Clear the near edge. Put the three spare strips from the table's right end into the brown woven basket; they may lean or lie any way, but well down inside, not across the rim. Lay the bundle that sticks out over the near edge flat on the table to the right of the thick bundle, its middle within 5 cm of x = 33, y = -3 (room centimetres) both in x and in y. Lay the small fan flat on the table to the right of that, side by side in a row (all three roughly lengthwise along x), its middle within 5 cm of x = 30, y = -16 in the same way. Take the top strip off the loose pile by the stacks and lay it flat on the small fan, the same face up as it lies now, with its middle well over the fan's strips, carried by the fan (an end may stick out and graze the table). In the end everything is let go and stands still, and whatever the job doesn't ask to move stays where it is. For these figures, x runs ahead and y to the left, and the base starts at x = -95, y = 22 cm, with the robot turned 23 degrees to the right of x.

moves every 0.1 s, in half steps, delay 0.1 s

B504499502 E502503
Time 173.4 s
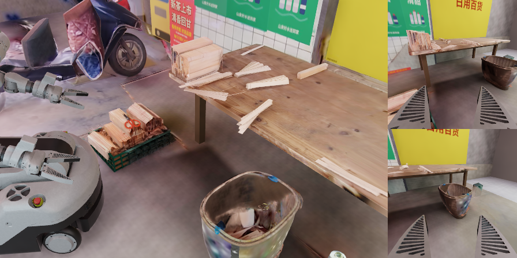C534 R391712497593537508510497401120e229660503 L365712627593535510511500401119e212640610 E500533

B509497505
B514495507
B518494508
B520493509
B521492509
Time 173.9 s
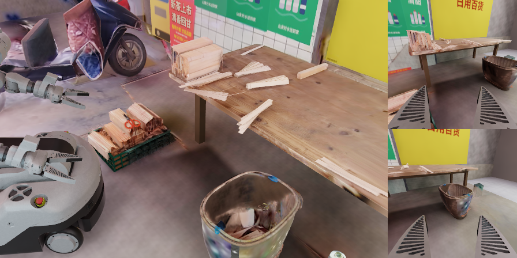C534 R394712497593537509511497401120e232660502 L367712627593535511512500401119e214640609 E500533

B521492509
B521492509
B521492509
B521492509
B521492510
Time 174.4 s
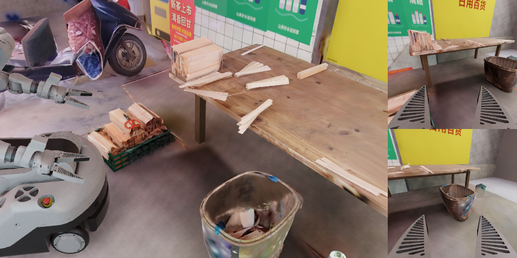C534 R401712498592537511513497401120e239660500 L371712627593535513514500401119e218640606 E500533

B521491510
B521491510
B521491509
B521492509
B522492509
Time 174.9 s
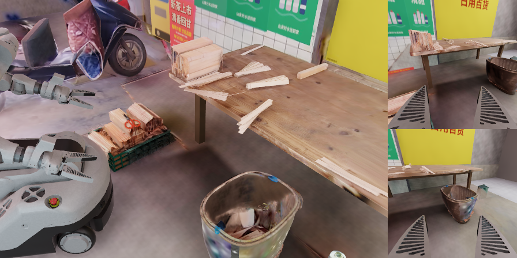C534 R409712499592537513516497401120e247660496 L376712627592535516517500401119e223640602 E500533

B522492509
B522492509
B521492509
B521492510
B521492509
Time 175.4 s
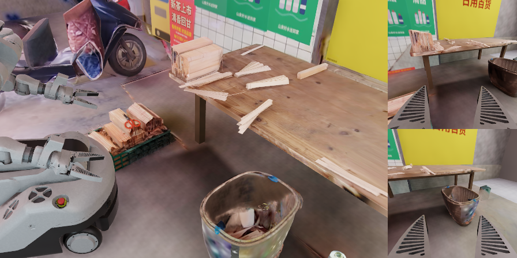C534 R416712500592537515518497402120e254660494 L380712628592535518519500402119e228640600 E500533

B521492510
B521491509
B521491509
B521491509
B521492510
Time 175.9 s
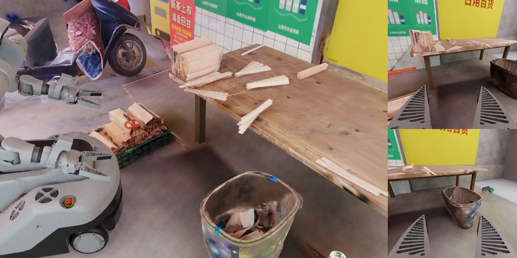C534 R423712501591537517520497402120e261660492 L384712628592535520521500402119e233640596 E500533

B521492510
B521492510
B521492509
B521491509
B521491509
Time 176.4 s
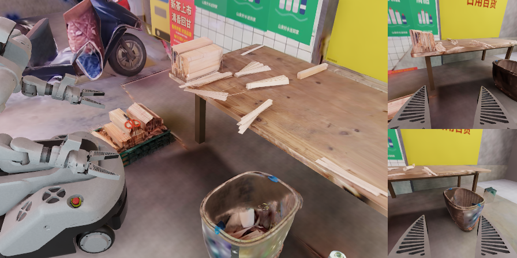C534 R431712503591537520522497403120e269660489 L389712629591535522523500403119e238640593 E500533

B521491509
B521492509
B521492509
B521492510
B521492510
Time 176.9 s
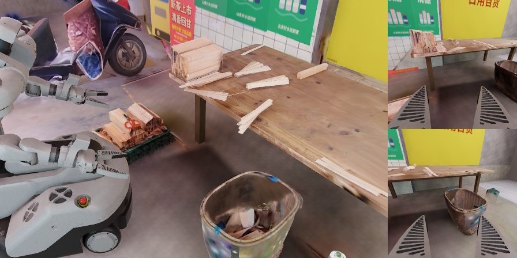C534 R437712504590537522524497403120e276660487 L393712629591535524525500403119e243640591 E500533

B521491509
B521491509
B521491509
B521492509
B521492509
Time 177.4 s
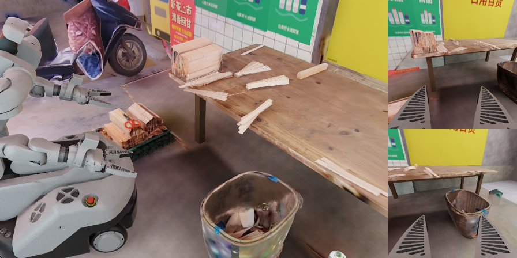C534 R445712506590537524527497404120e285660485 L398712630590535526528500404119e249640588 E500533

B521492510
B521492510
B521491510
B521491509
B521491509
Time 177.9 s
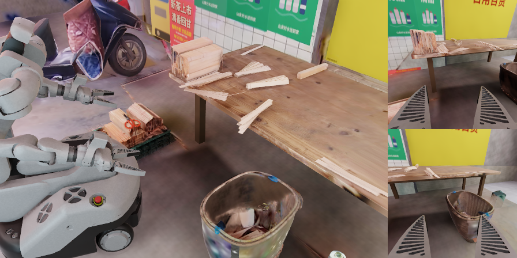C534 R452712508589537526529497404120e292660483 L402712631589535528530500405119e254640585 E500533

B521491509
B521492509
B521492509
B521492509
B521491510
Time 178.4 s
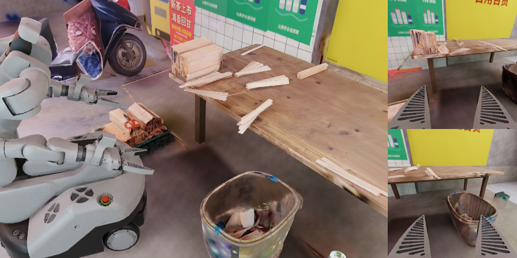C534 R459712510589537528531497405120e300660482 L406712632589535530532500405119e260640582 E500533

B521491510
B521491510
B521491509
B521492509
B521492509
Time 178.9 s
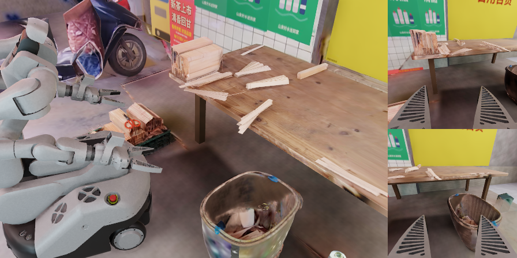C534 R466712513588537530533497406120e307660480 L410712633588535532534500406119e264640580 E500533

B521492509
B521491509
B521491509
B521491510
B521491510
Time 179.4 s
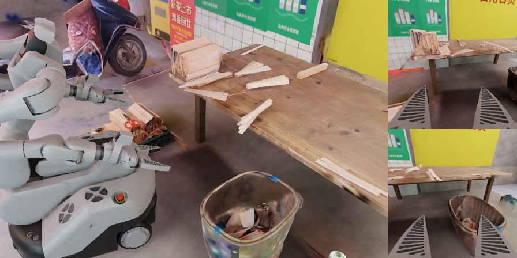C534 R473712515587537532535497407120e315660479 L414712634587535534536500407119e270640578 E500533

B521491510
B521491509
B521492509
B521492509
B521492509
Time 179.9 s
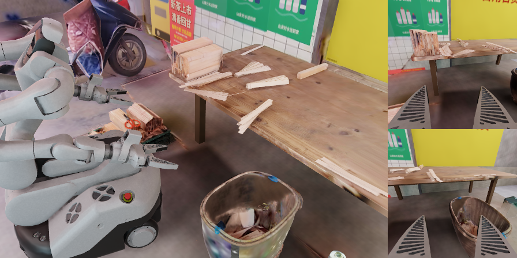C534 R481712518586537534538497407120e324660478 L419712635586535536539500408119e276640576 E500533

B521491509
B521491509
B521491510
B520491510
B520491510
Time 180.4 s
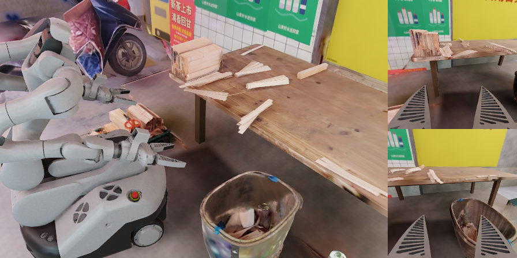C534 R487712520586537536540497408120e331660477 L423712637585535538541500409119e281640574 E500533

B520491509
B521491509
B521492509
B521492509
B521492509
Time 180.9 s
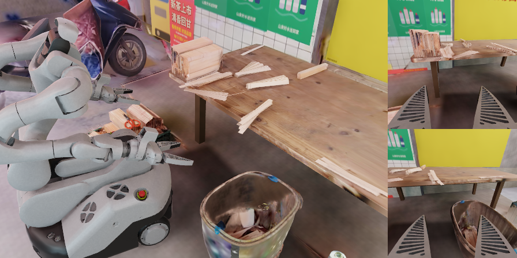C534 R494712524585537538542497409120e339660477 L427712638584535540543500410119e287640572 E500533

B521492509
B521492510
B521492510
B521492510
B521492509
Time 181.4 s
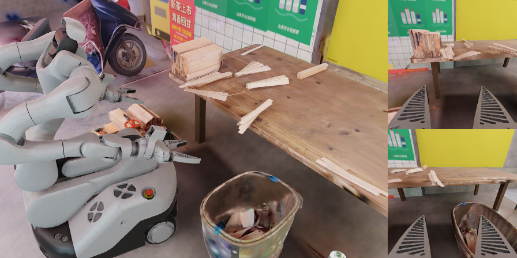C534 R500712526584537540544497410120e346660476 L431712639584535542545500411119e292640570 E500533

B521492509
B521492509
B521492509
B521492509
B516494507
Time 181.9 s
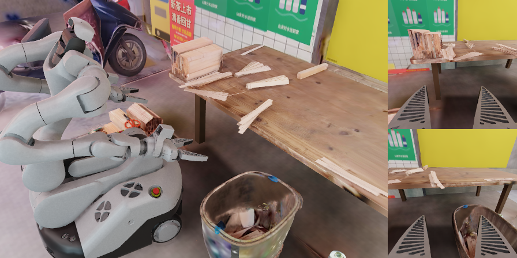C534 R507712529583537542546497411120e354660476 L435712641583535544547500412119e298640569 E500533

B512496504
B507497502
hold
hold
hold
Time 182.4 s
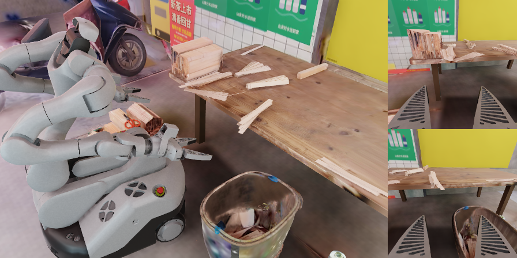C534 R510712531583537543547497412120e359663475 L438712642582535545548500412119e301641569 E500533

hold
R519488519504494497477 L521492507502508496460
R539478541506488494477 L543484514501518494460
R551470552506484492491 L557480517502522492467
R554470556506482492500 L563476518502522492492
R554470556506482492500 L563478518502522492500
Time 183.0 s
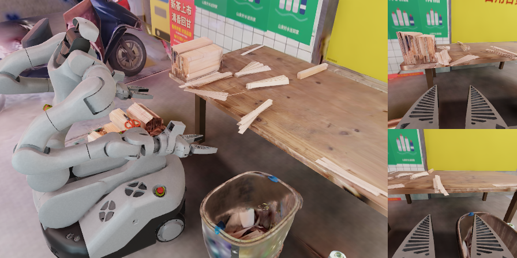C534 R519709539579532552555498417095e368675474 L446709645589532534536500407067e301650577 E500533

R539476541506488494500 L544484512501516494500
R540480539504488497500 L545486513500518496500
R545482547501486498500 L552488517502522496500
R554476556502484496500 L563484518502524496500
R539480541502488496500 L546486511502516496500e516540572
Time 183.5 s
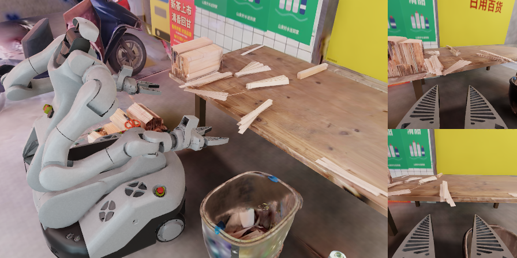C534 R529705550573530562565499424095e387693474 L458706649594529518519499402067e304664593 E500533

R540482539501488498500 L545486513503516499500e520534577
R545486547499484502500 L552490517502520501500
R555484554497482501500e634548499 L562488519502524501500
R543484539498488499500e598528498 L546488515502518501500
R543486539495488502500 L543488516503518504500
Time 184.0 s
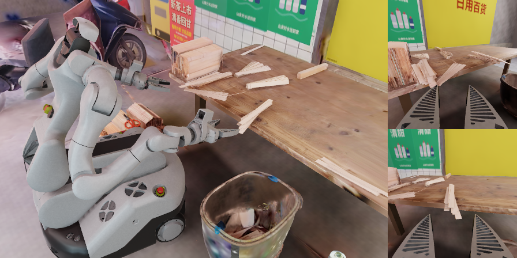C534 R540703561565531569573499432095e412703475 L470704653596529504504501400067e311673614 E500533

R547492548493484505500 L551492516502520505500
R557486555494482503500 L557492521502522505500
R540486539496488503500 L542490515503516504500
R536490535496490503500 L547492518502518508500
R535498541494488506500 L559498518502524513500
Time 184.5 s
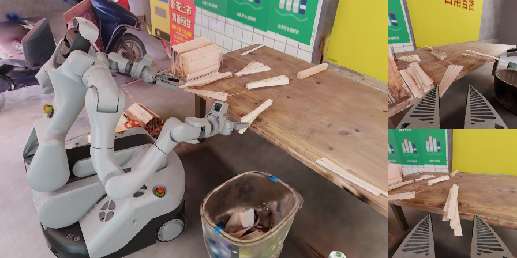C534 R550703571555538574580499441095e436706477 L481704656593535489488501401067e323674634 E500533

R532494533494490503500 L554492522503522511500
R518490517497494501500 L548490521504518509500
R502494508 L544494519503516511500
R496500503 L540492519502514508500
R496500503 L532490517503512506500
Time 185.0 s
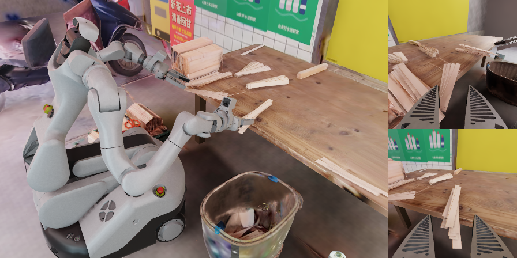C534 R554702575551540576583499444095e447705478 L491705660587543476473501404067e337669652 E500533

R496500503e502494488 L523490512503508504500
R496500503e503494486 L519490510501506503500
L515494506500506504500
L514494508501506503500
L512494507501506503500
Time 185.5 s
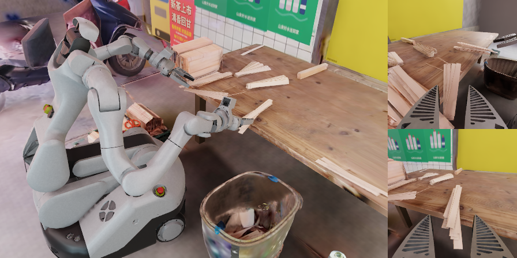C534 R554702575551541576583500445095e448704477 L496704663583548470466500406067e346663660 E500533

L513494505
L513492505502504501500
L511494501
L510492503500504500500
Re502494488 L504494500
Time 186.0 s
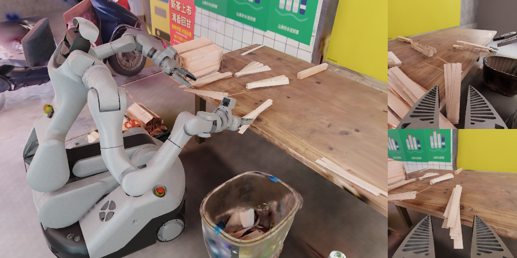C534 R554702575551540576583500445095e448704477 L498704663581550468463500407067e349661663 E500533

Re502494488 L504492502
L503494499
L501496498
L500498496
hold
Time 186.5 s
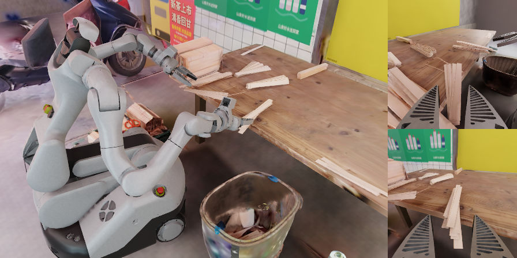C534 R554702575551541576583500445095e448703475 L499704664580550468463500407067e351660663 E500533

hold
hold
hold
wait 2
R509516514 L516514495
R517530527500502500500 L531528489
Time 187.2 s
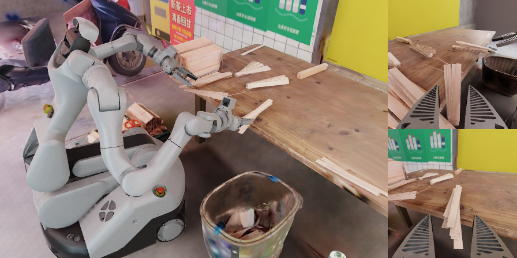C534 R554703576551541576583500445095e448703476 L499705663580550467462500407067e351661663 E500533

R516522522 L528516499
R516512517 L525508504
R515514519 L526516502
R515516519501502498500 L524516502
R514510516 L520510504
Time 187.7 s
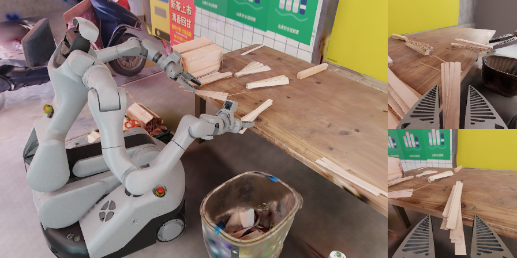C534 R557710581551541575583500444095e448704478 L506711660580550466462499408067e356664664 E500533

R510506512 L513506505
R509504509 L512506504
R506506510 L511508506
R504506509 L509510505
R505504507 L509508505
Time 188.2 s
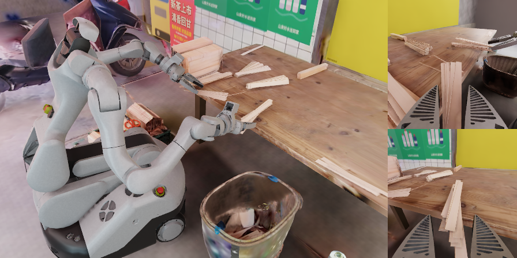C534 R558712583552540575582500443095e448705479 L508713660580549466462499408067e358665664 E500533

R507504508 L509508505
R506504510 L509508505
R505502507 L506506506
R504500505 L503502506
R503498504 L503500506
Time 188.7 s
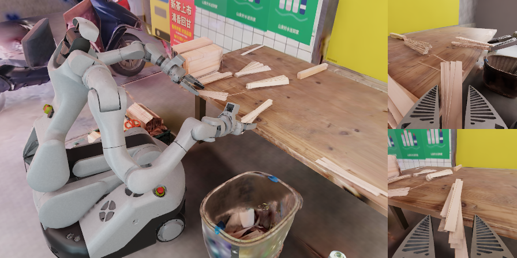C534 R559714583552540575582500443095e448705480 L509714659580549466462499408067e359666664 E500533

R500496504 L503500506
R500496504 L503502506
R500496504 L502502505
R501496503
hold
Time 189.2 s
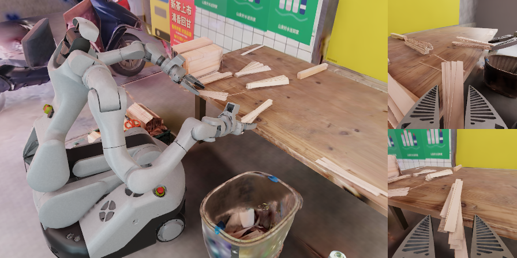C534 R560713584552540575582500443095e448705480 L509714660580549467462500407067e359666664 E500533

hold
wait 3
R500500500500502500494 L500500500500500500494
R500500500500502500494 L500500500500500500494
R500502500500500500488 L500500500500500500488
R500502500499500502488 L498500499500500500488
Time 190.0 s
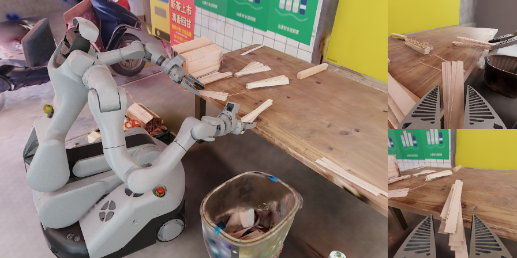C534 R559713584552540575582500443084e448705481 L509714660581549467462500407056e359666664 E500533

R500502500499500502488 L498500499500500500488
R500500500500500500488 L500500500500500500488
R499500502500500500488 L499500497500500500488
R498500499500500500488 L499500497500500500488
R498502499500500500488 L498502499499500502488
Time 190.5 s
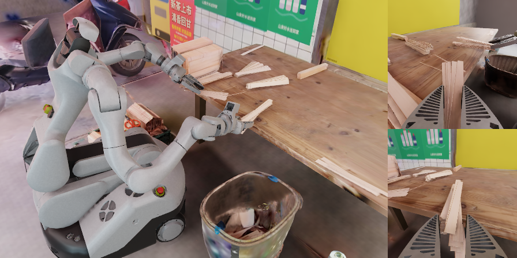C534 R560713584552540575582500443062e449705481 L509714660581549467462500407042e359666664 E500533

R498502499500500500488 L500502500499500502494
R498502499500500500494 L500502500500500500494
R498502499500500500494 L498502499500500500494
R498480499500500500494 L505498487500500500504
R500460500500500500504 L513494475
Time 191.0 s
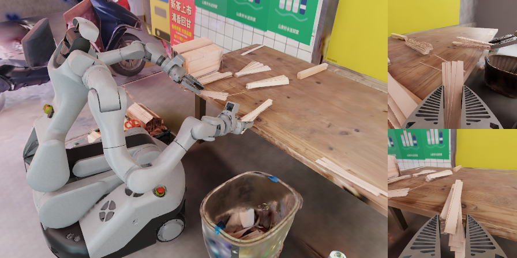C534 R559713584552541575582500443061e449705481 L510714660581550468463500407042e360666664 E500533

R504464500 L510496476
R506458501 L510478481
R504450500 L510460481
R505458503 L511458483
R505476503 L506468492
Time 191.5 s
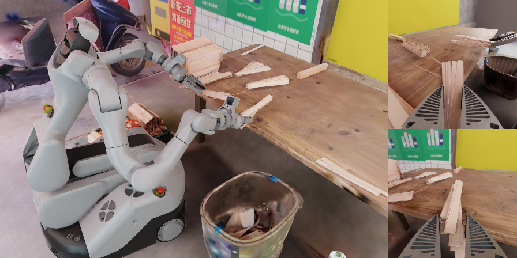C534 R559705584552541575582500443061e452704482 L512710655580550468463500407042e361666665 E500533

R504488502 L505476496
R504490502 L505480496
R504490502 L505482496
R504490502e509494491 L502482496
R504492502e508494489 L502480496
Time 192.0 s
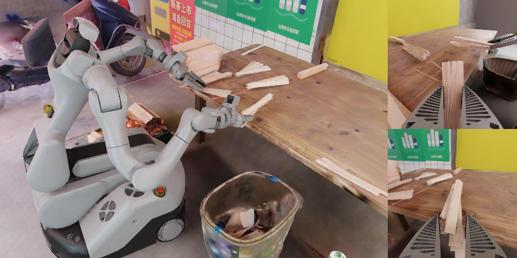C534 R559704584552540575582500443061e453704482 L512707654580550468463500407042e361666665 E500533

R504496497 L504482497
L504488497
L504492497
L502494496
L502494496
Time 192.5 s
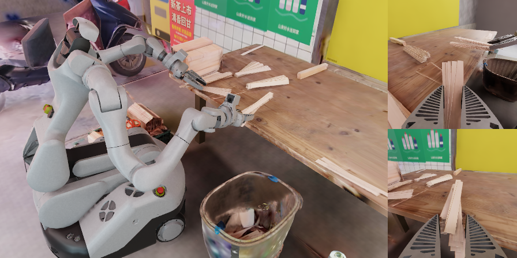C534 R559703584552540575582499443061e454703481 L512705654580550468463500407042e362665665 E500533

L502494496
L501496498
hold
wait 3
R514502525499506502500 L505496503500494500500
R527502551500510500500 L511494506500486500500
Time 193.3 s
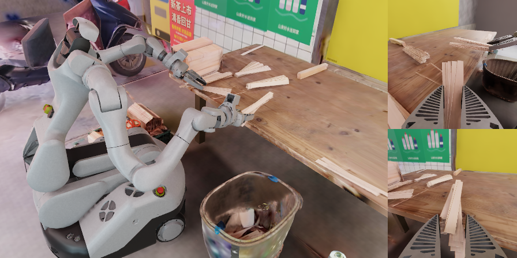C534 R560704584553541575582500442061e455703483 L513704654581550468463500407042e362666665 E500533

R534492568501510498500 L510496503500484500500
R539488566501512498500 L507500499499486502500
R539488568500512500500 L505500498497488501500
R527488548503508499500 L505498498498492499500
R527488548503508499500 L505498498500492500500
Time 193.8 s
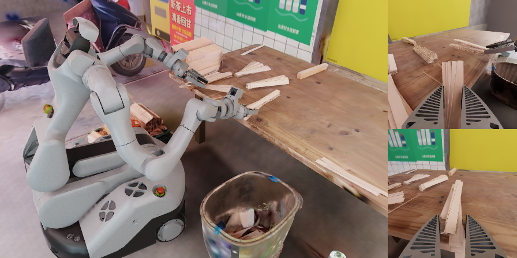C534 R568704600560541569576500435061e459704500 L515703656584549479475501403042e362670663 E500533

R532494558501512498500e519490558 L506500501499490502500
R535490571501512498500e522484569 L508496502498488499500
R526486550501508498500 L508494502498492499500
R526484550501508498500 L505498498500492500500
R532490560501510498500 L508496502500488500500
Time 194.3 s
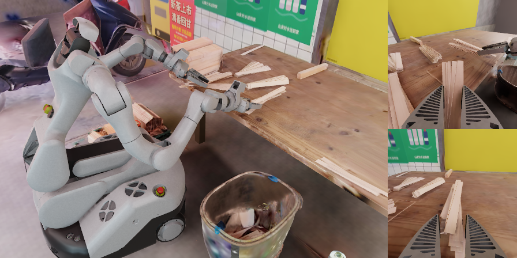C534 R575705612566541563569499428061e462702513 L517702657586550486484501401042e364674661 E500533

R536488573503512499500 L510494498498488499500
R525486552503508499500 L507494499498492499500e507502499
R522486552501506498500 L507494499500492500500e505498503
R532490560499510497500 L510492507503490499500
R533486574501512498500 L510492503500488500500
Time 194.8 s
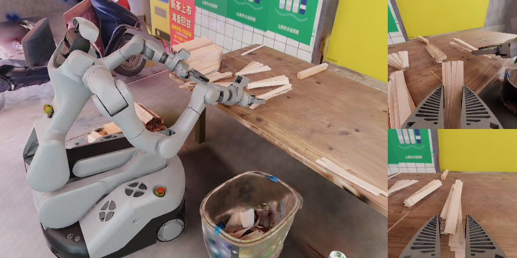C534 R581705624571541557563499422061e463698525 L519701657586550494493500400042e366677660 E500533

R521484554503508499500 L507496499498492499500
R521486554503506499500 L508494498498492499500e509504500
R530492559501510498500 L510494503500488500500e511500501
R529490565499510497500 L511492506501488498500
R520486552501506498500 L508494502501492498500
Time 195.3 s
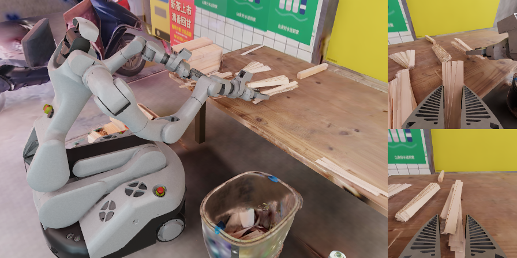C534 R589706638576541550555500416061e465689539 L521700659587550503503500400042e369680659 E500533

R513498534 L508496498500492500500
R512510520 L507496499500490500500e511494506
R510516515 L508494498498492499500e505486512
R508510515 L508492511501492498500
R504504514 L507494508500494500500
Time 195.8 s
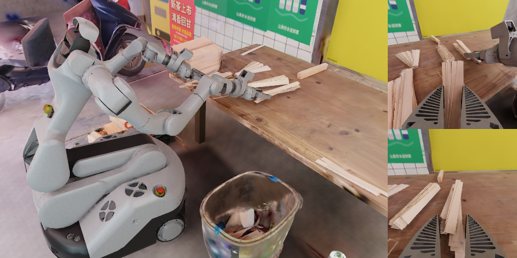C534 R592710642577541549554501416061e466685544 L522700659586550509511501401042e372680659 E500533

R503500511 L506496501498494499500e503486511
R502500508 L506498501e499478515
R501500507 L505496512501494498500
R499500506e510500494 L504496509500494500500
R499502506e511500492 L506496501500494500500e506486510
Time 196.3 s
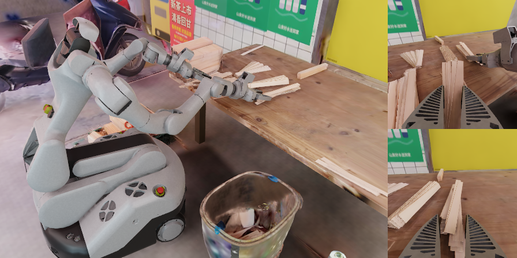C534 R592713644577541550554501416061e466685544 L523699660586550513515500401042e373678660 E500533

R504504500 L507498499500494500500e503478515
R504502502 L504494509
L502494508
L503498504
L503498504
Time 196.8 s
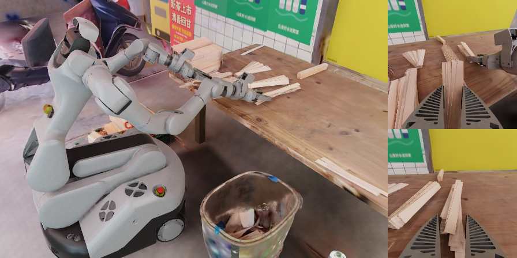C534 R593713644577540550554501416061e467685543 L523699659585550515517500401042e373676662 E500533

L503498504
hold
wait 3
R498500499498502499529
R498500499498502499529
R502496501500500500519
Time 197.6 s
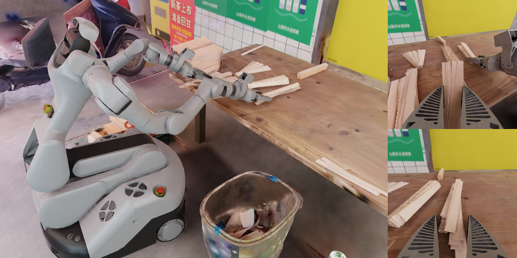C534 R592713644577541549554500416086e467685543 L524699660585550515517500402042e373676662 E500533

R503496499
R504496497
R504496497
R504496497
R488478489
R471460478
R456462468
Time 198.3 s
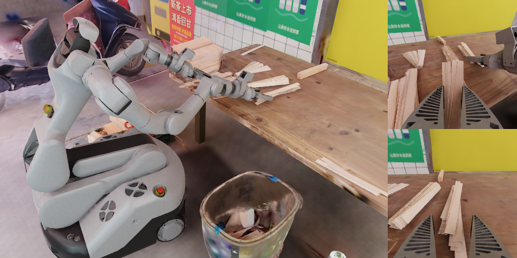C534 R590708642578540549554499416089e466686542 L524699660585550515517500402042e373676662 E500533

R454468459500502500500 Le493482510
R464480470 Le492478511
R468488462 L498498504
R468488445502502501500
R468490440
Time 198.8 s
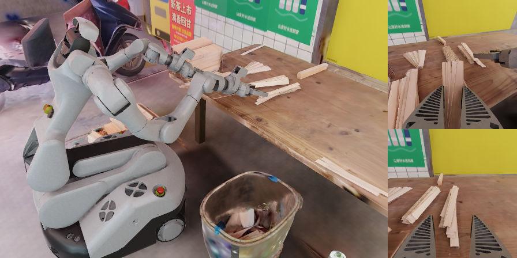C534 R583700632579539548552499415089e460693537 L524698660586549515518500402042e373674663 E500533

R469500438501502498500 L499502497
R475504432501504498500
R476510426501506498500 Le494486508
R481510451 Le494486508
R481510451500502500500 L500498504
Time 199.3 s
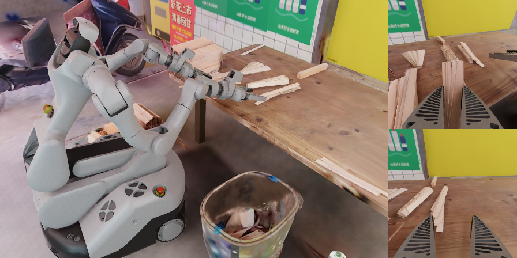C534 R578698617582536545549499413089e454700528 L524699660585550515517500402042e372673664 E500533

R480504440501502498500
R477506429501504498500
R480510453
R480510453500502500500 L515500490
R478504439501504498500 L530500482
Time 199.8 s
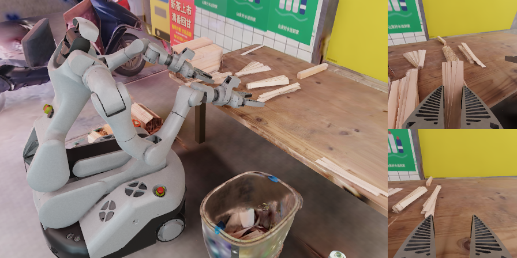C534 R574697603584534543546499411089e448705519 L524699659585550515518500402042e374672664 E500533

R475506428501504498500 L538494480
R480510453 L526494489
R481510456500502500500 L537494486501498498500
R478504443501502498500 L553498476
R476504430501504498500e467512439 L565494467500498500500
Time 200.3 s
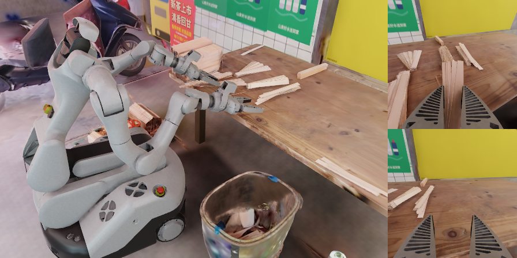C534 R571696588586531540543498410089e442708510 L534700653585550515518499402042e384674663 E500533

R481506456 L544488481
R483504452501502498500 L547488480503498499500
R480500440504502497500 L556496476
R473502431502504496500 L565494467501498498500
R478506456 L544488481
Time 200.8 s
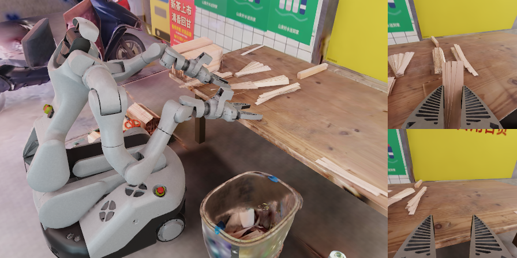C534 R567695573588528538540499408089e435710499 L547700647585550517520500402042e399676659 E500533

R481506456 L546488477
R481502442503502499500 L557494474501496498500
R474502434504504497500 L567492468
R478506456 L546488477
R479506455500502500500 L545488479e547500471
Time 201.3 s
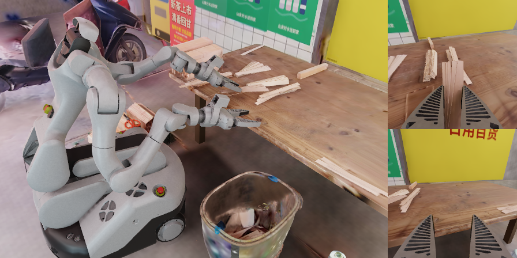C534 R563695559590526535537499407089e426709489 L559700640585550518521500402042e413676653 E500533

R478502443501502498500 L557494474501496498500e556498462
R474502434501502498500 L566498458
R479508459 L546492473
R479506459502502501500 L546488477
R478500443504504497500 L556494471500498500500e551488459
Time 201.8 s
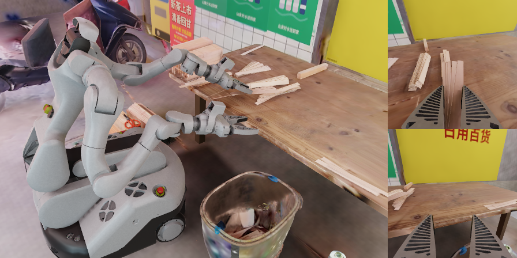C534 R560693545592524532534498406089e416706480 L571700633584550520523500403042e425673646 E500533

R475502432 L566490465e560482451
R481508456500502500500 L545494467
R480508457500502500500 L546494470501498498500
R479500441501504498500 L556494471
R475502428504504497500 L566492461
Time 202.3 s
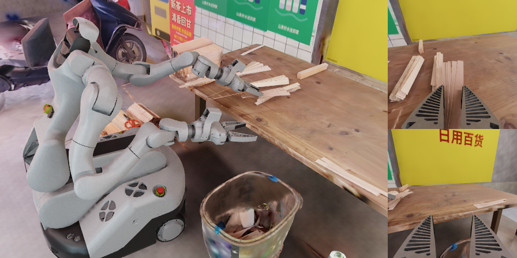C534 R556692530593520530531498405089e404701473 L584700626584550521525500403042e435668638 E500533

R481506456 L546488477
R482510461502502501500 L547500480
R485506456500504500500 L556514480500498500500
R486504463 L549512481
R491504484 L542514486
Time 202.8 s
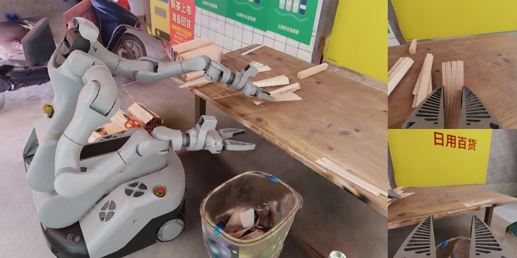C534 R553692518594519527528499404089e395696470 L597703620584551522525499403042e445660629 E500533

R495502497 L538524493
R496502500 L526520498
R496502503 L521514500
R496502503 L521516500
L519514499
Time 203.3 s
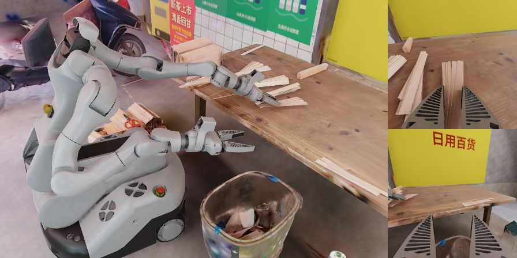C534 R552692518594519527528499404089e393695469 L603710619584551522525499403042e450652623 E500533

L516508500
Re499494488 L512504499
Re500494487 L507502499
L505504498
L504506500
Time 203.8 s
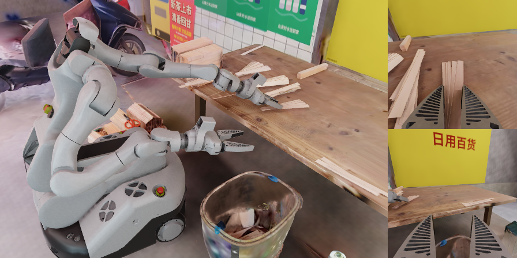C534 R552692518594519528528499404089e393695468 L605713619584550522525499403042e452647618 E500533

L504504500
L504504500
L504504500
hold
hold
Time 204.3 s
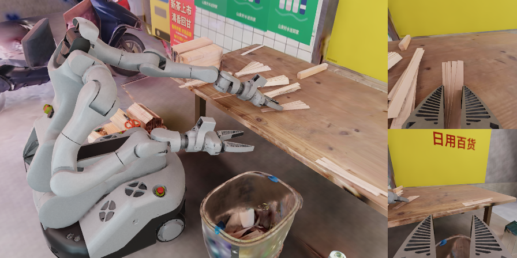C534 R552692518594519527528499404089e393694468 L606714619584550522526499403042e454644614 E500533

hold
hold
R500500500500500500494 L500502500502500501520
R500500500500500500494 L500502500502500501520
R500500500500500500488 L500500500500500500514e498508504
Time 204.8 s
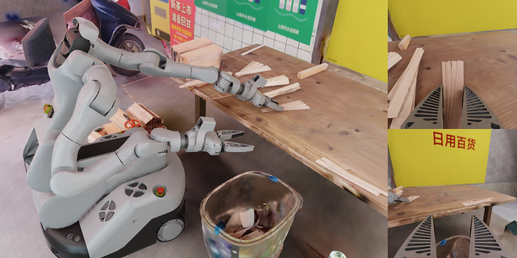C534 R552692518594519527528499404082e393694468 L606715619584550522525500403058e454643613 E500533

R500500500500500500491 L502496501e497514510
L495516484
L496508491
hold
L497506501e501492498
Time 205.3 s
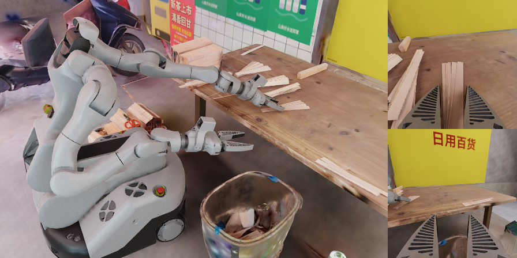C534 R552692518594519527528499404073e393694468 L606714619584550522525500403060e453647616 E500533

R494500474503506504500 L480484499e477548547
R489500449502510508500 L465456502
R485500431502514510500 L445456498e448602581
R481502429501516512500 L436464502501500498500e450586564
R480504428502516513500 L442470507
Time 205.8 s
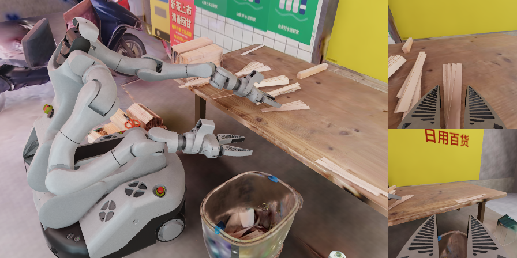C534 R550693508595524521521502402073e391694469 L600707617584550522525499403061e448656624 E500533

R481502429503516511500 L439478517501496498500
R482502427503516511500e495498502 L433480528
R481502429502516513500e504500497 L429484530501496498500
R480502431501516512500 L428490541504494497500e442570515
R485500435502514510500 L427496543502494496500e439574508
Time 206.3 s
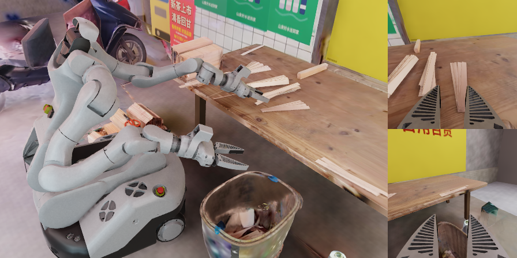C534 R545694488594535507505506400073e390694470 L584701622584548524528500404061e436671634 E500533

R487498436502514510500 L425504544502494496500
R490496456501510507500 L445502539504494497500
R490496459502510505500e515500485 L445500543504494497500
R488496446502514508500e516496474 L437496546502492496500e445552493
R485500431502516510500 L427498552502492496500e437560487
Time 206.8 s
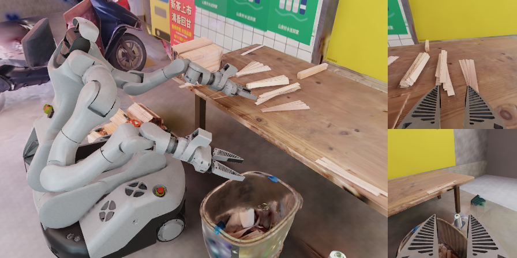C534 R541694474591542497493509401073e395695468 L570701630584546528532500405061e424683635 E500533

R491500452499510506500 L445504532
R490500454501510507500 L443500535503494499500
R487500443502512510500 L432494550504492497500
R488498433500514509500e510470447 L423496554505492496500e432544491
R491500452499510506500e498470456 L442500544504494497500e448536486
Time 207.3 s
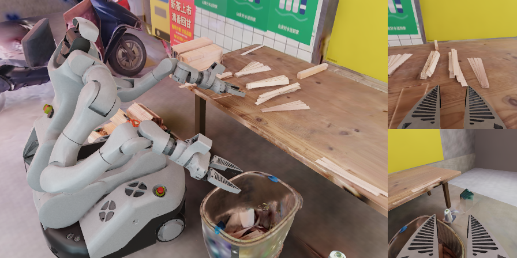C534 R538694460586549488482509402073e398692460 L556701637584544531535499406061e412692634 E500533

R489502449500510509500 L442502537503494499500
R485500440502512510500 L433494548504492497500
R485500431501516512500 L421496558505490496500
R490500451500510509500e485446451 L441500543504492497500
R492498451501510507500e478434448 L441498543504494497500e447522490
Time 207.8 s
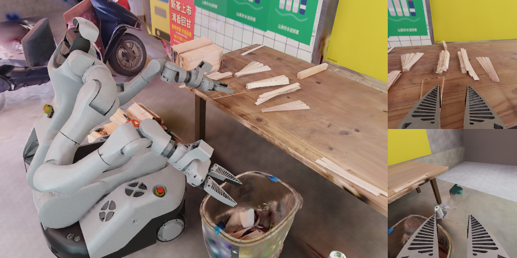C534 R535694447581556481471509405073e398683449 L543703643584542534538500408061e399698634 E500533

R485504440502512510500 L432492550504492497500e438522489
R481504429501516512500 L420498552504490497500
R488500450500510509500e485434460 L439498542504492497500
R490498451501510507500e480420457 L439496542504494497500
R484504441499512511500 L432492547504492497500
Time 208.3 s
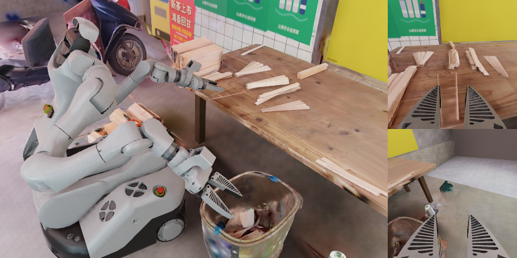C534 R532695434575561474461508408073e396671439 L531703650583540537541499409061e387701633 E500533

R482504432501514512500 L423492552504492497500
R489500453501510507500e492432473 L441494539504494497500
R488500450501510507500e488420471 L440492540505494498500
R482504440501512512500 L430490546505492496500
R482502432501514512500 L422490549505492496500
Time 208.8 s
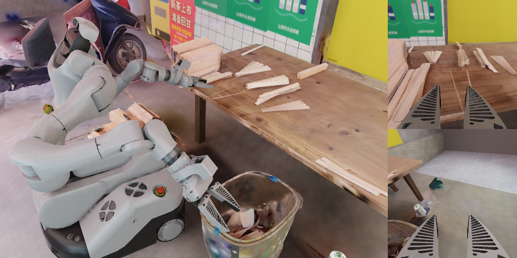C534 R528696419565568467450506413073e394653432 L517703659583538541545498411061e372701633 E500533

R490500451500510509500e500432482 L440494536505494498500
R489500453500510509500e499418481 L440494536505494498500
R484502446500510509500 L435490540506492497500
R486502445500510509500 L434492539505492498500
R489500458501508507500e505436491 L443490535505494498500
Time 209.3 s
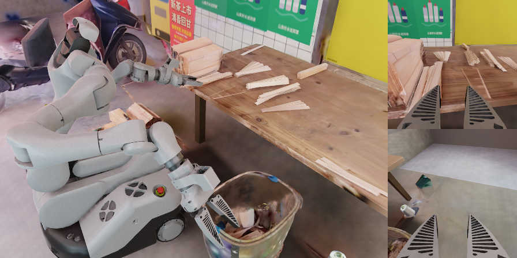C534 R525696407557573462442503418073e395640428 L505703666582536544548498412061e358699633 E500533

R493500471500506504500e501426494 L459488526505496498500
R492502473500504504500 L465490522504496500500
R493500478500504504500 L467486523505496498500
R496498482e505448498 L469486520505496498500
R498498487499502502500e504440500 L472486519505496498500
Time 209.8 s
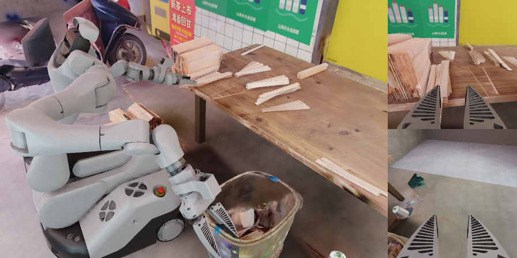C534 R524696400553575461438502421073e396629427 L497704669581536546550498413061e349697631 E500533

R493498483 L475484521507496499500
R496498486499502502500 L478482520507496499500
R498498490e507476499 L478482520507496499500
R498498490501502503500e507474499 L479482518505496498500
R497498489 L479482518505498498500
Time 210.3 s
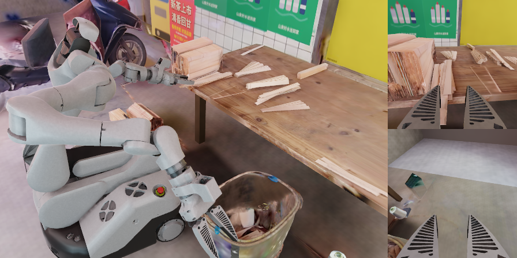C534 R523696397551576460437501423073e396621427 L495704671581535547551498414061e345696630 E500533

R499498493 L482482517505498498500
L486484513506498501500
L489482512506498501500
L489482512506498501500
L489482512505498498500
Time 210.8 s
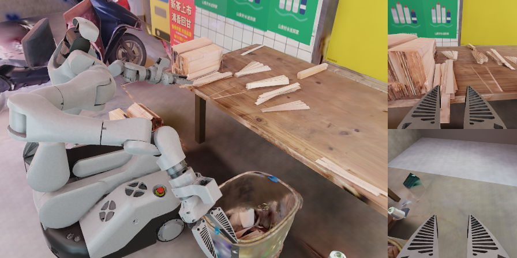C534 R523696396550576459436501423073e397620427 L493704672581535547551498414061e344695630 E500533

L490482510505498498500
L492490507
L494492506
L497496505
hold
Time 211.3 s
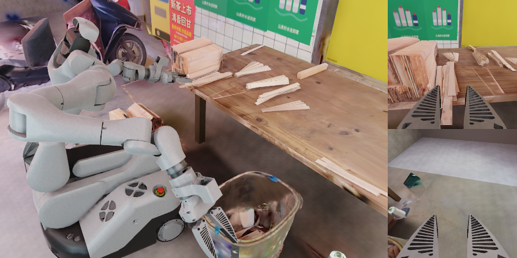C534 R523696396550576459436501423073e397620427 L492702673581534548551499414061e343695630 E500533

hold
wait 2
L514512512500498500494
L525522520500498500494
L524514519500498500488
L521510516500500500488
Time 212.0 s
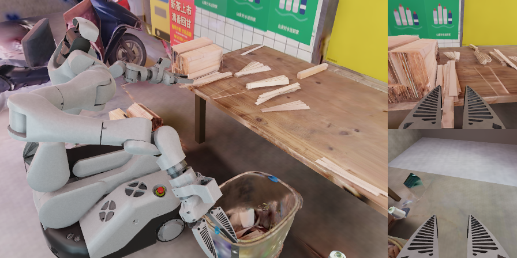C534 R523696396550576459436501423073e397620427 L495705675580534549552500415050e345695631 E500533

L521512516500500500488
L519512515501500498494
L518508514
L513508509
L510506507
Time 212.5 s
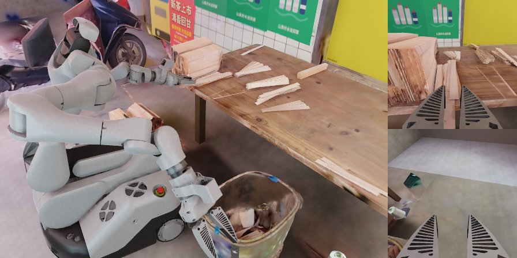C534 R523696396550576459436501423073e397620427 L499708678580534549552500415038e348696633 E500533

L509506505
L507508504
L507508504
L507508504
L505506503
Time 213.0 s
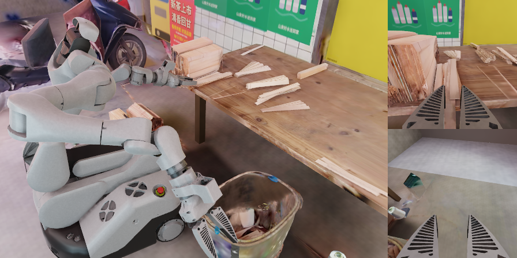C534 R523696396550576459436501423073e397620427 L500710679580534549552500415038e349696633 E500533

L504500502
L504498500
hold
hold
hold
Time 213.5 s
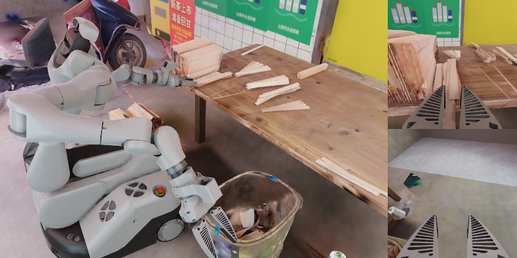C534 R523696396550576459436501423073e397620427 L501711679580534549552500415038e349696633 E500533

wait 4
L500500500500500500495
L500500500500500500495
L500500500500500500493
L500500500500500500493
L500500500500500500493
L500500500500500500493
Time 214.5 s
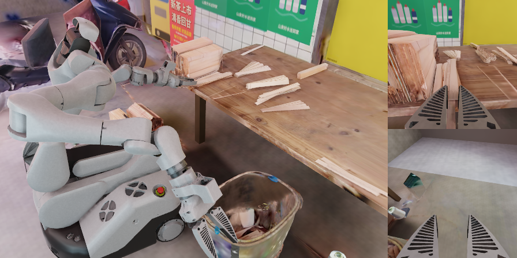C534 R523696396550576459436501423073e397620427 L501711679580534549552500415024e349696634 E500533

L500500500500500500495
hold
hold
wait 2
L500490500
L500480500
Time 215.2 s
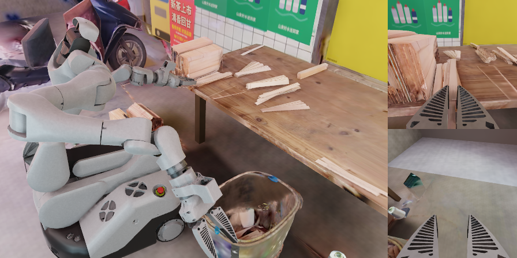C534 R523696396550576459436501423073e397620427 L501710680580533549552500415019e350696634 E500533

L498464499
L499454497
L501452498
L501454498
L501470498
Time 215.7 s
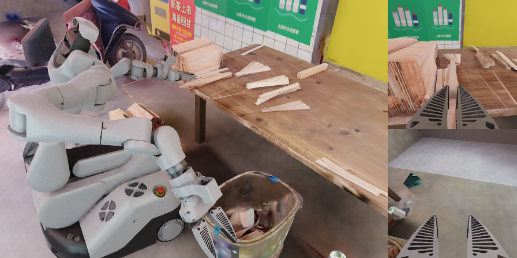C534 R523696396550576459436501423073e397620427 L501701680580534549552500415019e353697635 E500533

L501488498
hold
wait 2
L511492472
L524486447
L538482437
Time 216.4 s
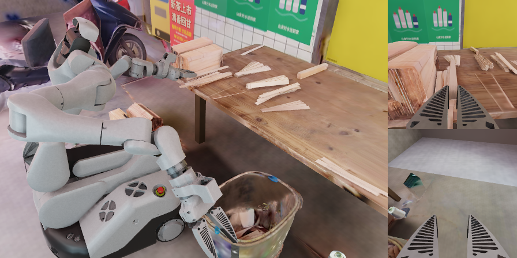C534 R523696396550576459436501423073e397620427 L502699676580534549552501415019e356698634 E500533

L543480441498502499500
L544480444
L531484464
L536490471501504498500
L546498465
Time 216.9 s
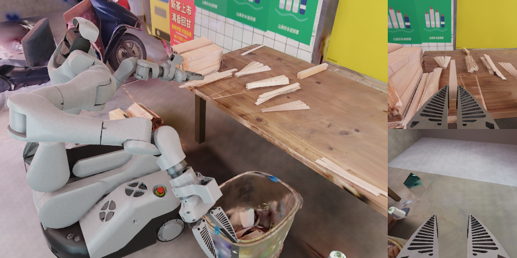C534 R523696396550576459436501423073e397620427 L512696662582534547550499413019e371703631 E500533

L556498455502506501500e559510486
L539492473
L542498473500504500500
L554504467500506500500
L562502465501506498500
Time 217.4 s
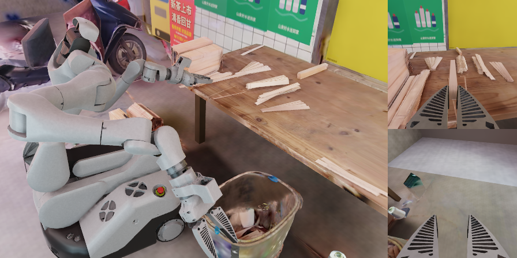C534 R523696396550576459436501423073e397620427 L524697651584535543545500411019e382703630 E500533

L543496480
L544498478499504497500e536500488
L555500470500506500500e544498485
L564502457498508499500
L544498473
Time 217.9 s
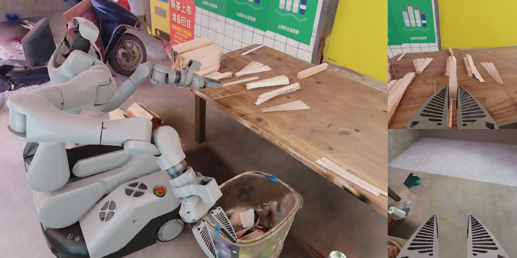C534 R523696396550576459436501423073e397620427 L537697643586534538540500409019e392702628 E500533

L545498476501504498500
L555500468500506500500
L564500462500508500500
L545496476
L545496476501504498500
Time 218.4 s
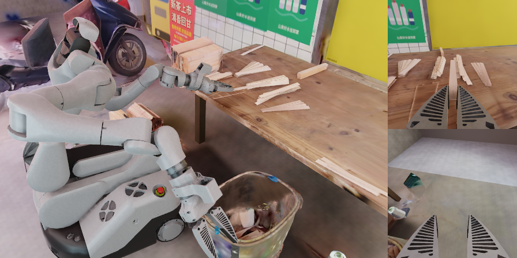C534 R523696396550576459436501423073e397620427 L549698635588535533536500407019e402700628 E500533

L555500468501506498500
L564500462501508498500
L544496478e534490487
L545496476500504500500e534490484
L555504466498506499500
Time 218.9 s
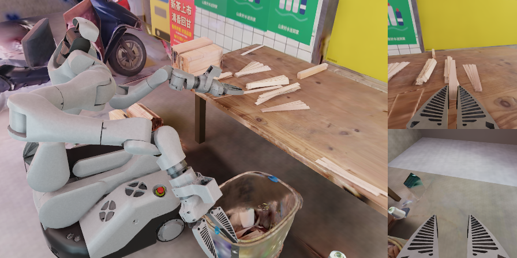C534 R523696396550576459436501423073e397620427 L561699628589534529531500405019e411697627 E500533

L565504460500506500500
L541498479
L541504479501502498500
L553516474501504498500
L547514475
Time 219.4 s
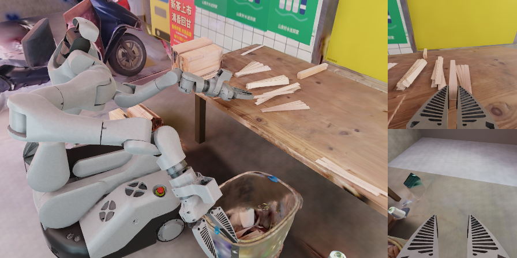C534 R523696396550576459436501423073e397620427 L574702619590535525527500404019e419693624 E500533

L543514482
L543518482
L536518483
L529514488
L524514490
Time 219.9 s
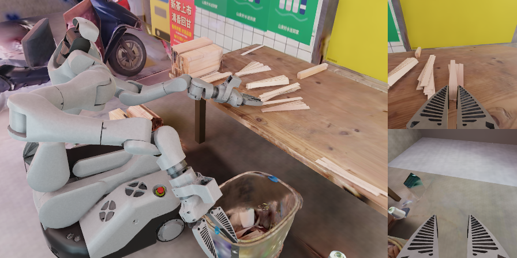C534 R523696396550576459436501423073e397620427 L583707615591534525526500404019e426689622 E500533

L520512492
L517510493
L514508494
L508502498
L503502499
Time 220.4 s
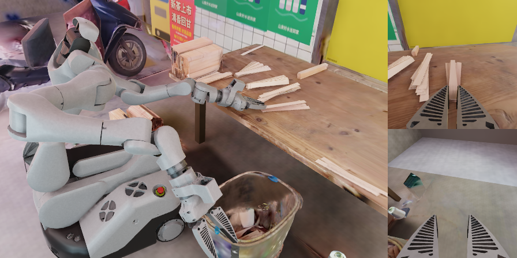C534 R523696396550576459436501423073e397620427 L586710613591534525526500404019e428687620 E500533

L502506501
L502510501
L502512501
L500512500
L500510500
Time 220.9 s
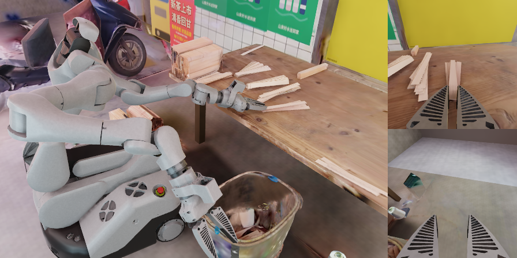C534 R523696396550576459436501423073e397620427 L586712613591534525526500404019e428687620 E500533

L500506500
L500504500
hold
hold
hold
hold
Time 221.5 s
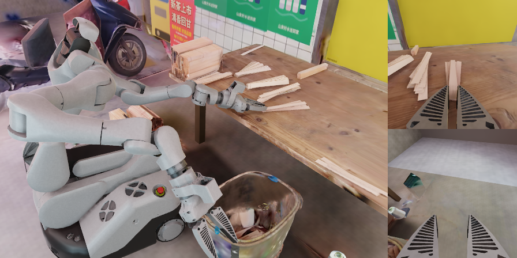C534 R523696396550576459436501423073e397620427 L587712614591534525526500404019e428687620 E500533

hold
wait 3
L498500499500500500524
L498500499500500500524
L500500500500500500514
hold
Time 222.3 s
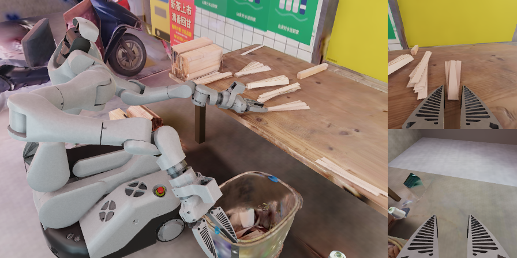C534 R523696396550576459436501423073e397620427 L586713613591534525526500404042e428687620 E500533

hold
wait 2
L484482496
L470468493
L448462491
L439460488498502499500
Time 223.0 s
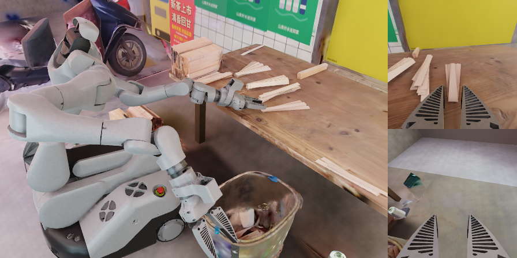C534 R523696396550576459436501423073e397620427 L583707612591533525526500404042e425689620 E500533

L419454486500506496500
L405454488500506496500
L396456490500506496500
L396454487501508494500
L395454489503508495500
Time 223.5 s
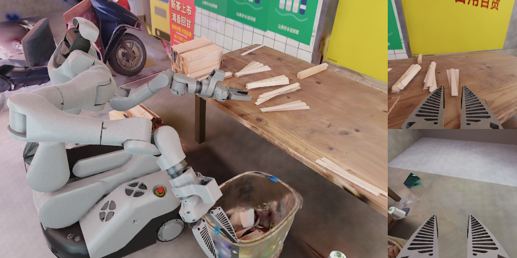C534 R523696396550576459436501423073e397620427 L560691609594527520521499402042e410698623 E500533

L395454489503508495500
L396452487501508494500
L395452485500508496500
L412462487502506496500
L431470488502506496500
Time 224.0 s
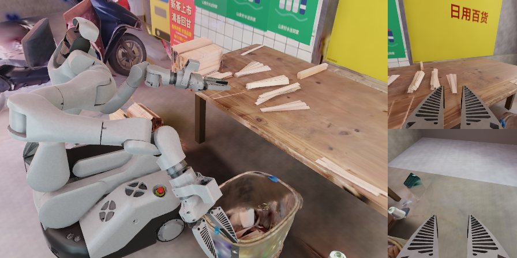C534 R523696396550576459436501423073e397620427 L538678607597521516516500401042e395703625 E500533

L463490494
L487504495
L497508496
L497504496
L497504496
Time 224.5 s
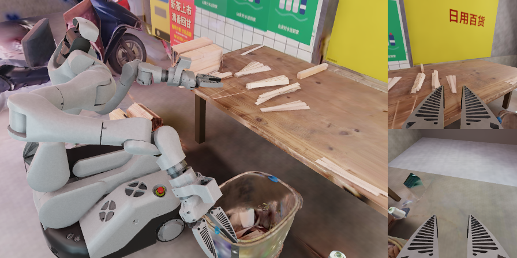C534 R523696396550576459436501423073e397620427 L531675606597519514514500401042e390704626 E500533

L497506496
L499504497
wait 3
B506500503
B511499505
B516499507
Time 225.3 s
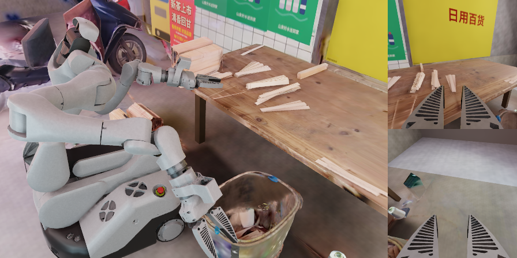C534 R523696396550576459437501423073e398620427 L531675606597520514514500401042e390704626 E500533

B520499508
B522500508
B523500509
B523500509
B523500509
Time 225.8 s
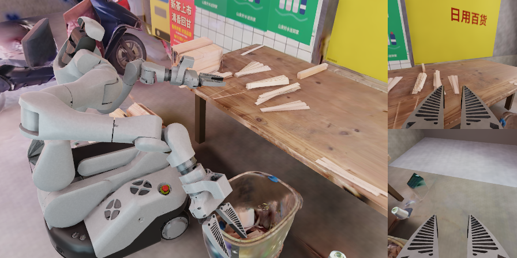C534 R531696401551576460438501421073e405620429 L535675611597520516516500401042e393704628 E500533

B523499509
B523499508
B523499509
B523500509
B523500509
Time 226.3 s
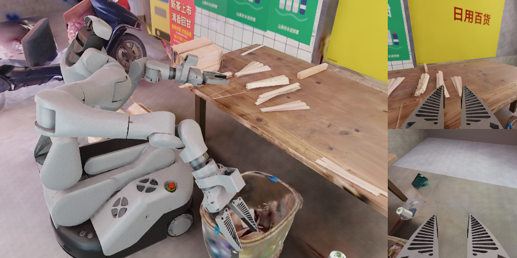C534 R539696406552576461440501420073e412620432 L539675616596520518518500402042e397704630 E500533

B523500508
B523500508
B523499509
B523499509
B523499509
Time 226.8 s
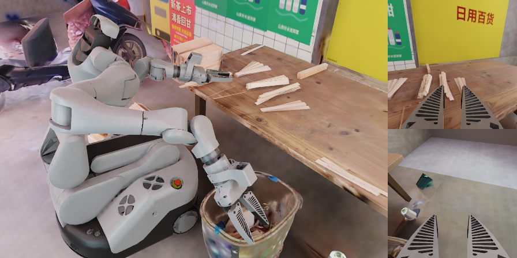C534 R549696413553576463442501419073e421620435 L543675622596520520520500402042e401704633 E500533

B523499509
B523500509
B522500509
B522500509
B522499508
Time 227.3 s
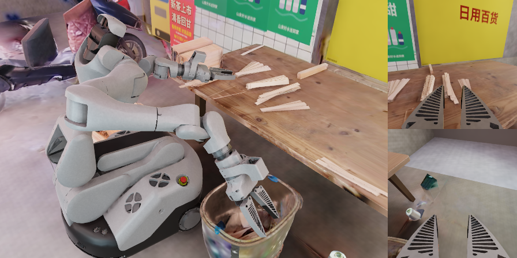C534 R557696419553576464443501418073e430620438 L547675628595520522522500403042e405704636 E500533

B523499508
B523499508
B523499509
B523500509
B523500509
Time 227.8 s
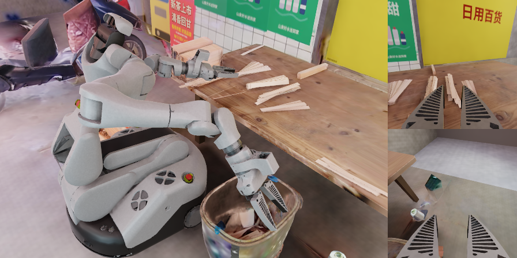C534 R565696424554576465445501417073e437620441 L551675633595520524524500403042e408704638 E500533

B523500509
B523499509
B523499509
B523499509
B523499509
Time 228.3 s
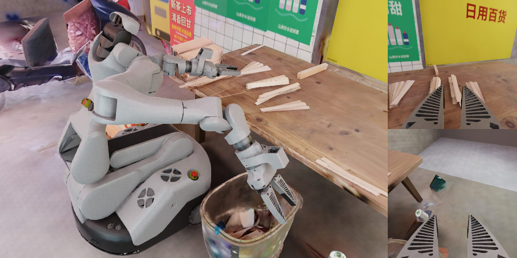C534 R574696431555576466447501415073e445620445 L555675640594520526527500404042e412704641 E500533

B523499509
B523499509
B523499508
B523500508
B523500508
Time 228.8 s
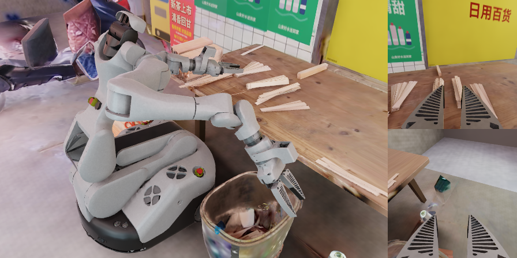C534 R582696438556576467449501414073e453620449 L558675646594520528529500404042e416704644 E500533

B522500509
B522499509
B522499509
B523499509
B523499509
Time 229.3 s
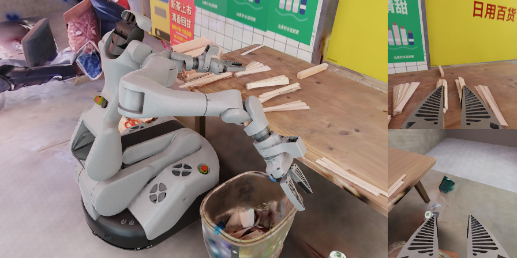C534 R590696444556576469451501413073e461620453 L562675652593520530531500405042e419704647 E500533

B523499509
B523499509
B523499509
B523499508
B523499508
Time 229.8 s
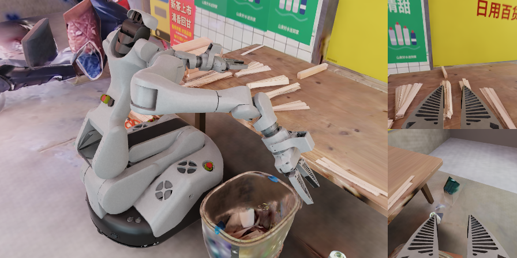C534 R598696451557576470453501412073e469620457 L565675658593520532533500406042e423704650 E500533

B523499509
B523499509
B523499509
B523500509
B523500508
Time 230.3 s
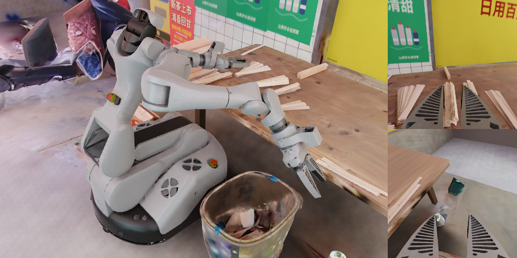C534 R606696458558576471455501411073e476620461 L568675664592520534535500406042e426704654 E500533

B523499509
B523499509
B522499509
B522499509
B522499508
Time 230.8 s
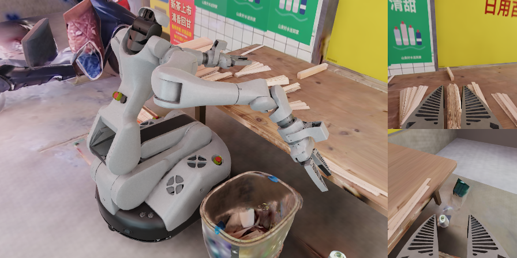C534 R613696466558576472457501410073e484620465 L571675671591520536537500407042e429704657 E500533

B523499508
B523499508
B523499509
B523499509
B523499509
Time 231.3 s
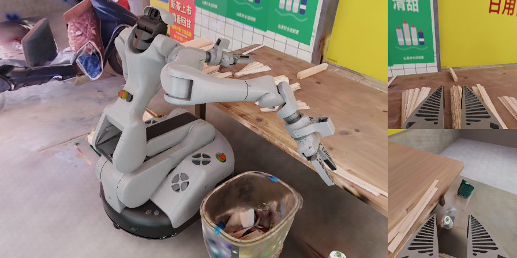C534 R620696473559576474459501409073e491620470 L574675677590520538539500408042e433704660 E500533

B523499509
B523499509
B523499509
B523499509
B523499508
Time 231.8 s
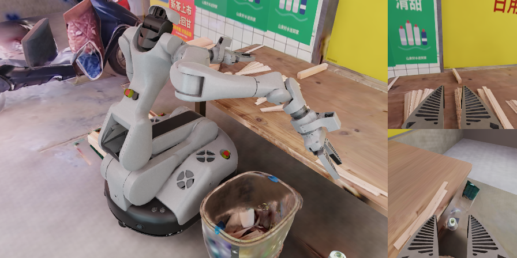C534 R628696480559576475461501408073e498620475 L577675684589520540541500409042e436704664 E500533

B523499509
B523499508
B523499509
B522499509
B522499509
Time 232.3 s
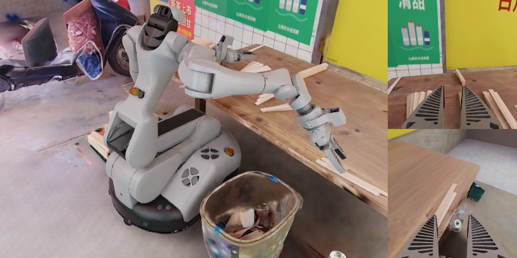C534 R635696488560576476463501407073e505620479 L580675690588520542543500410042e439704667 E500533

B522499509
B523499508
B518499506
B513499504
B508499502
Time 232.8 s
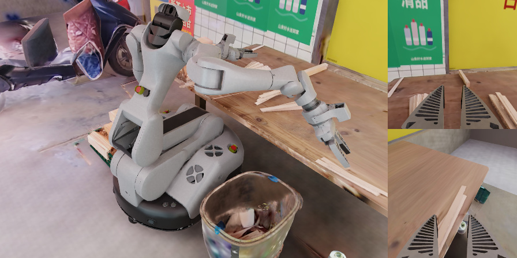C534 R641696495560576477464501407073e511620484 L582675696588520544545500410042e441704670 E500533

B505499501
hold
hold
hold
E188551
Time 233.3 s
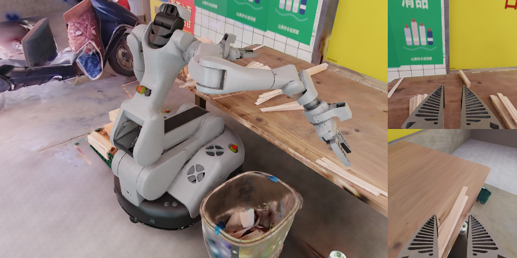C534 R641696495560576477464501407073e512620484 L582675696588520544545500411042e442704671 E495534

E188551
E227523
E301503
E372503
E444503
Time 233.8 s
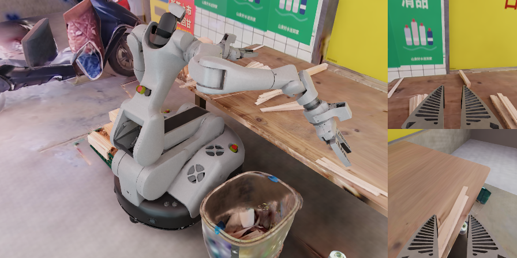C534 R641696495560576477464501407073e513620484 L582675696588520544545500411042e442704671 E447542

E490503
hold
hold
R511524496500500502500
R521546492501500506500
R527556493501500508500
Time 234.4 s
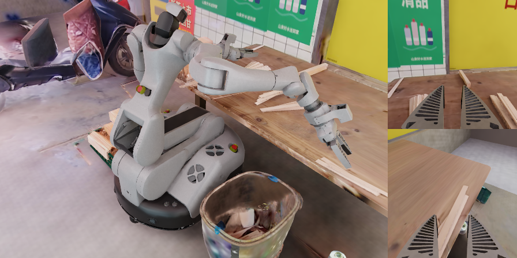C534 R643700495559578478464500407073e515620484 L582675696588520544545500411042e442704671 E439542

R525550493501500506500
R521544494501498504500
R514526497
R510522498500500502500
R510522498
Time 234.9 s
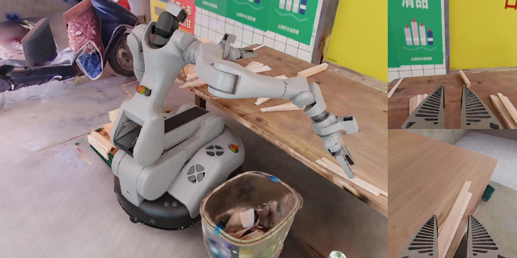C534 R647710493556580479465500406073e522623485 L582675696588520544545500411042e442704671 E439542

R510520498
R508516499502500502500e508520501
R508514499e508520501
R506512501
R502512502
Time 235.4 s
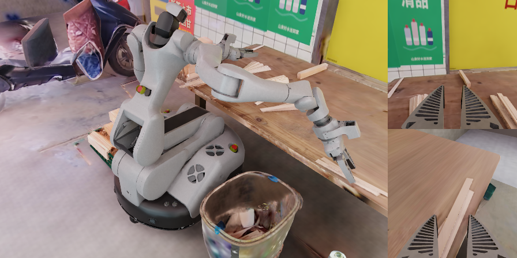C534 R648714493555581479464500407073e524626485 L582675696588520544545500411042e442704671 E439542

R502510502
R504510501
R504508501
R504504501
hold
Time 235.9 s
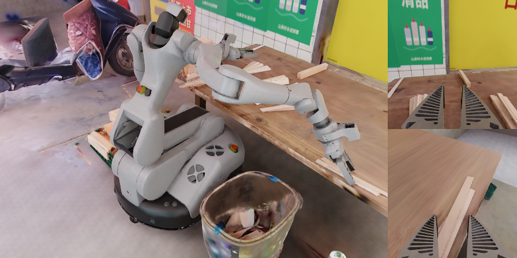C534 R649715493555581479464500407073e524626485 L582675696588520544545500411042e442704671 E439542

R500500500 B500500500
B500500500
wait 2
R500500500500492500494
R500500500500484500494
R499500494498474500488
R499500494498468500489
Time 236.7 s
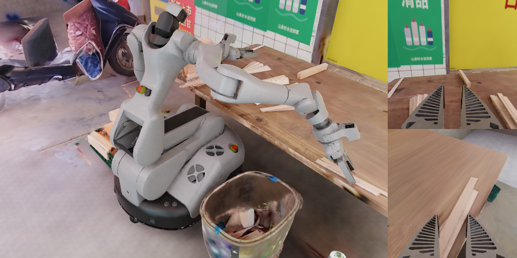C534 R649715494558581486475501403062e523626485 L582675696588520544545500411042e442704671 E439543

R497500492498474500493e483510497
R495500493500480502500e487516498
R497500496500490500500
hold
hold
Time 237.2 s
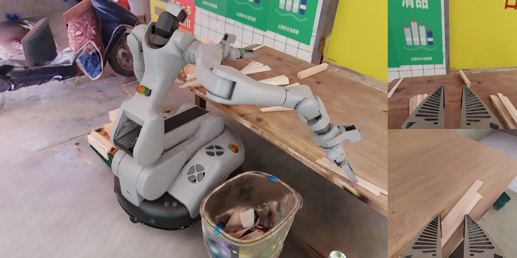C534 R649715493559581494490500400055e520627484 L582675696588520544545500411042e442704671 E439543

hold
hold
R500502500500490500500
R500504500500482500500
R497504496500472502500
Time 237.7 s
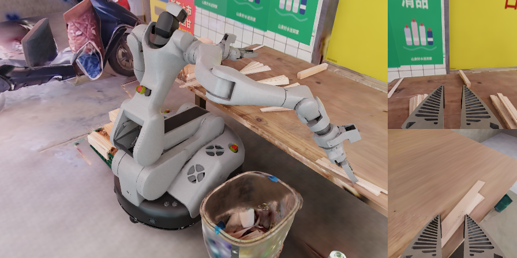C534 R649715494560580497495500400055e520627484 L582675696588520544545500411042e442704671 E439543

R495504495500466502500
R493504493500464502500
R493504495498464502500e506504501
R495504497498464502500e513508502
R498506500500466502500
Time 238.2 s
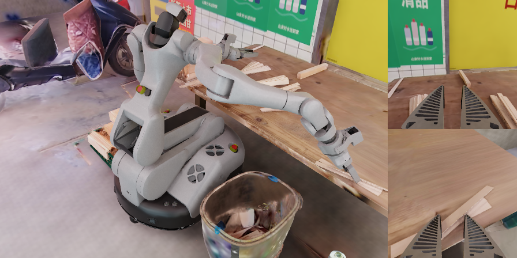C534 R649715494557581517530499404055e521626484 L582675696588520544545500411042e442704671 E439543

R498506500500472502500
R496506501500476502500
R496506499500488502500
R495506497e502510500
R495506497e500510500
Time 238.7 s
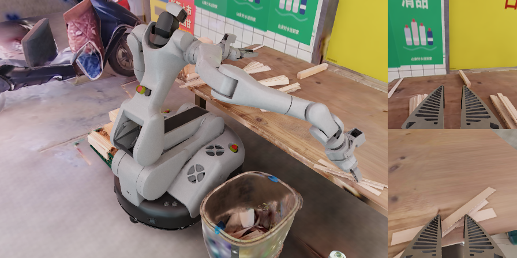C534 R649715494553580527544500410055e523626485 L582675696588520544545500411042e442704671 E439543

R495506497
R495506497
R495506497
R495506497
R495506497
R495506497
R495506497
R495506497
R495506497
R495506497
R495504497498492502500
R493504497498482502500
R496504499498478502500
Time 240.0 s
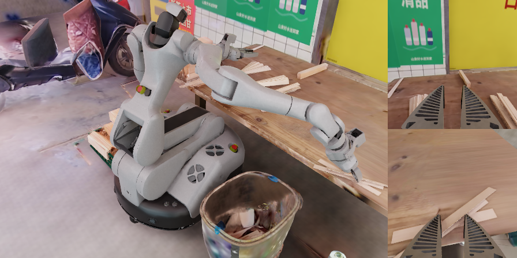C534 R649715494552580530550500413055e525628485 L582675696588520544545500410042e442704671 E439543

R498504498498476502500
R498504498498476500500e527520505
R498504498500476500500e528524507
R500504500502476500500
R500504500500476500500
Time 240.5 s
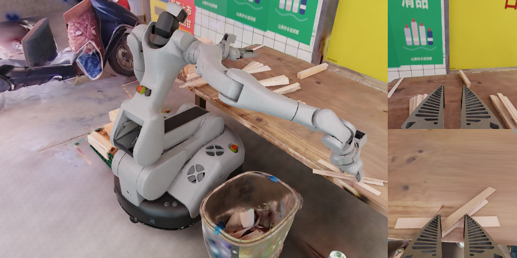C534 R648715494544580540567500426055e531631487 L582675696588520544545500411042e442704671 E439543

R502504502498476500500
R500504502498474502500
R500504502500474502500
R502504502500474500500
R503504504498476498500
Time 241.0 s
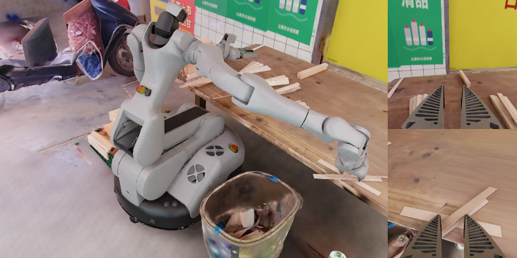C534 R648715494535581548580501441055e541636490 L582675696588520544545500411042e442704671 E439543

R505504505498478500500e559524536
R503504504500488500500
R502504502498494500500
hold
hold
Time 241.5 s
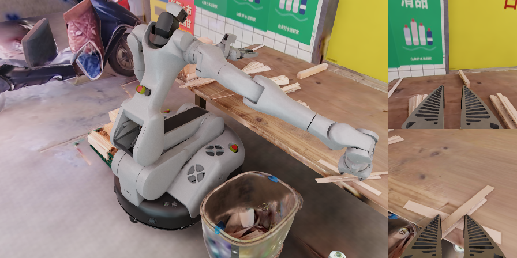C534 R648715494530580551586500450054e550640495 L583675696588520543544500410042e442704671 E439543

hold
hold
hold
hold
hold
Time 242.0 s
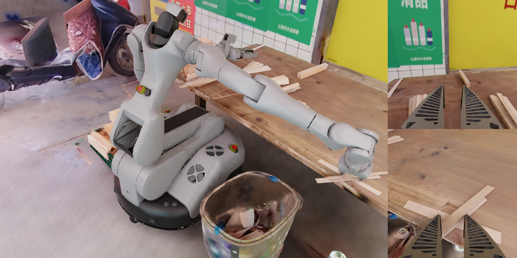C534 R648715494530580551587500450054e550639495 L583675696588520543544500410042e442704671 E439543

hold
hold
hold
hold
hold
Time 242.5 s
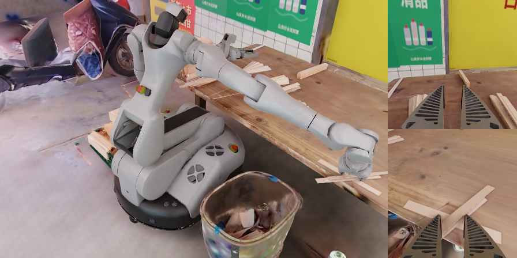C534 R648715494530580551587500450054e549638495 L583675696588520543544500410042e442704671 E439543

R500502500498508502500
R500498500496516503500
R491498496495528507500
R488498492495534507500
R486502490494536509500e445466476
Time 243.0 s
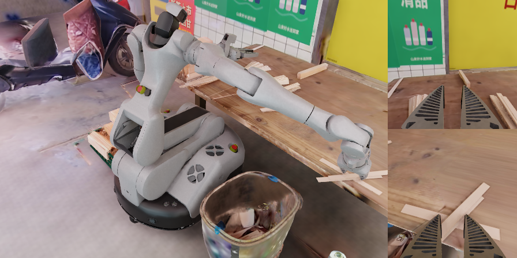C534 R649714495537582544577500436054e542629490 L583675696588520543544500410042e442704671 E439543

R490500492494536511500e458488483
R498496500496536509500
R498498502496534509500
R494502501496534509500
R494502499496534509500e495518497
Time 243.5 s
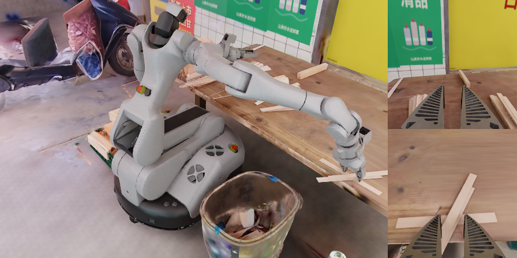C534 R649714494542586529556501417054e534624487 L583675696588520543544500410042e442704671 E439543

R494502501496534509500e504532499
R503498508498536509500
R502498510498530509500
R500502510497524507500
R500502510499516504500
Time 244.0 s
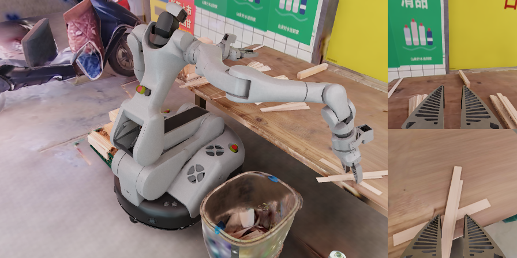C534 R649715492541591511527499404054e536629488 L583675696588520543544500410042e442704671 E439543

R502500510500510502500
R502502510502508502500
R501502508502508502500
R501502508e504486501
R501502508e502484502
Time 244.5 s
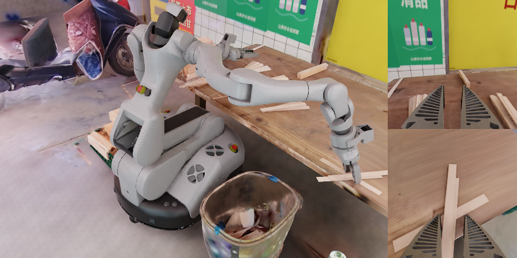C534 R649715493541591508519500402054e538631488 L583675696588520543544500410042e442704671 E439543

hold
hold
hold
R497500507498500500493
R497500515498500500493
R496502511500498502486
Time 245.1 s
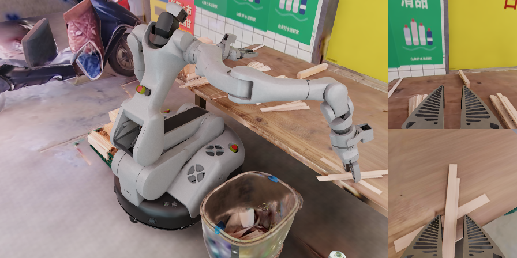C534 R649715494541591508519499402047e538629488 L583675696588520543544500410042e442704671 E439543

R497502507500498502486
R496500501500500500486
R493498495498502500486
R485498495500502500489e487484494
R479498498e480482493
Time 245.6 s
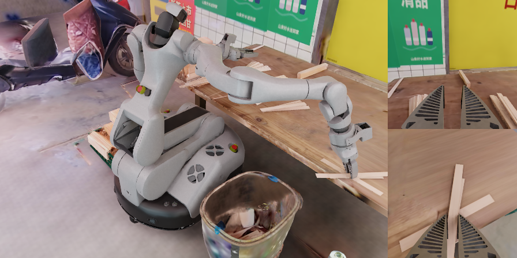C534 R648715496540591508520500402023e537629488 L582675696588520544545500410042e442704671 E439543

R480500493
R485502497
R488500500500500502506
R488500500
R486500501
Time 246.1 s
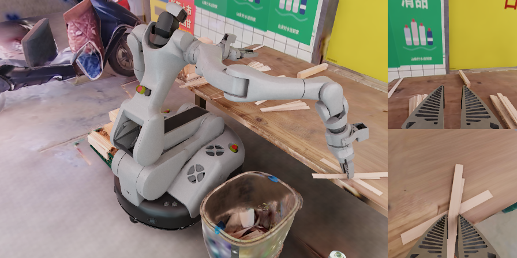C534 R645715494540591508520500402023e534627487 L582675696588520544545500410042e442704671 E439543

R486500501
R486500503
R490502502
R494502503
R498502502
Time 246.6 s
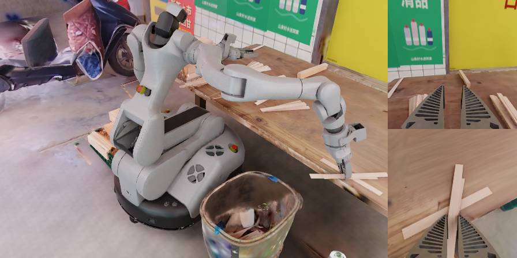C534 R642715494540591508520500402023e532627486 L582675696588520544545500410042e442704671 E439543

R499500504
R499500504
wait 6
R500500500500500500527
R500500500500500500527
R500500500500500500516
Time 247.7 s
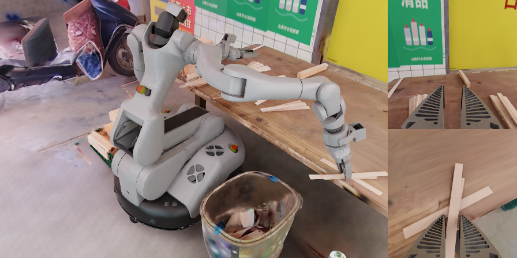C534 R642715494540591508520500402047e532627486 L582675696588520544545500410042e442704671 E439543

hold
hold
hold
hold
R480500500498496500500
R457500498498492502500
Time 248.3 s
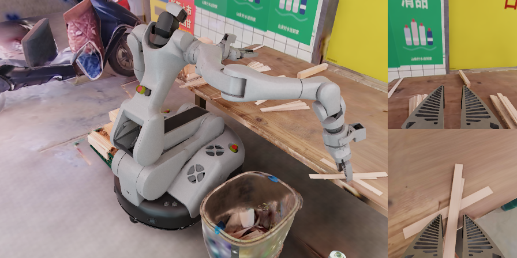C534 R642715495540591508520500402048e531626486 L582675696588520544545500410042e442704671 E439543

R450500493498492502500
R457500490498494502500
R466500490498494502500
R474502493
R479502494
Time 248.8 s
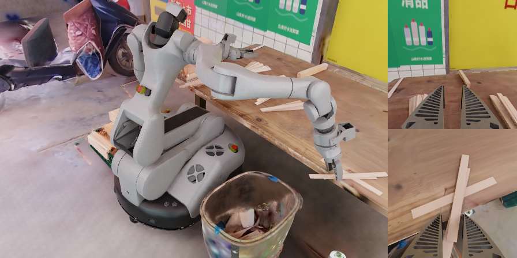C534 R631715495537592511526501404048e523624485 L582675696588520544545500410042e442704671 E439543

R482502493498498502500
R484502493
R486502492
R486502492
R493506493
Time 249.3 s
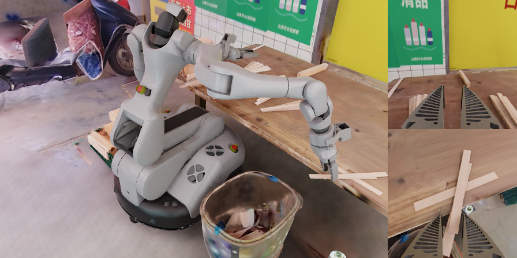C534 R628715495536593511527501404048e521624484 L582675696588520544545500410042e442704671 E439543

R497510494
R499510496
R501506496
R501502496
R503500495
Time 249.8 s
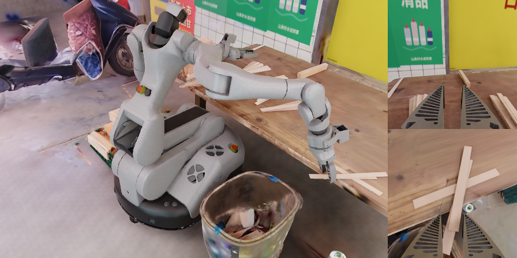C534 R627717494536593511527501404048e520624484 L582675696588520544545500410042e442704671 E439543

R503500495
R501500496
R501500496
R501500496
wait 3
R500500500500498500462
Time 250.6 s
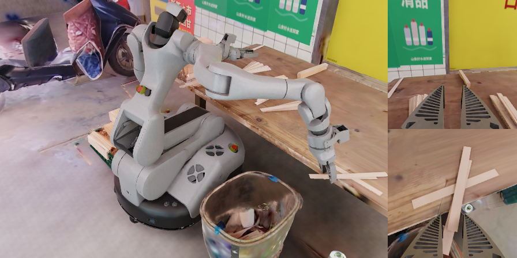C534 R627717494536593511527500404048e520624484 L582675696588520544545500410042e442704671 E439543

R500500500500498500462
R500500500500500500481
R500500498498500500489
R498500498500500500489
R496500503500500500489
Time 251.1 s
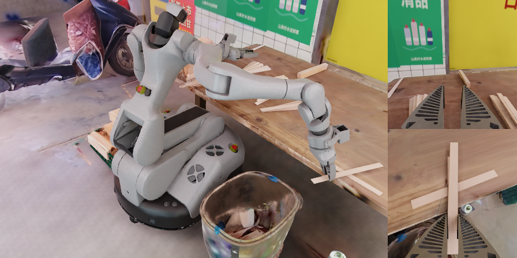C534 R627717494536593510528500404022e520624484 L582675696588520544545500410042e442704671 E439543

hold
hold
R500484502
R500468502
R500456500
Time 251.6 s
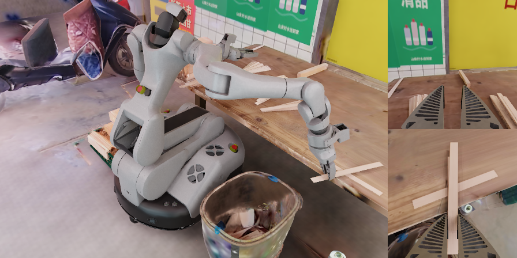C534 R628714494537592510528500404022e519623484 L582675696588520544545500410042e442704671 E439543

R498454498
R497458496
R497462494
R497478496
R499492496
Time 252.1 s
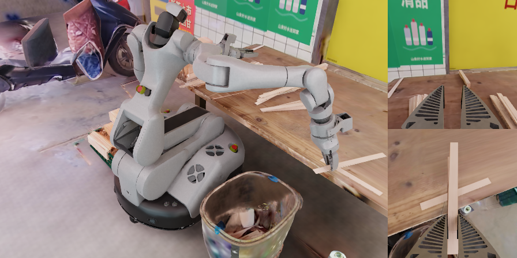C534 R627705494536593510528500404022e519618485 L582675696588520544545500410042e442704671 E439543

hold
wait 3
R471498497500496502490
R440498497499492504490
R425500491496490503490
R423502492496488503490
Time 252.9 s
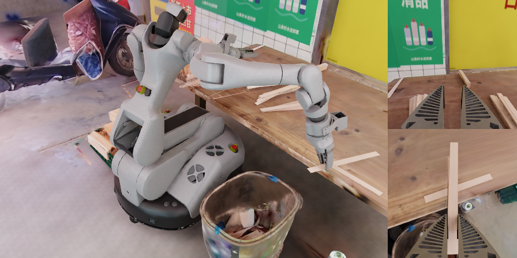C534 R618704494534593512532500405022e513616485 L582675696588520544545500410042e442704671 E439543

R423500492498488502490
R446500494498492502490
R446500494498494502490e452506507
R436502493496490503490e443510509
R424502496498490502490
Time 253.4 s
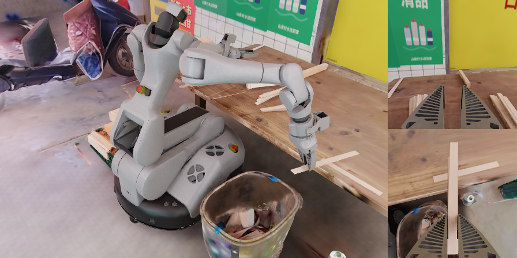C534 R602704493530594513541499409022e499614487 L582675696588520544545500410042e442704671 E439543

R449500499500494500490
R449500497498492500490
R434502496496490503490e444506518
R424500494497490505490e435508524
R449500499500494502490
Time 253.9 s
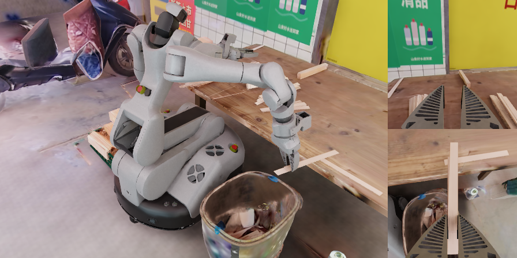C534 R586704492527595513548499412022e485613492 L583675696588520544545500410042e442704671 E439543

R449500499500492500490
R436502497498488502490
R424500496498488502490e437506536
R446500496498492502490e456516526
R449502501500494500490
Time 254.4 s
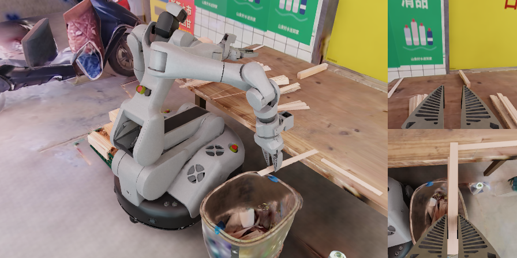C534 R572704491524596514554499416022e473613498 L583675696588520544545500410042e442704671 E439543

R439502501498490502490
R426500497498490502490
R446500496498492502490
R448510495498492502490
R438522497497490505490
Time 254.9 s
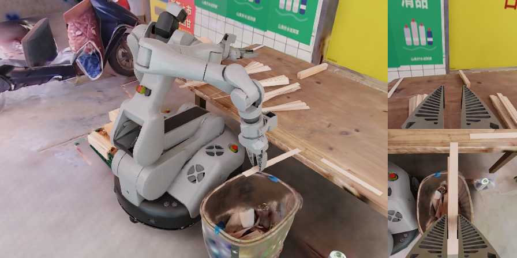C534 R558704491521597515560500420022e463613507 L583675696588520544544500410042e442704671 E439543

R433526498497490505490
R447542500495492505490
R462560501495494505490
R476556502496494503490e495500507
R493560505496496503490e505502495
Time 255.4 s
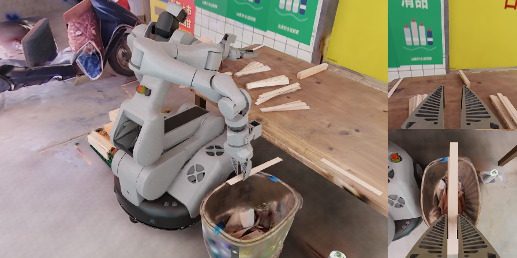C534 R545714490515598513565500424022e457615513 L583675696588520544544500410042e442704671 E439543

R498566498495498505490
R501556504
R503558508498498502490
R505570503496498503490
R505556507
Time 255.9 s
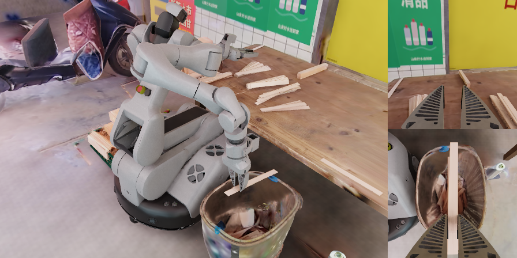C534 R543731490511599510565500424022e459619510 L583675696588520544544500410042e442704671 E439543

R508556509498498502490
R507568503496500503490e524528473
R507550505
R509548504498498502490
R507562505
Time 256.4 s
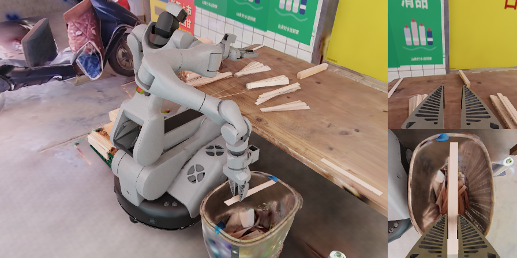C534 R544744491509599508565500424022e463626505 L583675696588520544544500410042e442704671 E439543

R510572508498500502490
R512572508
R514574510
R514574508498498500490
R511576506e526546485
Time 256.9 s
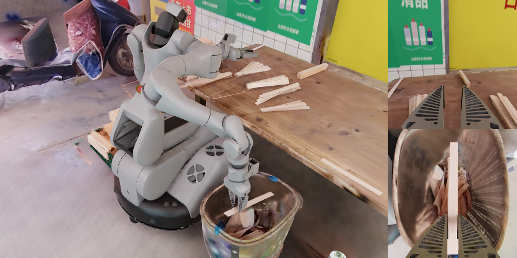C534 R545761492507600506565500424022e467636501 L583675696588520544544500410042e442704671 E439543

R510576508
R509556506
R511556506
R509568504
R509568504
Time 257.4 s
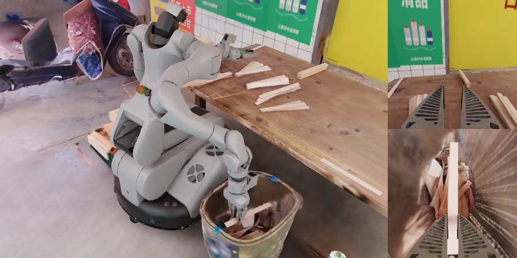C534 R545778492506600506565500424022e471646500 L583675696588520544544500410042e442704671 E439543

R511568506
R509574504
R509570506
R511570506
R509574506
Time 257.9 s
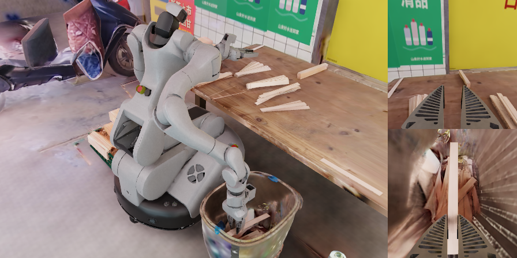C534 R544793491506600506565500424022e475656501 L583675696588520544544500410042e442704671 E439543

R509570506
R511568506
R511566506
R512552508
R512542508
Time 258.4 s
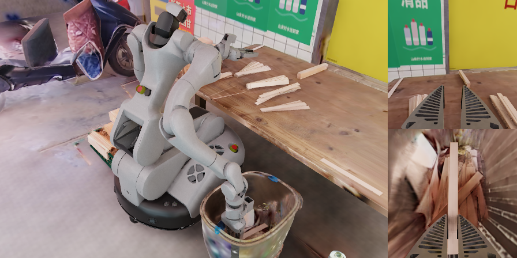C534 R544810491506600506565500424022e479667504 L583675696588520544544500410042e442704671 E439543

R509536506
R507532507
R507520507
R509518506
R507518507
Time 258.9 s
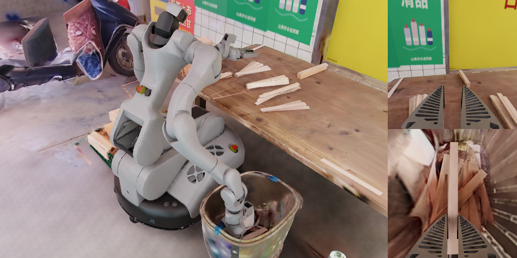C534 R544816491506600506565500424022e481671505 L583675696588520544544500410042e442704671 E439543

R507518507
R505516507
R505516505
R505514505
R507514505
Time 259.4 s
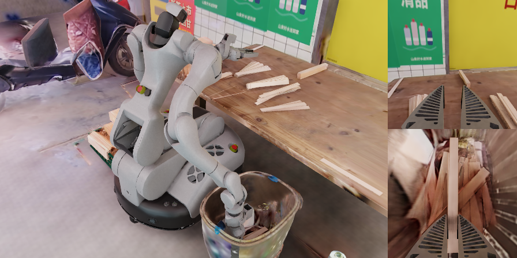C534 R544820491506600506565500424022e483673506 L583675696588520544544500410042e442704671 E439543

R507510507
R507506507
R505504505
R505504505
R505504505
R505502505
R505502503
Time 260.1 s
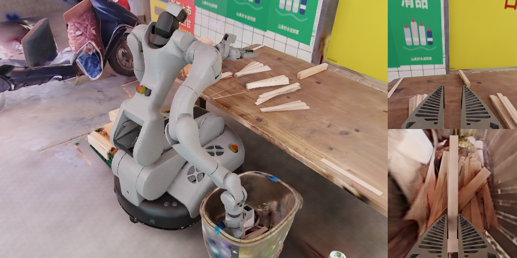C534 R545821491507600506565500424022e483674507 L583675696588520544544500410042e442704671 E439543

R503502504
hold
hold
hold
R500500500500500502524
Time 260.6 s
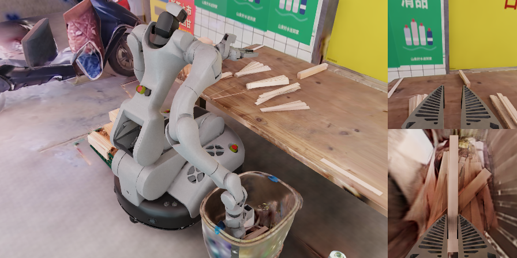C534 R545821492507600506566500425022e483675507 L583675696588520544544500410042e442704671 E439543

R500500500500500502524
R498500500498500500518
hold
hold
hold
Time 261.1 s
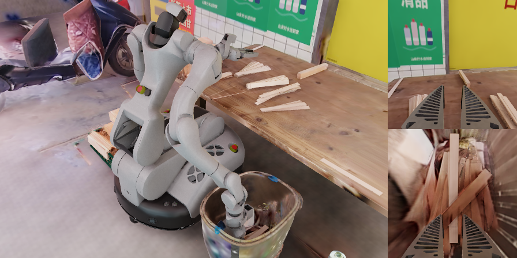C534 R546821492507600506566500425045e483674507 L583675696588520544544500410042e442704671 E439543

hold
R500476498
R500454498
R499430496
R495418497
R495398497
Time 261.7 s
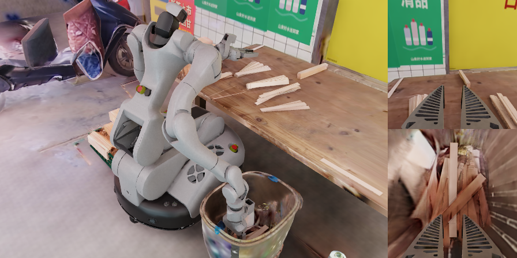C534 R546811492507600505566499425045e480668504 L583675696588520544544500410042e442704671 E439543

R494384499
R494378499
R493378497
R493380497
R492380499
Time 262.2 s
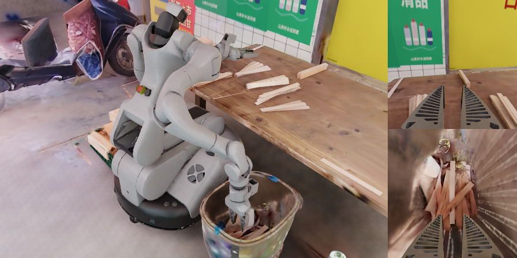C534 R548780493507600506566499425045e473649500 L583675696588520544544500410042e442704671 E439543

R492378499
R494378499
R500380500502504500500
R504382501
R518386501505510493500
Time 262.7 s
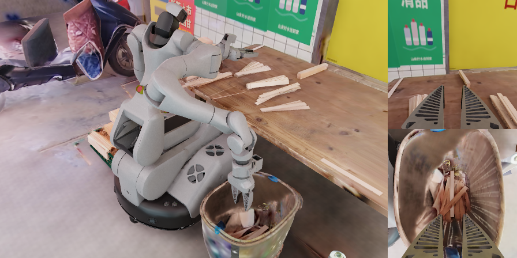C534 R549749494508599507565500424045e468632501 L583675696588520544544500410042e442704671 E439543

R531388502506514489500
R547394503509518484500e481472516
R556400506511522482500e486482513
R561402501512524479500
R565404500512524477500
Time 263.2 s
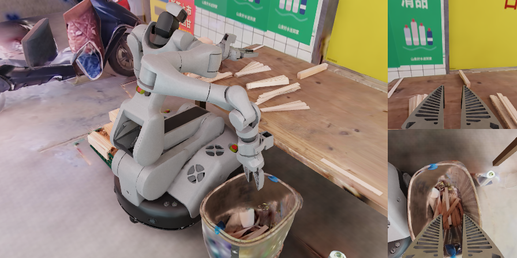C534 R562722495524596512552498415045e465626503 L583675696588520544544500410042e442704671 E439543

R574410505512526477500
R578414506512530479500
R587426506511534482500
R593438507509536484500
R585458511506532489500e563516456
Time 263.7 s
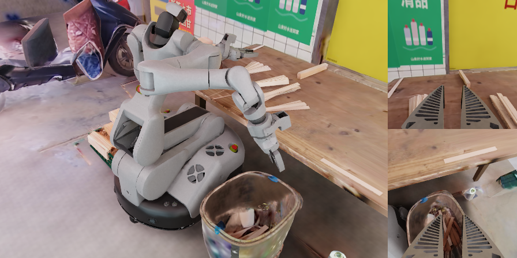C534 R580702495542590511529498404045e468629500 L583675696588520544544500410042e442704671 E439543

R575474511505528493500e558488463
R561480499499524496500
R563486499500526498500
R571492501500530498500e545414481
R558496497498524500500e538416487
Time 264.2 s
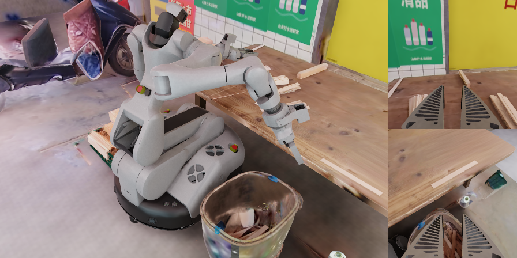C534 R600697498550587502501502400045e483626491 L583675696588520544544500410042e442704671 E439543

R556498494496524503500
R565504502498530502500
R555504502498524500500
R555504502498524502500e568494483
R566506504500530502500e584500482
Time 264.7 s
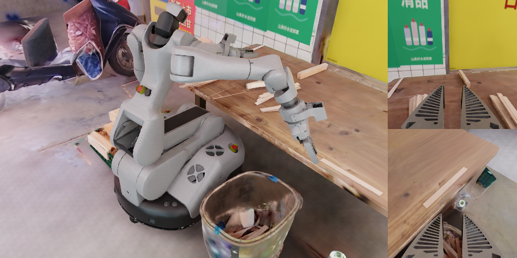C534 R613697497548587491480500402045e495613488 L583675696588520544544500410042e442704671 E439543

R561504511502524500500
R559504510500524500500
R566506506500530502500
R558504508500524500500
R552504507500520500500
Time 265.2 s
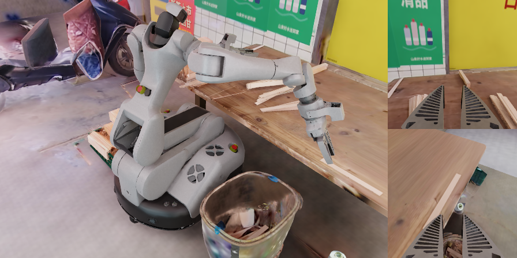C534 R629698498543588479456501410045e515612486 L582675696588520544545500410042e442704671 E439543

R548502507500522502500
R546504508500520502500
R536506508500516500500
R523502504500510500500
R519500505500508500500
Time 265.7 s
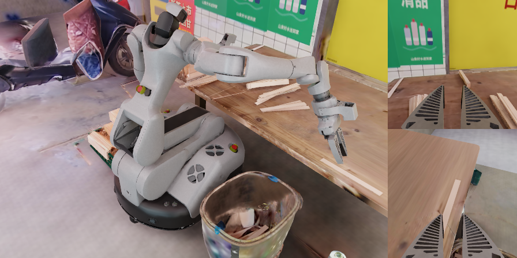C534 R638699499540588473443500417045e528612487 L582675696588520544545500410042e442704671 E439543

R519500503500508502500
R516502501500508502500
R512502500500508500500
R510502500500506500500
R513500502500506500500
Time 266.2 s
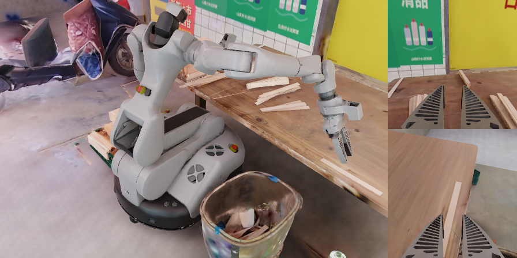C534 R642699499538588471439501421045e534610489 L582675696588520544545500410042e442704671 E439543

R513500502500506502500
R508502501
R504502499
hold
hold
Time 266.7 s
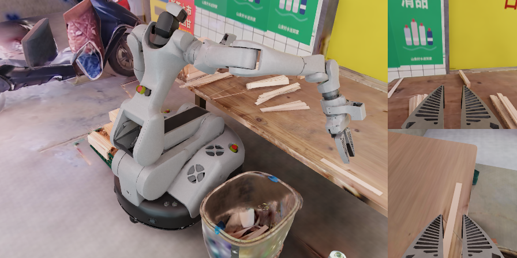C534 R644699499536588470437500423045e537609490 L582675696588520544545500410042e442704671 E439543

hold
hold
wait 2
R509522492500508500490
R516544485500512500490
R510540488500508500495
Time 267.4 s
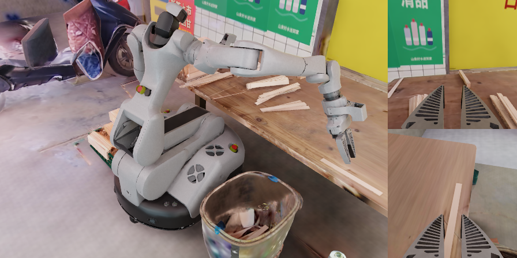C534 R645703498535589469433500426034e539610491 L582675696588520544545500410042e442704671 E439543

R512532490500506498500
R512532488498508500500
R512532490498508500500
R508528490e513526502
R506522491500504500500e508524501
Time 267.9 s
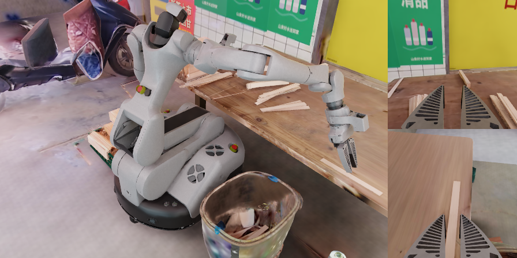C534 R648711495533588466429500430034e544613492 L582675696588520544545500410042e442704671 E439543

R508514501
R504514499
R502514500
R504512499
R504510499
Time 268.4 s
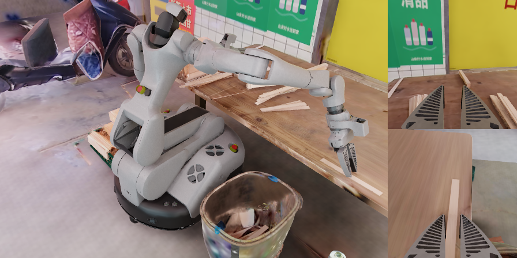C534 R648714495532589466428500431034e545616492 L582675696588520544545500410042e442704671 E439543

R504510499e500520498
R504510499e499522496
R505504503
hold
hold
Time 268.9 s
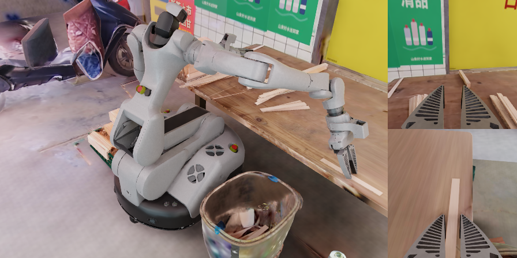C534 R649715495532588466427500431034e545619492 L582675696588520544545500410042e442704671 E439543

hold
R500502502500500500493
R500502500500500500493
R500502502500500500486
R500502502500500500489
R500490500500498500494
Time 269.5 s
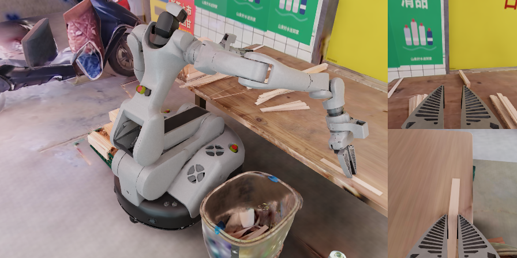C534 R649716495532588466427500431018e544618492 L583675696588520544544500410042e442704671 E439543

R498478500
R500462500500494500500
R496458499500490500500
R496458499500490500500
R496460499500492500500
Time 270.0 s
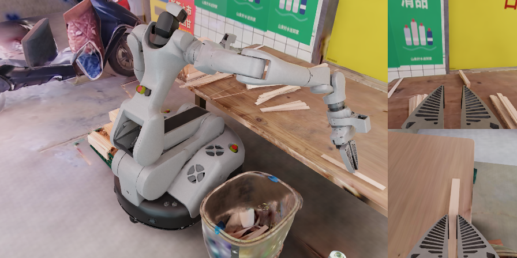C534 R649707495535588468431501427018e543615491 L583675696588520544544500410042e442704671 E439543

R498476500
R496492501
R496498501
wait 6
R485498507500488500500
R468498514500478502500
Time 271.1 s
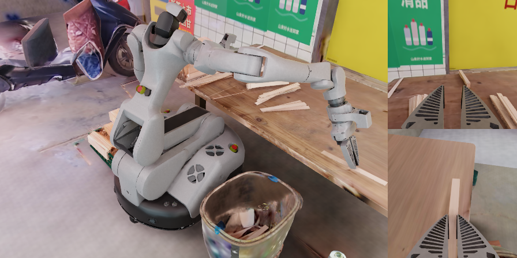C534 R648704496536588470435501424018e538614490 L583675696588520544544500410042e442704671 E439543

R450498517498470500500e434510475
R441496523500464500500e420516474
R439492532504460499500
R438492526502460500500
R435496522500460500500
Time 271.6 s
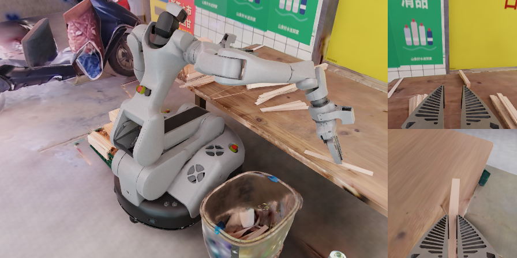C534 R634704502543589483463500407018e522615486 L582675696588520544545500410042e442704671 E439543

R433496524500460500500
R431496521500462500500e422538494
R428498517500462502500e426550495
R458498514502476500500
R457496508502478500500
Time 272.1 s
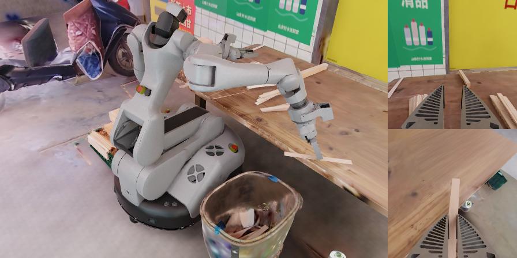C534 R618703508545589496494499400018e505620485 L583675696588520544544500410042e442704671 E439543

R443496509502470500500
R448500505502476502500
R448500504502478502500
R440498503500472500500e446524514
R442500503500476500500e442510517
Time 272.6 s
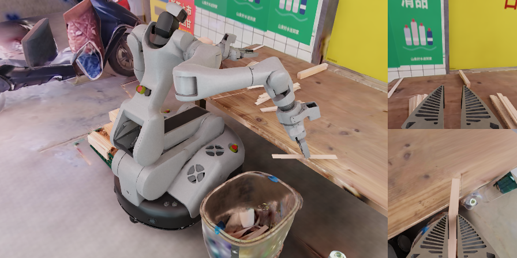C534 R604703509544590508518499402018e494627487 L583675696588520544544500410042e442704671 E439543

R438500497500478502500
R432500494500474502500
R433502498502476502500e425490532
R431502499502476502500e415454544
R426500485498476502500
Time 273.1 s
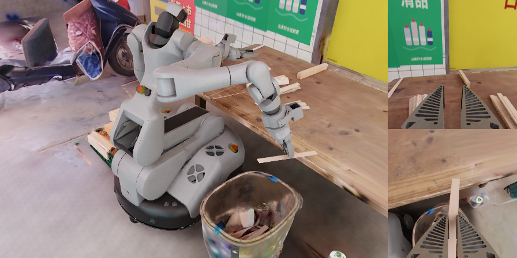C534 R590703509540590516537500407018e480629492 L583675696588520544544500410042e442704671 E439543

R424500486498476502500
R424506487498474502500
R424510487498474502500
R426510487498474502500
R456506492498486502500
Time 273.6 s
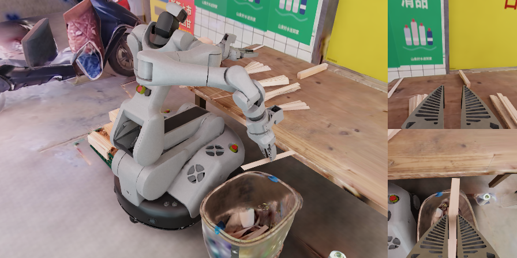C534 R569705506532592524560500420018e463622505 L583675696588520544544500410042e442704671 E439543

R468524492498490502500
R462548491496486503500
R458554494498484502500e483498519
R475562496498490502500e495496507
R488568490496496503500
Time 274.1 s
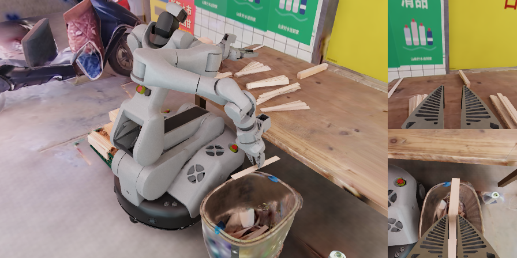C534 R561714505528593526567500426018e459623509 L583675696588520544544500410042e442704671 E439543

R495566497496498503500
R500568502
R503574504498498502500e517516481
R504568501e520510478
R502566498496498503500
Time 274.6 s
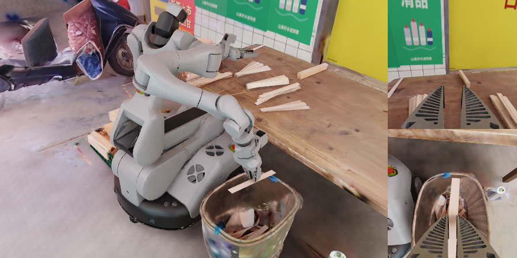C534 R560731505526594524568500426018e460627508 L583675696588520544544500410042e442704671 E439543

R500572498
R503564504
R505564503e519524482
R502570502500500502500e521526482
R502556502
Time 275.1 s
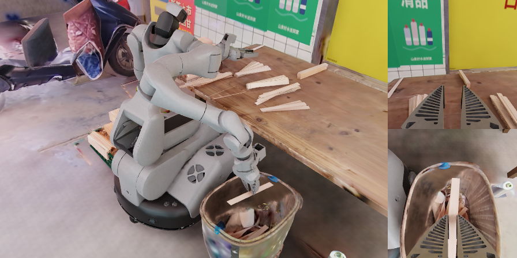C534 R559748504524594522568500426018e463632504 L583675696588520544544500410042e442704671 E439543

R505560503498498500500
R502570502
R503560504
R507560505
R505570505500498502500
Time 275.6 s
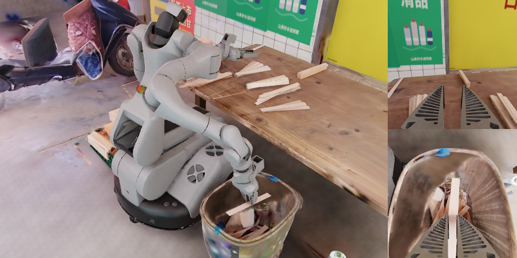C534 R559764504523595521568500427018e467641502 L583675696588520544544500410042e442704671 E439543

R505564505
R507564505
R505572503
R507570507
R507570507
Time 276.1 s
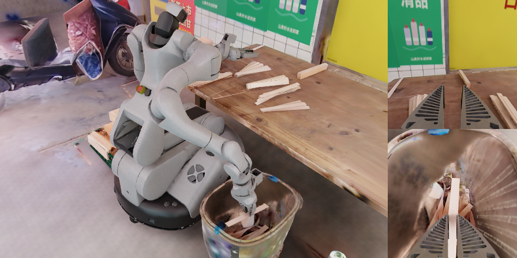C534 R559780503522595521568501427018e471652502 L583675696588520544544500410042e442704671 E439543

R507574507
R507570507
R507570507
R507574507
R507572507
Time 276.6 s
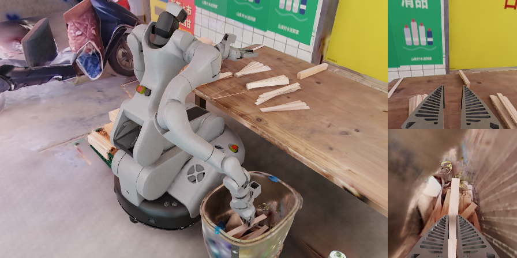C534 R559798503522595521568501427018e476663504 L583675696588520544544500410042e442704671 E439543

R507570507
R507566507
R508552509
R508542509
R505538507
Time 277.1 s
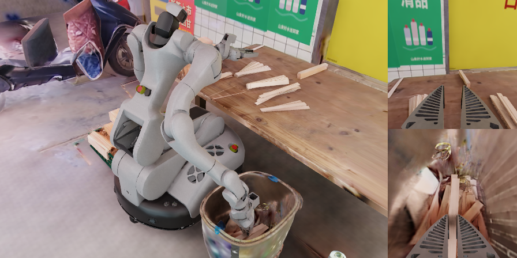C534 R559812503522595521568501427018e480672507 L583675696588520544544500410042e442704671 E439543

R503532508
R503520508
R503518506
R503520506
R503518508
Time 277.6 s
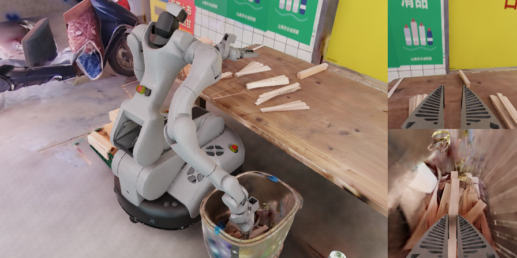C534 R559817503522595521568501427018e483676508 L583675696588520544544500410042e442704671 E439543

R503516508
R503514506
R503514506
R501516506
R501512506
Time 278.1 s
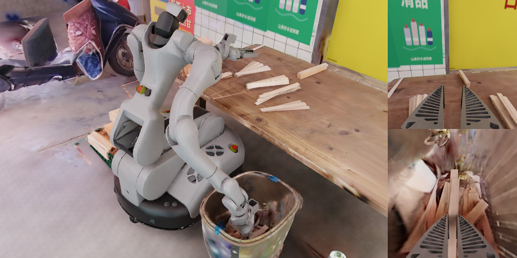C534 R560820503522595521568501427018e484678509 L583675696588520544544500410042e442704671 E439543

R501506506
R501504506
R501504506
R501504506
R501504506
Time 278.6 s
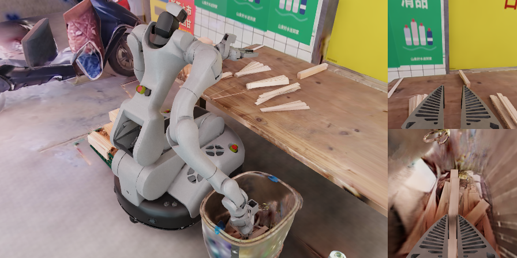C534 R560820504522595521568501427018e484678510 L583675696588520544544500410042e442704671 E439543

R501502504
hold
hold
hold
R500500500500500500528
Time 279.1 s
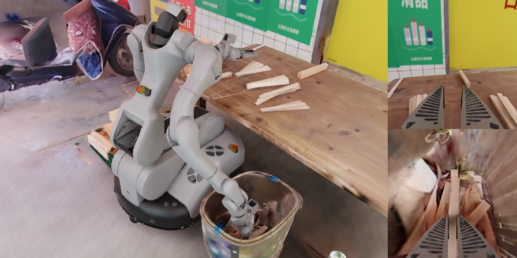C534 R560821504522595522568501427018e484679510 L583675696588520544544500410042e442704671 E439543

R500500500500500500528
R500500500500500500517
hold
hold
hold
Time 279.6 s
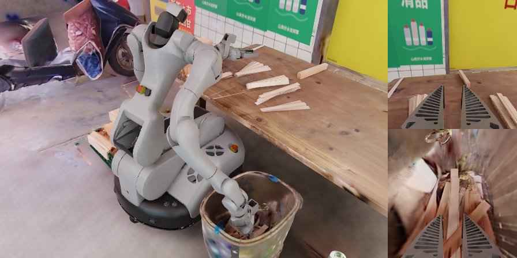C534 R560821504522595522568501427045e484677509 L583675696588520544544500410042e442704671 E439543

hold
R500480500
R500460500
R497436494
R493426493
R491408494
R490394492
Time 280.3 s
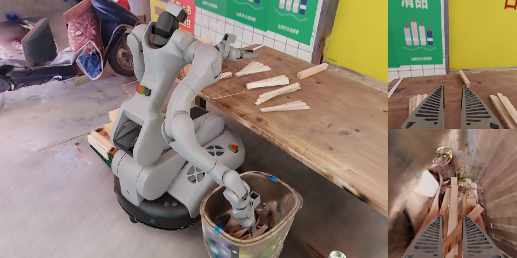C534 R561805505523595522569500428045e479669506 L583675696588520544544500410042e442704671 E439543

R488386492
R486386492
R486386492
R486386492
R487386494
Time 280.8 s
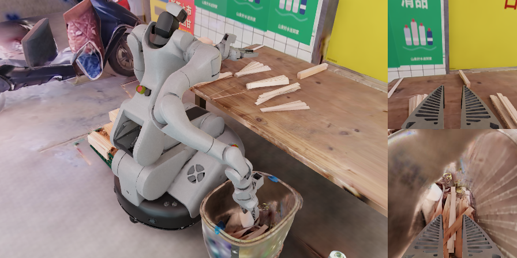C534 R561777505523595522569500427045e471651502 L583675696588520544544500410042e442704671 E439543

R487386494
R489388494
R489388496
R489408496
R487428496
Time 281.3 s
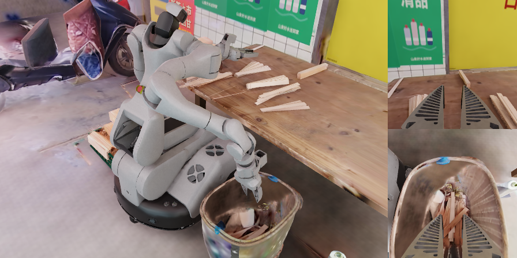C534 R561751505523595522569500427045e467635502 L583675696588520544544500410042e442704671 E439543

R489462498
R491486498e498476500
R496496499e502484498
hold
hold
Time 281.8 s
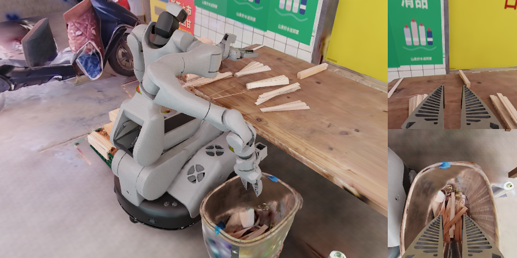C534 R560746504523595521569500427045e465630502 L583675696588520544544500410042e442704671 E439543

hold
hold
hold
hold
hold
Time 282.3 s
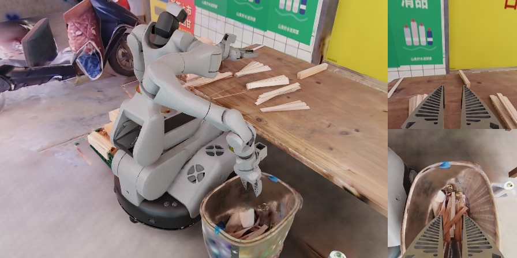C534 R560746504522595522569500427045e466629502 L583675696588520544544500410042e442704671 E439543

hold
hold
hold
hold
hold
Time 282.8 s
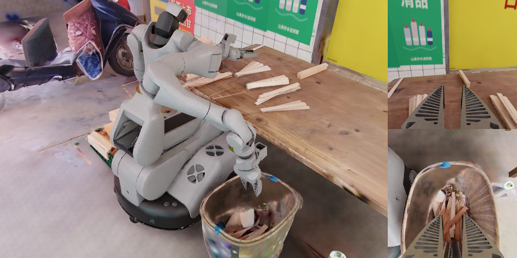C534 R560746504522595522568500427045e466629502 L583675696588520544544500410042e442704671 E439543

hold
hold
hold
hold
hold
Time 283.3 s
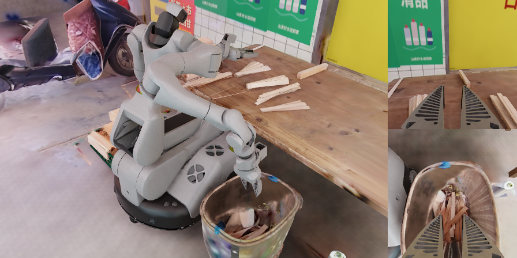C534 R560746504522595522568500427045e466629502 L583675696588520544544500410042e442704671 E439543

done
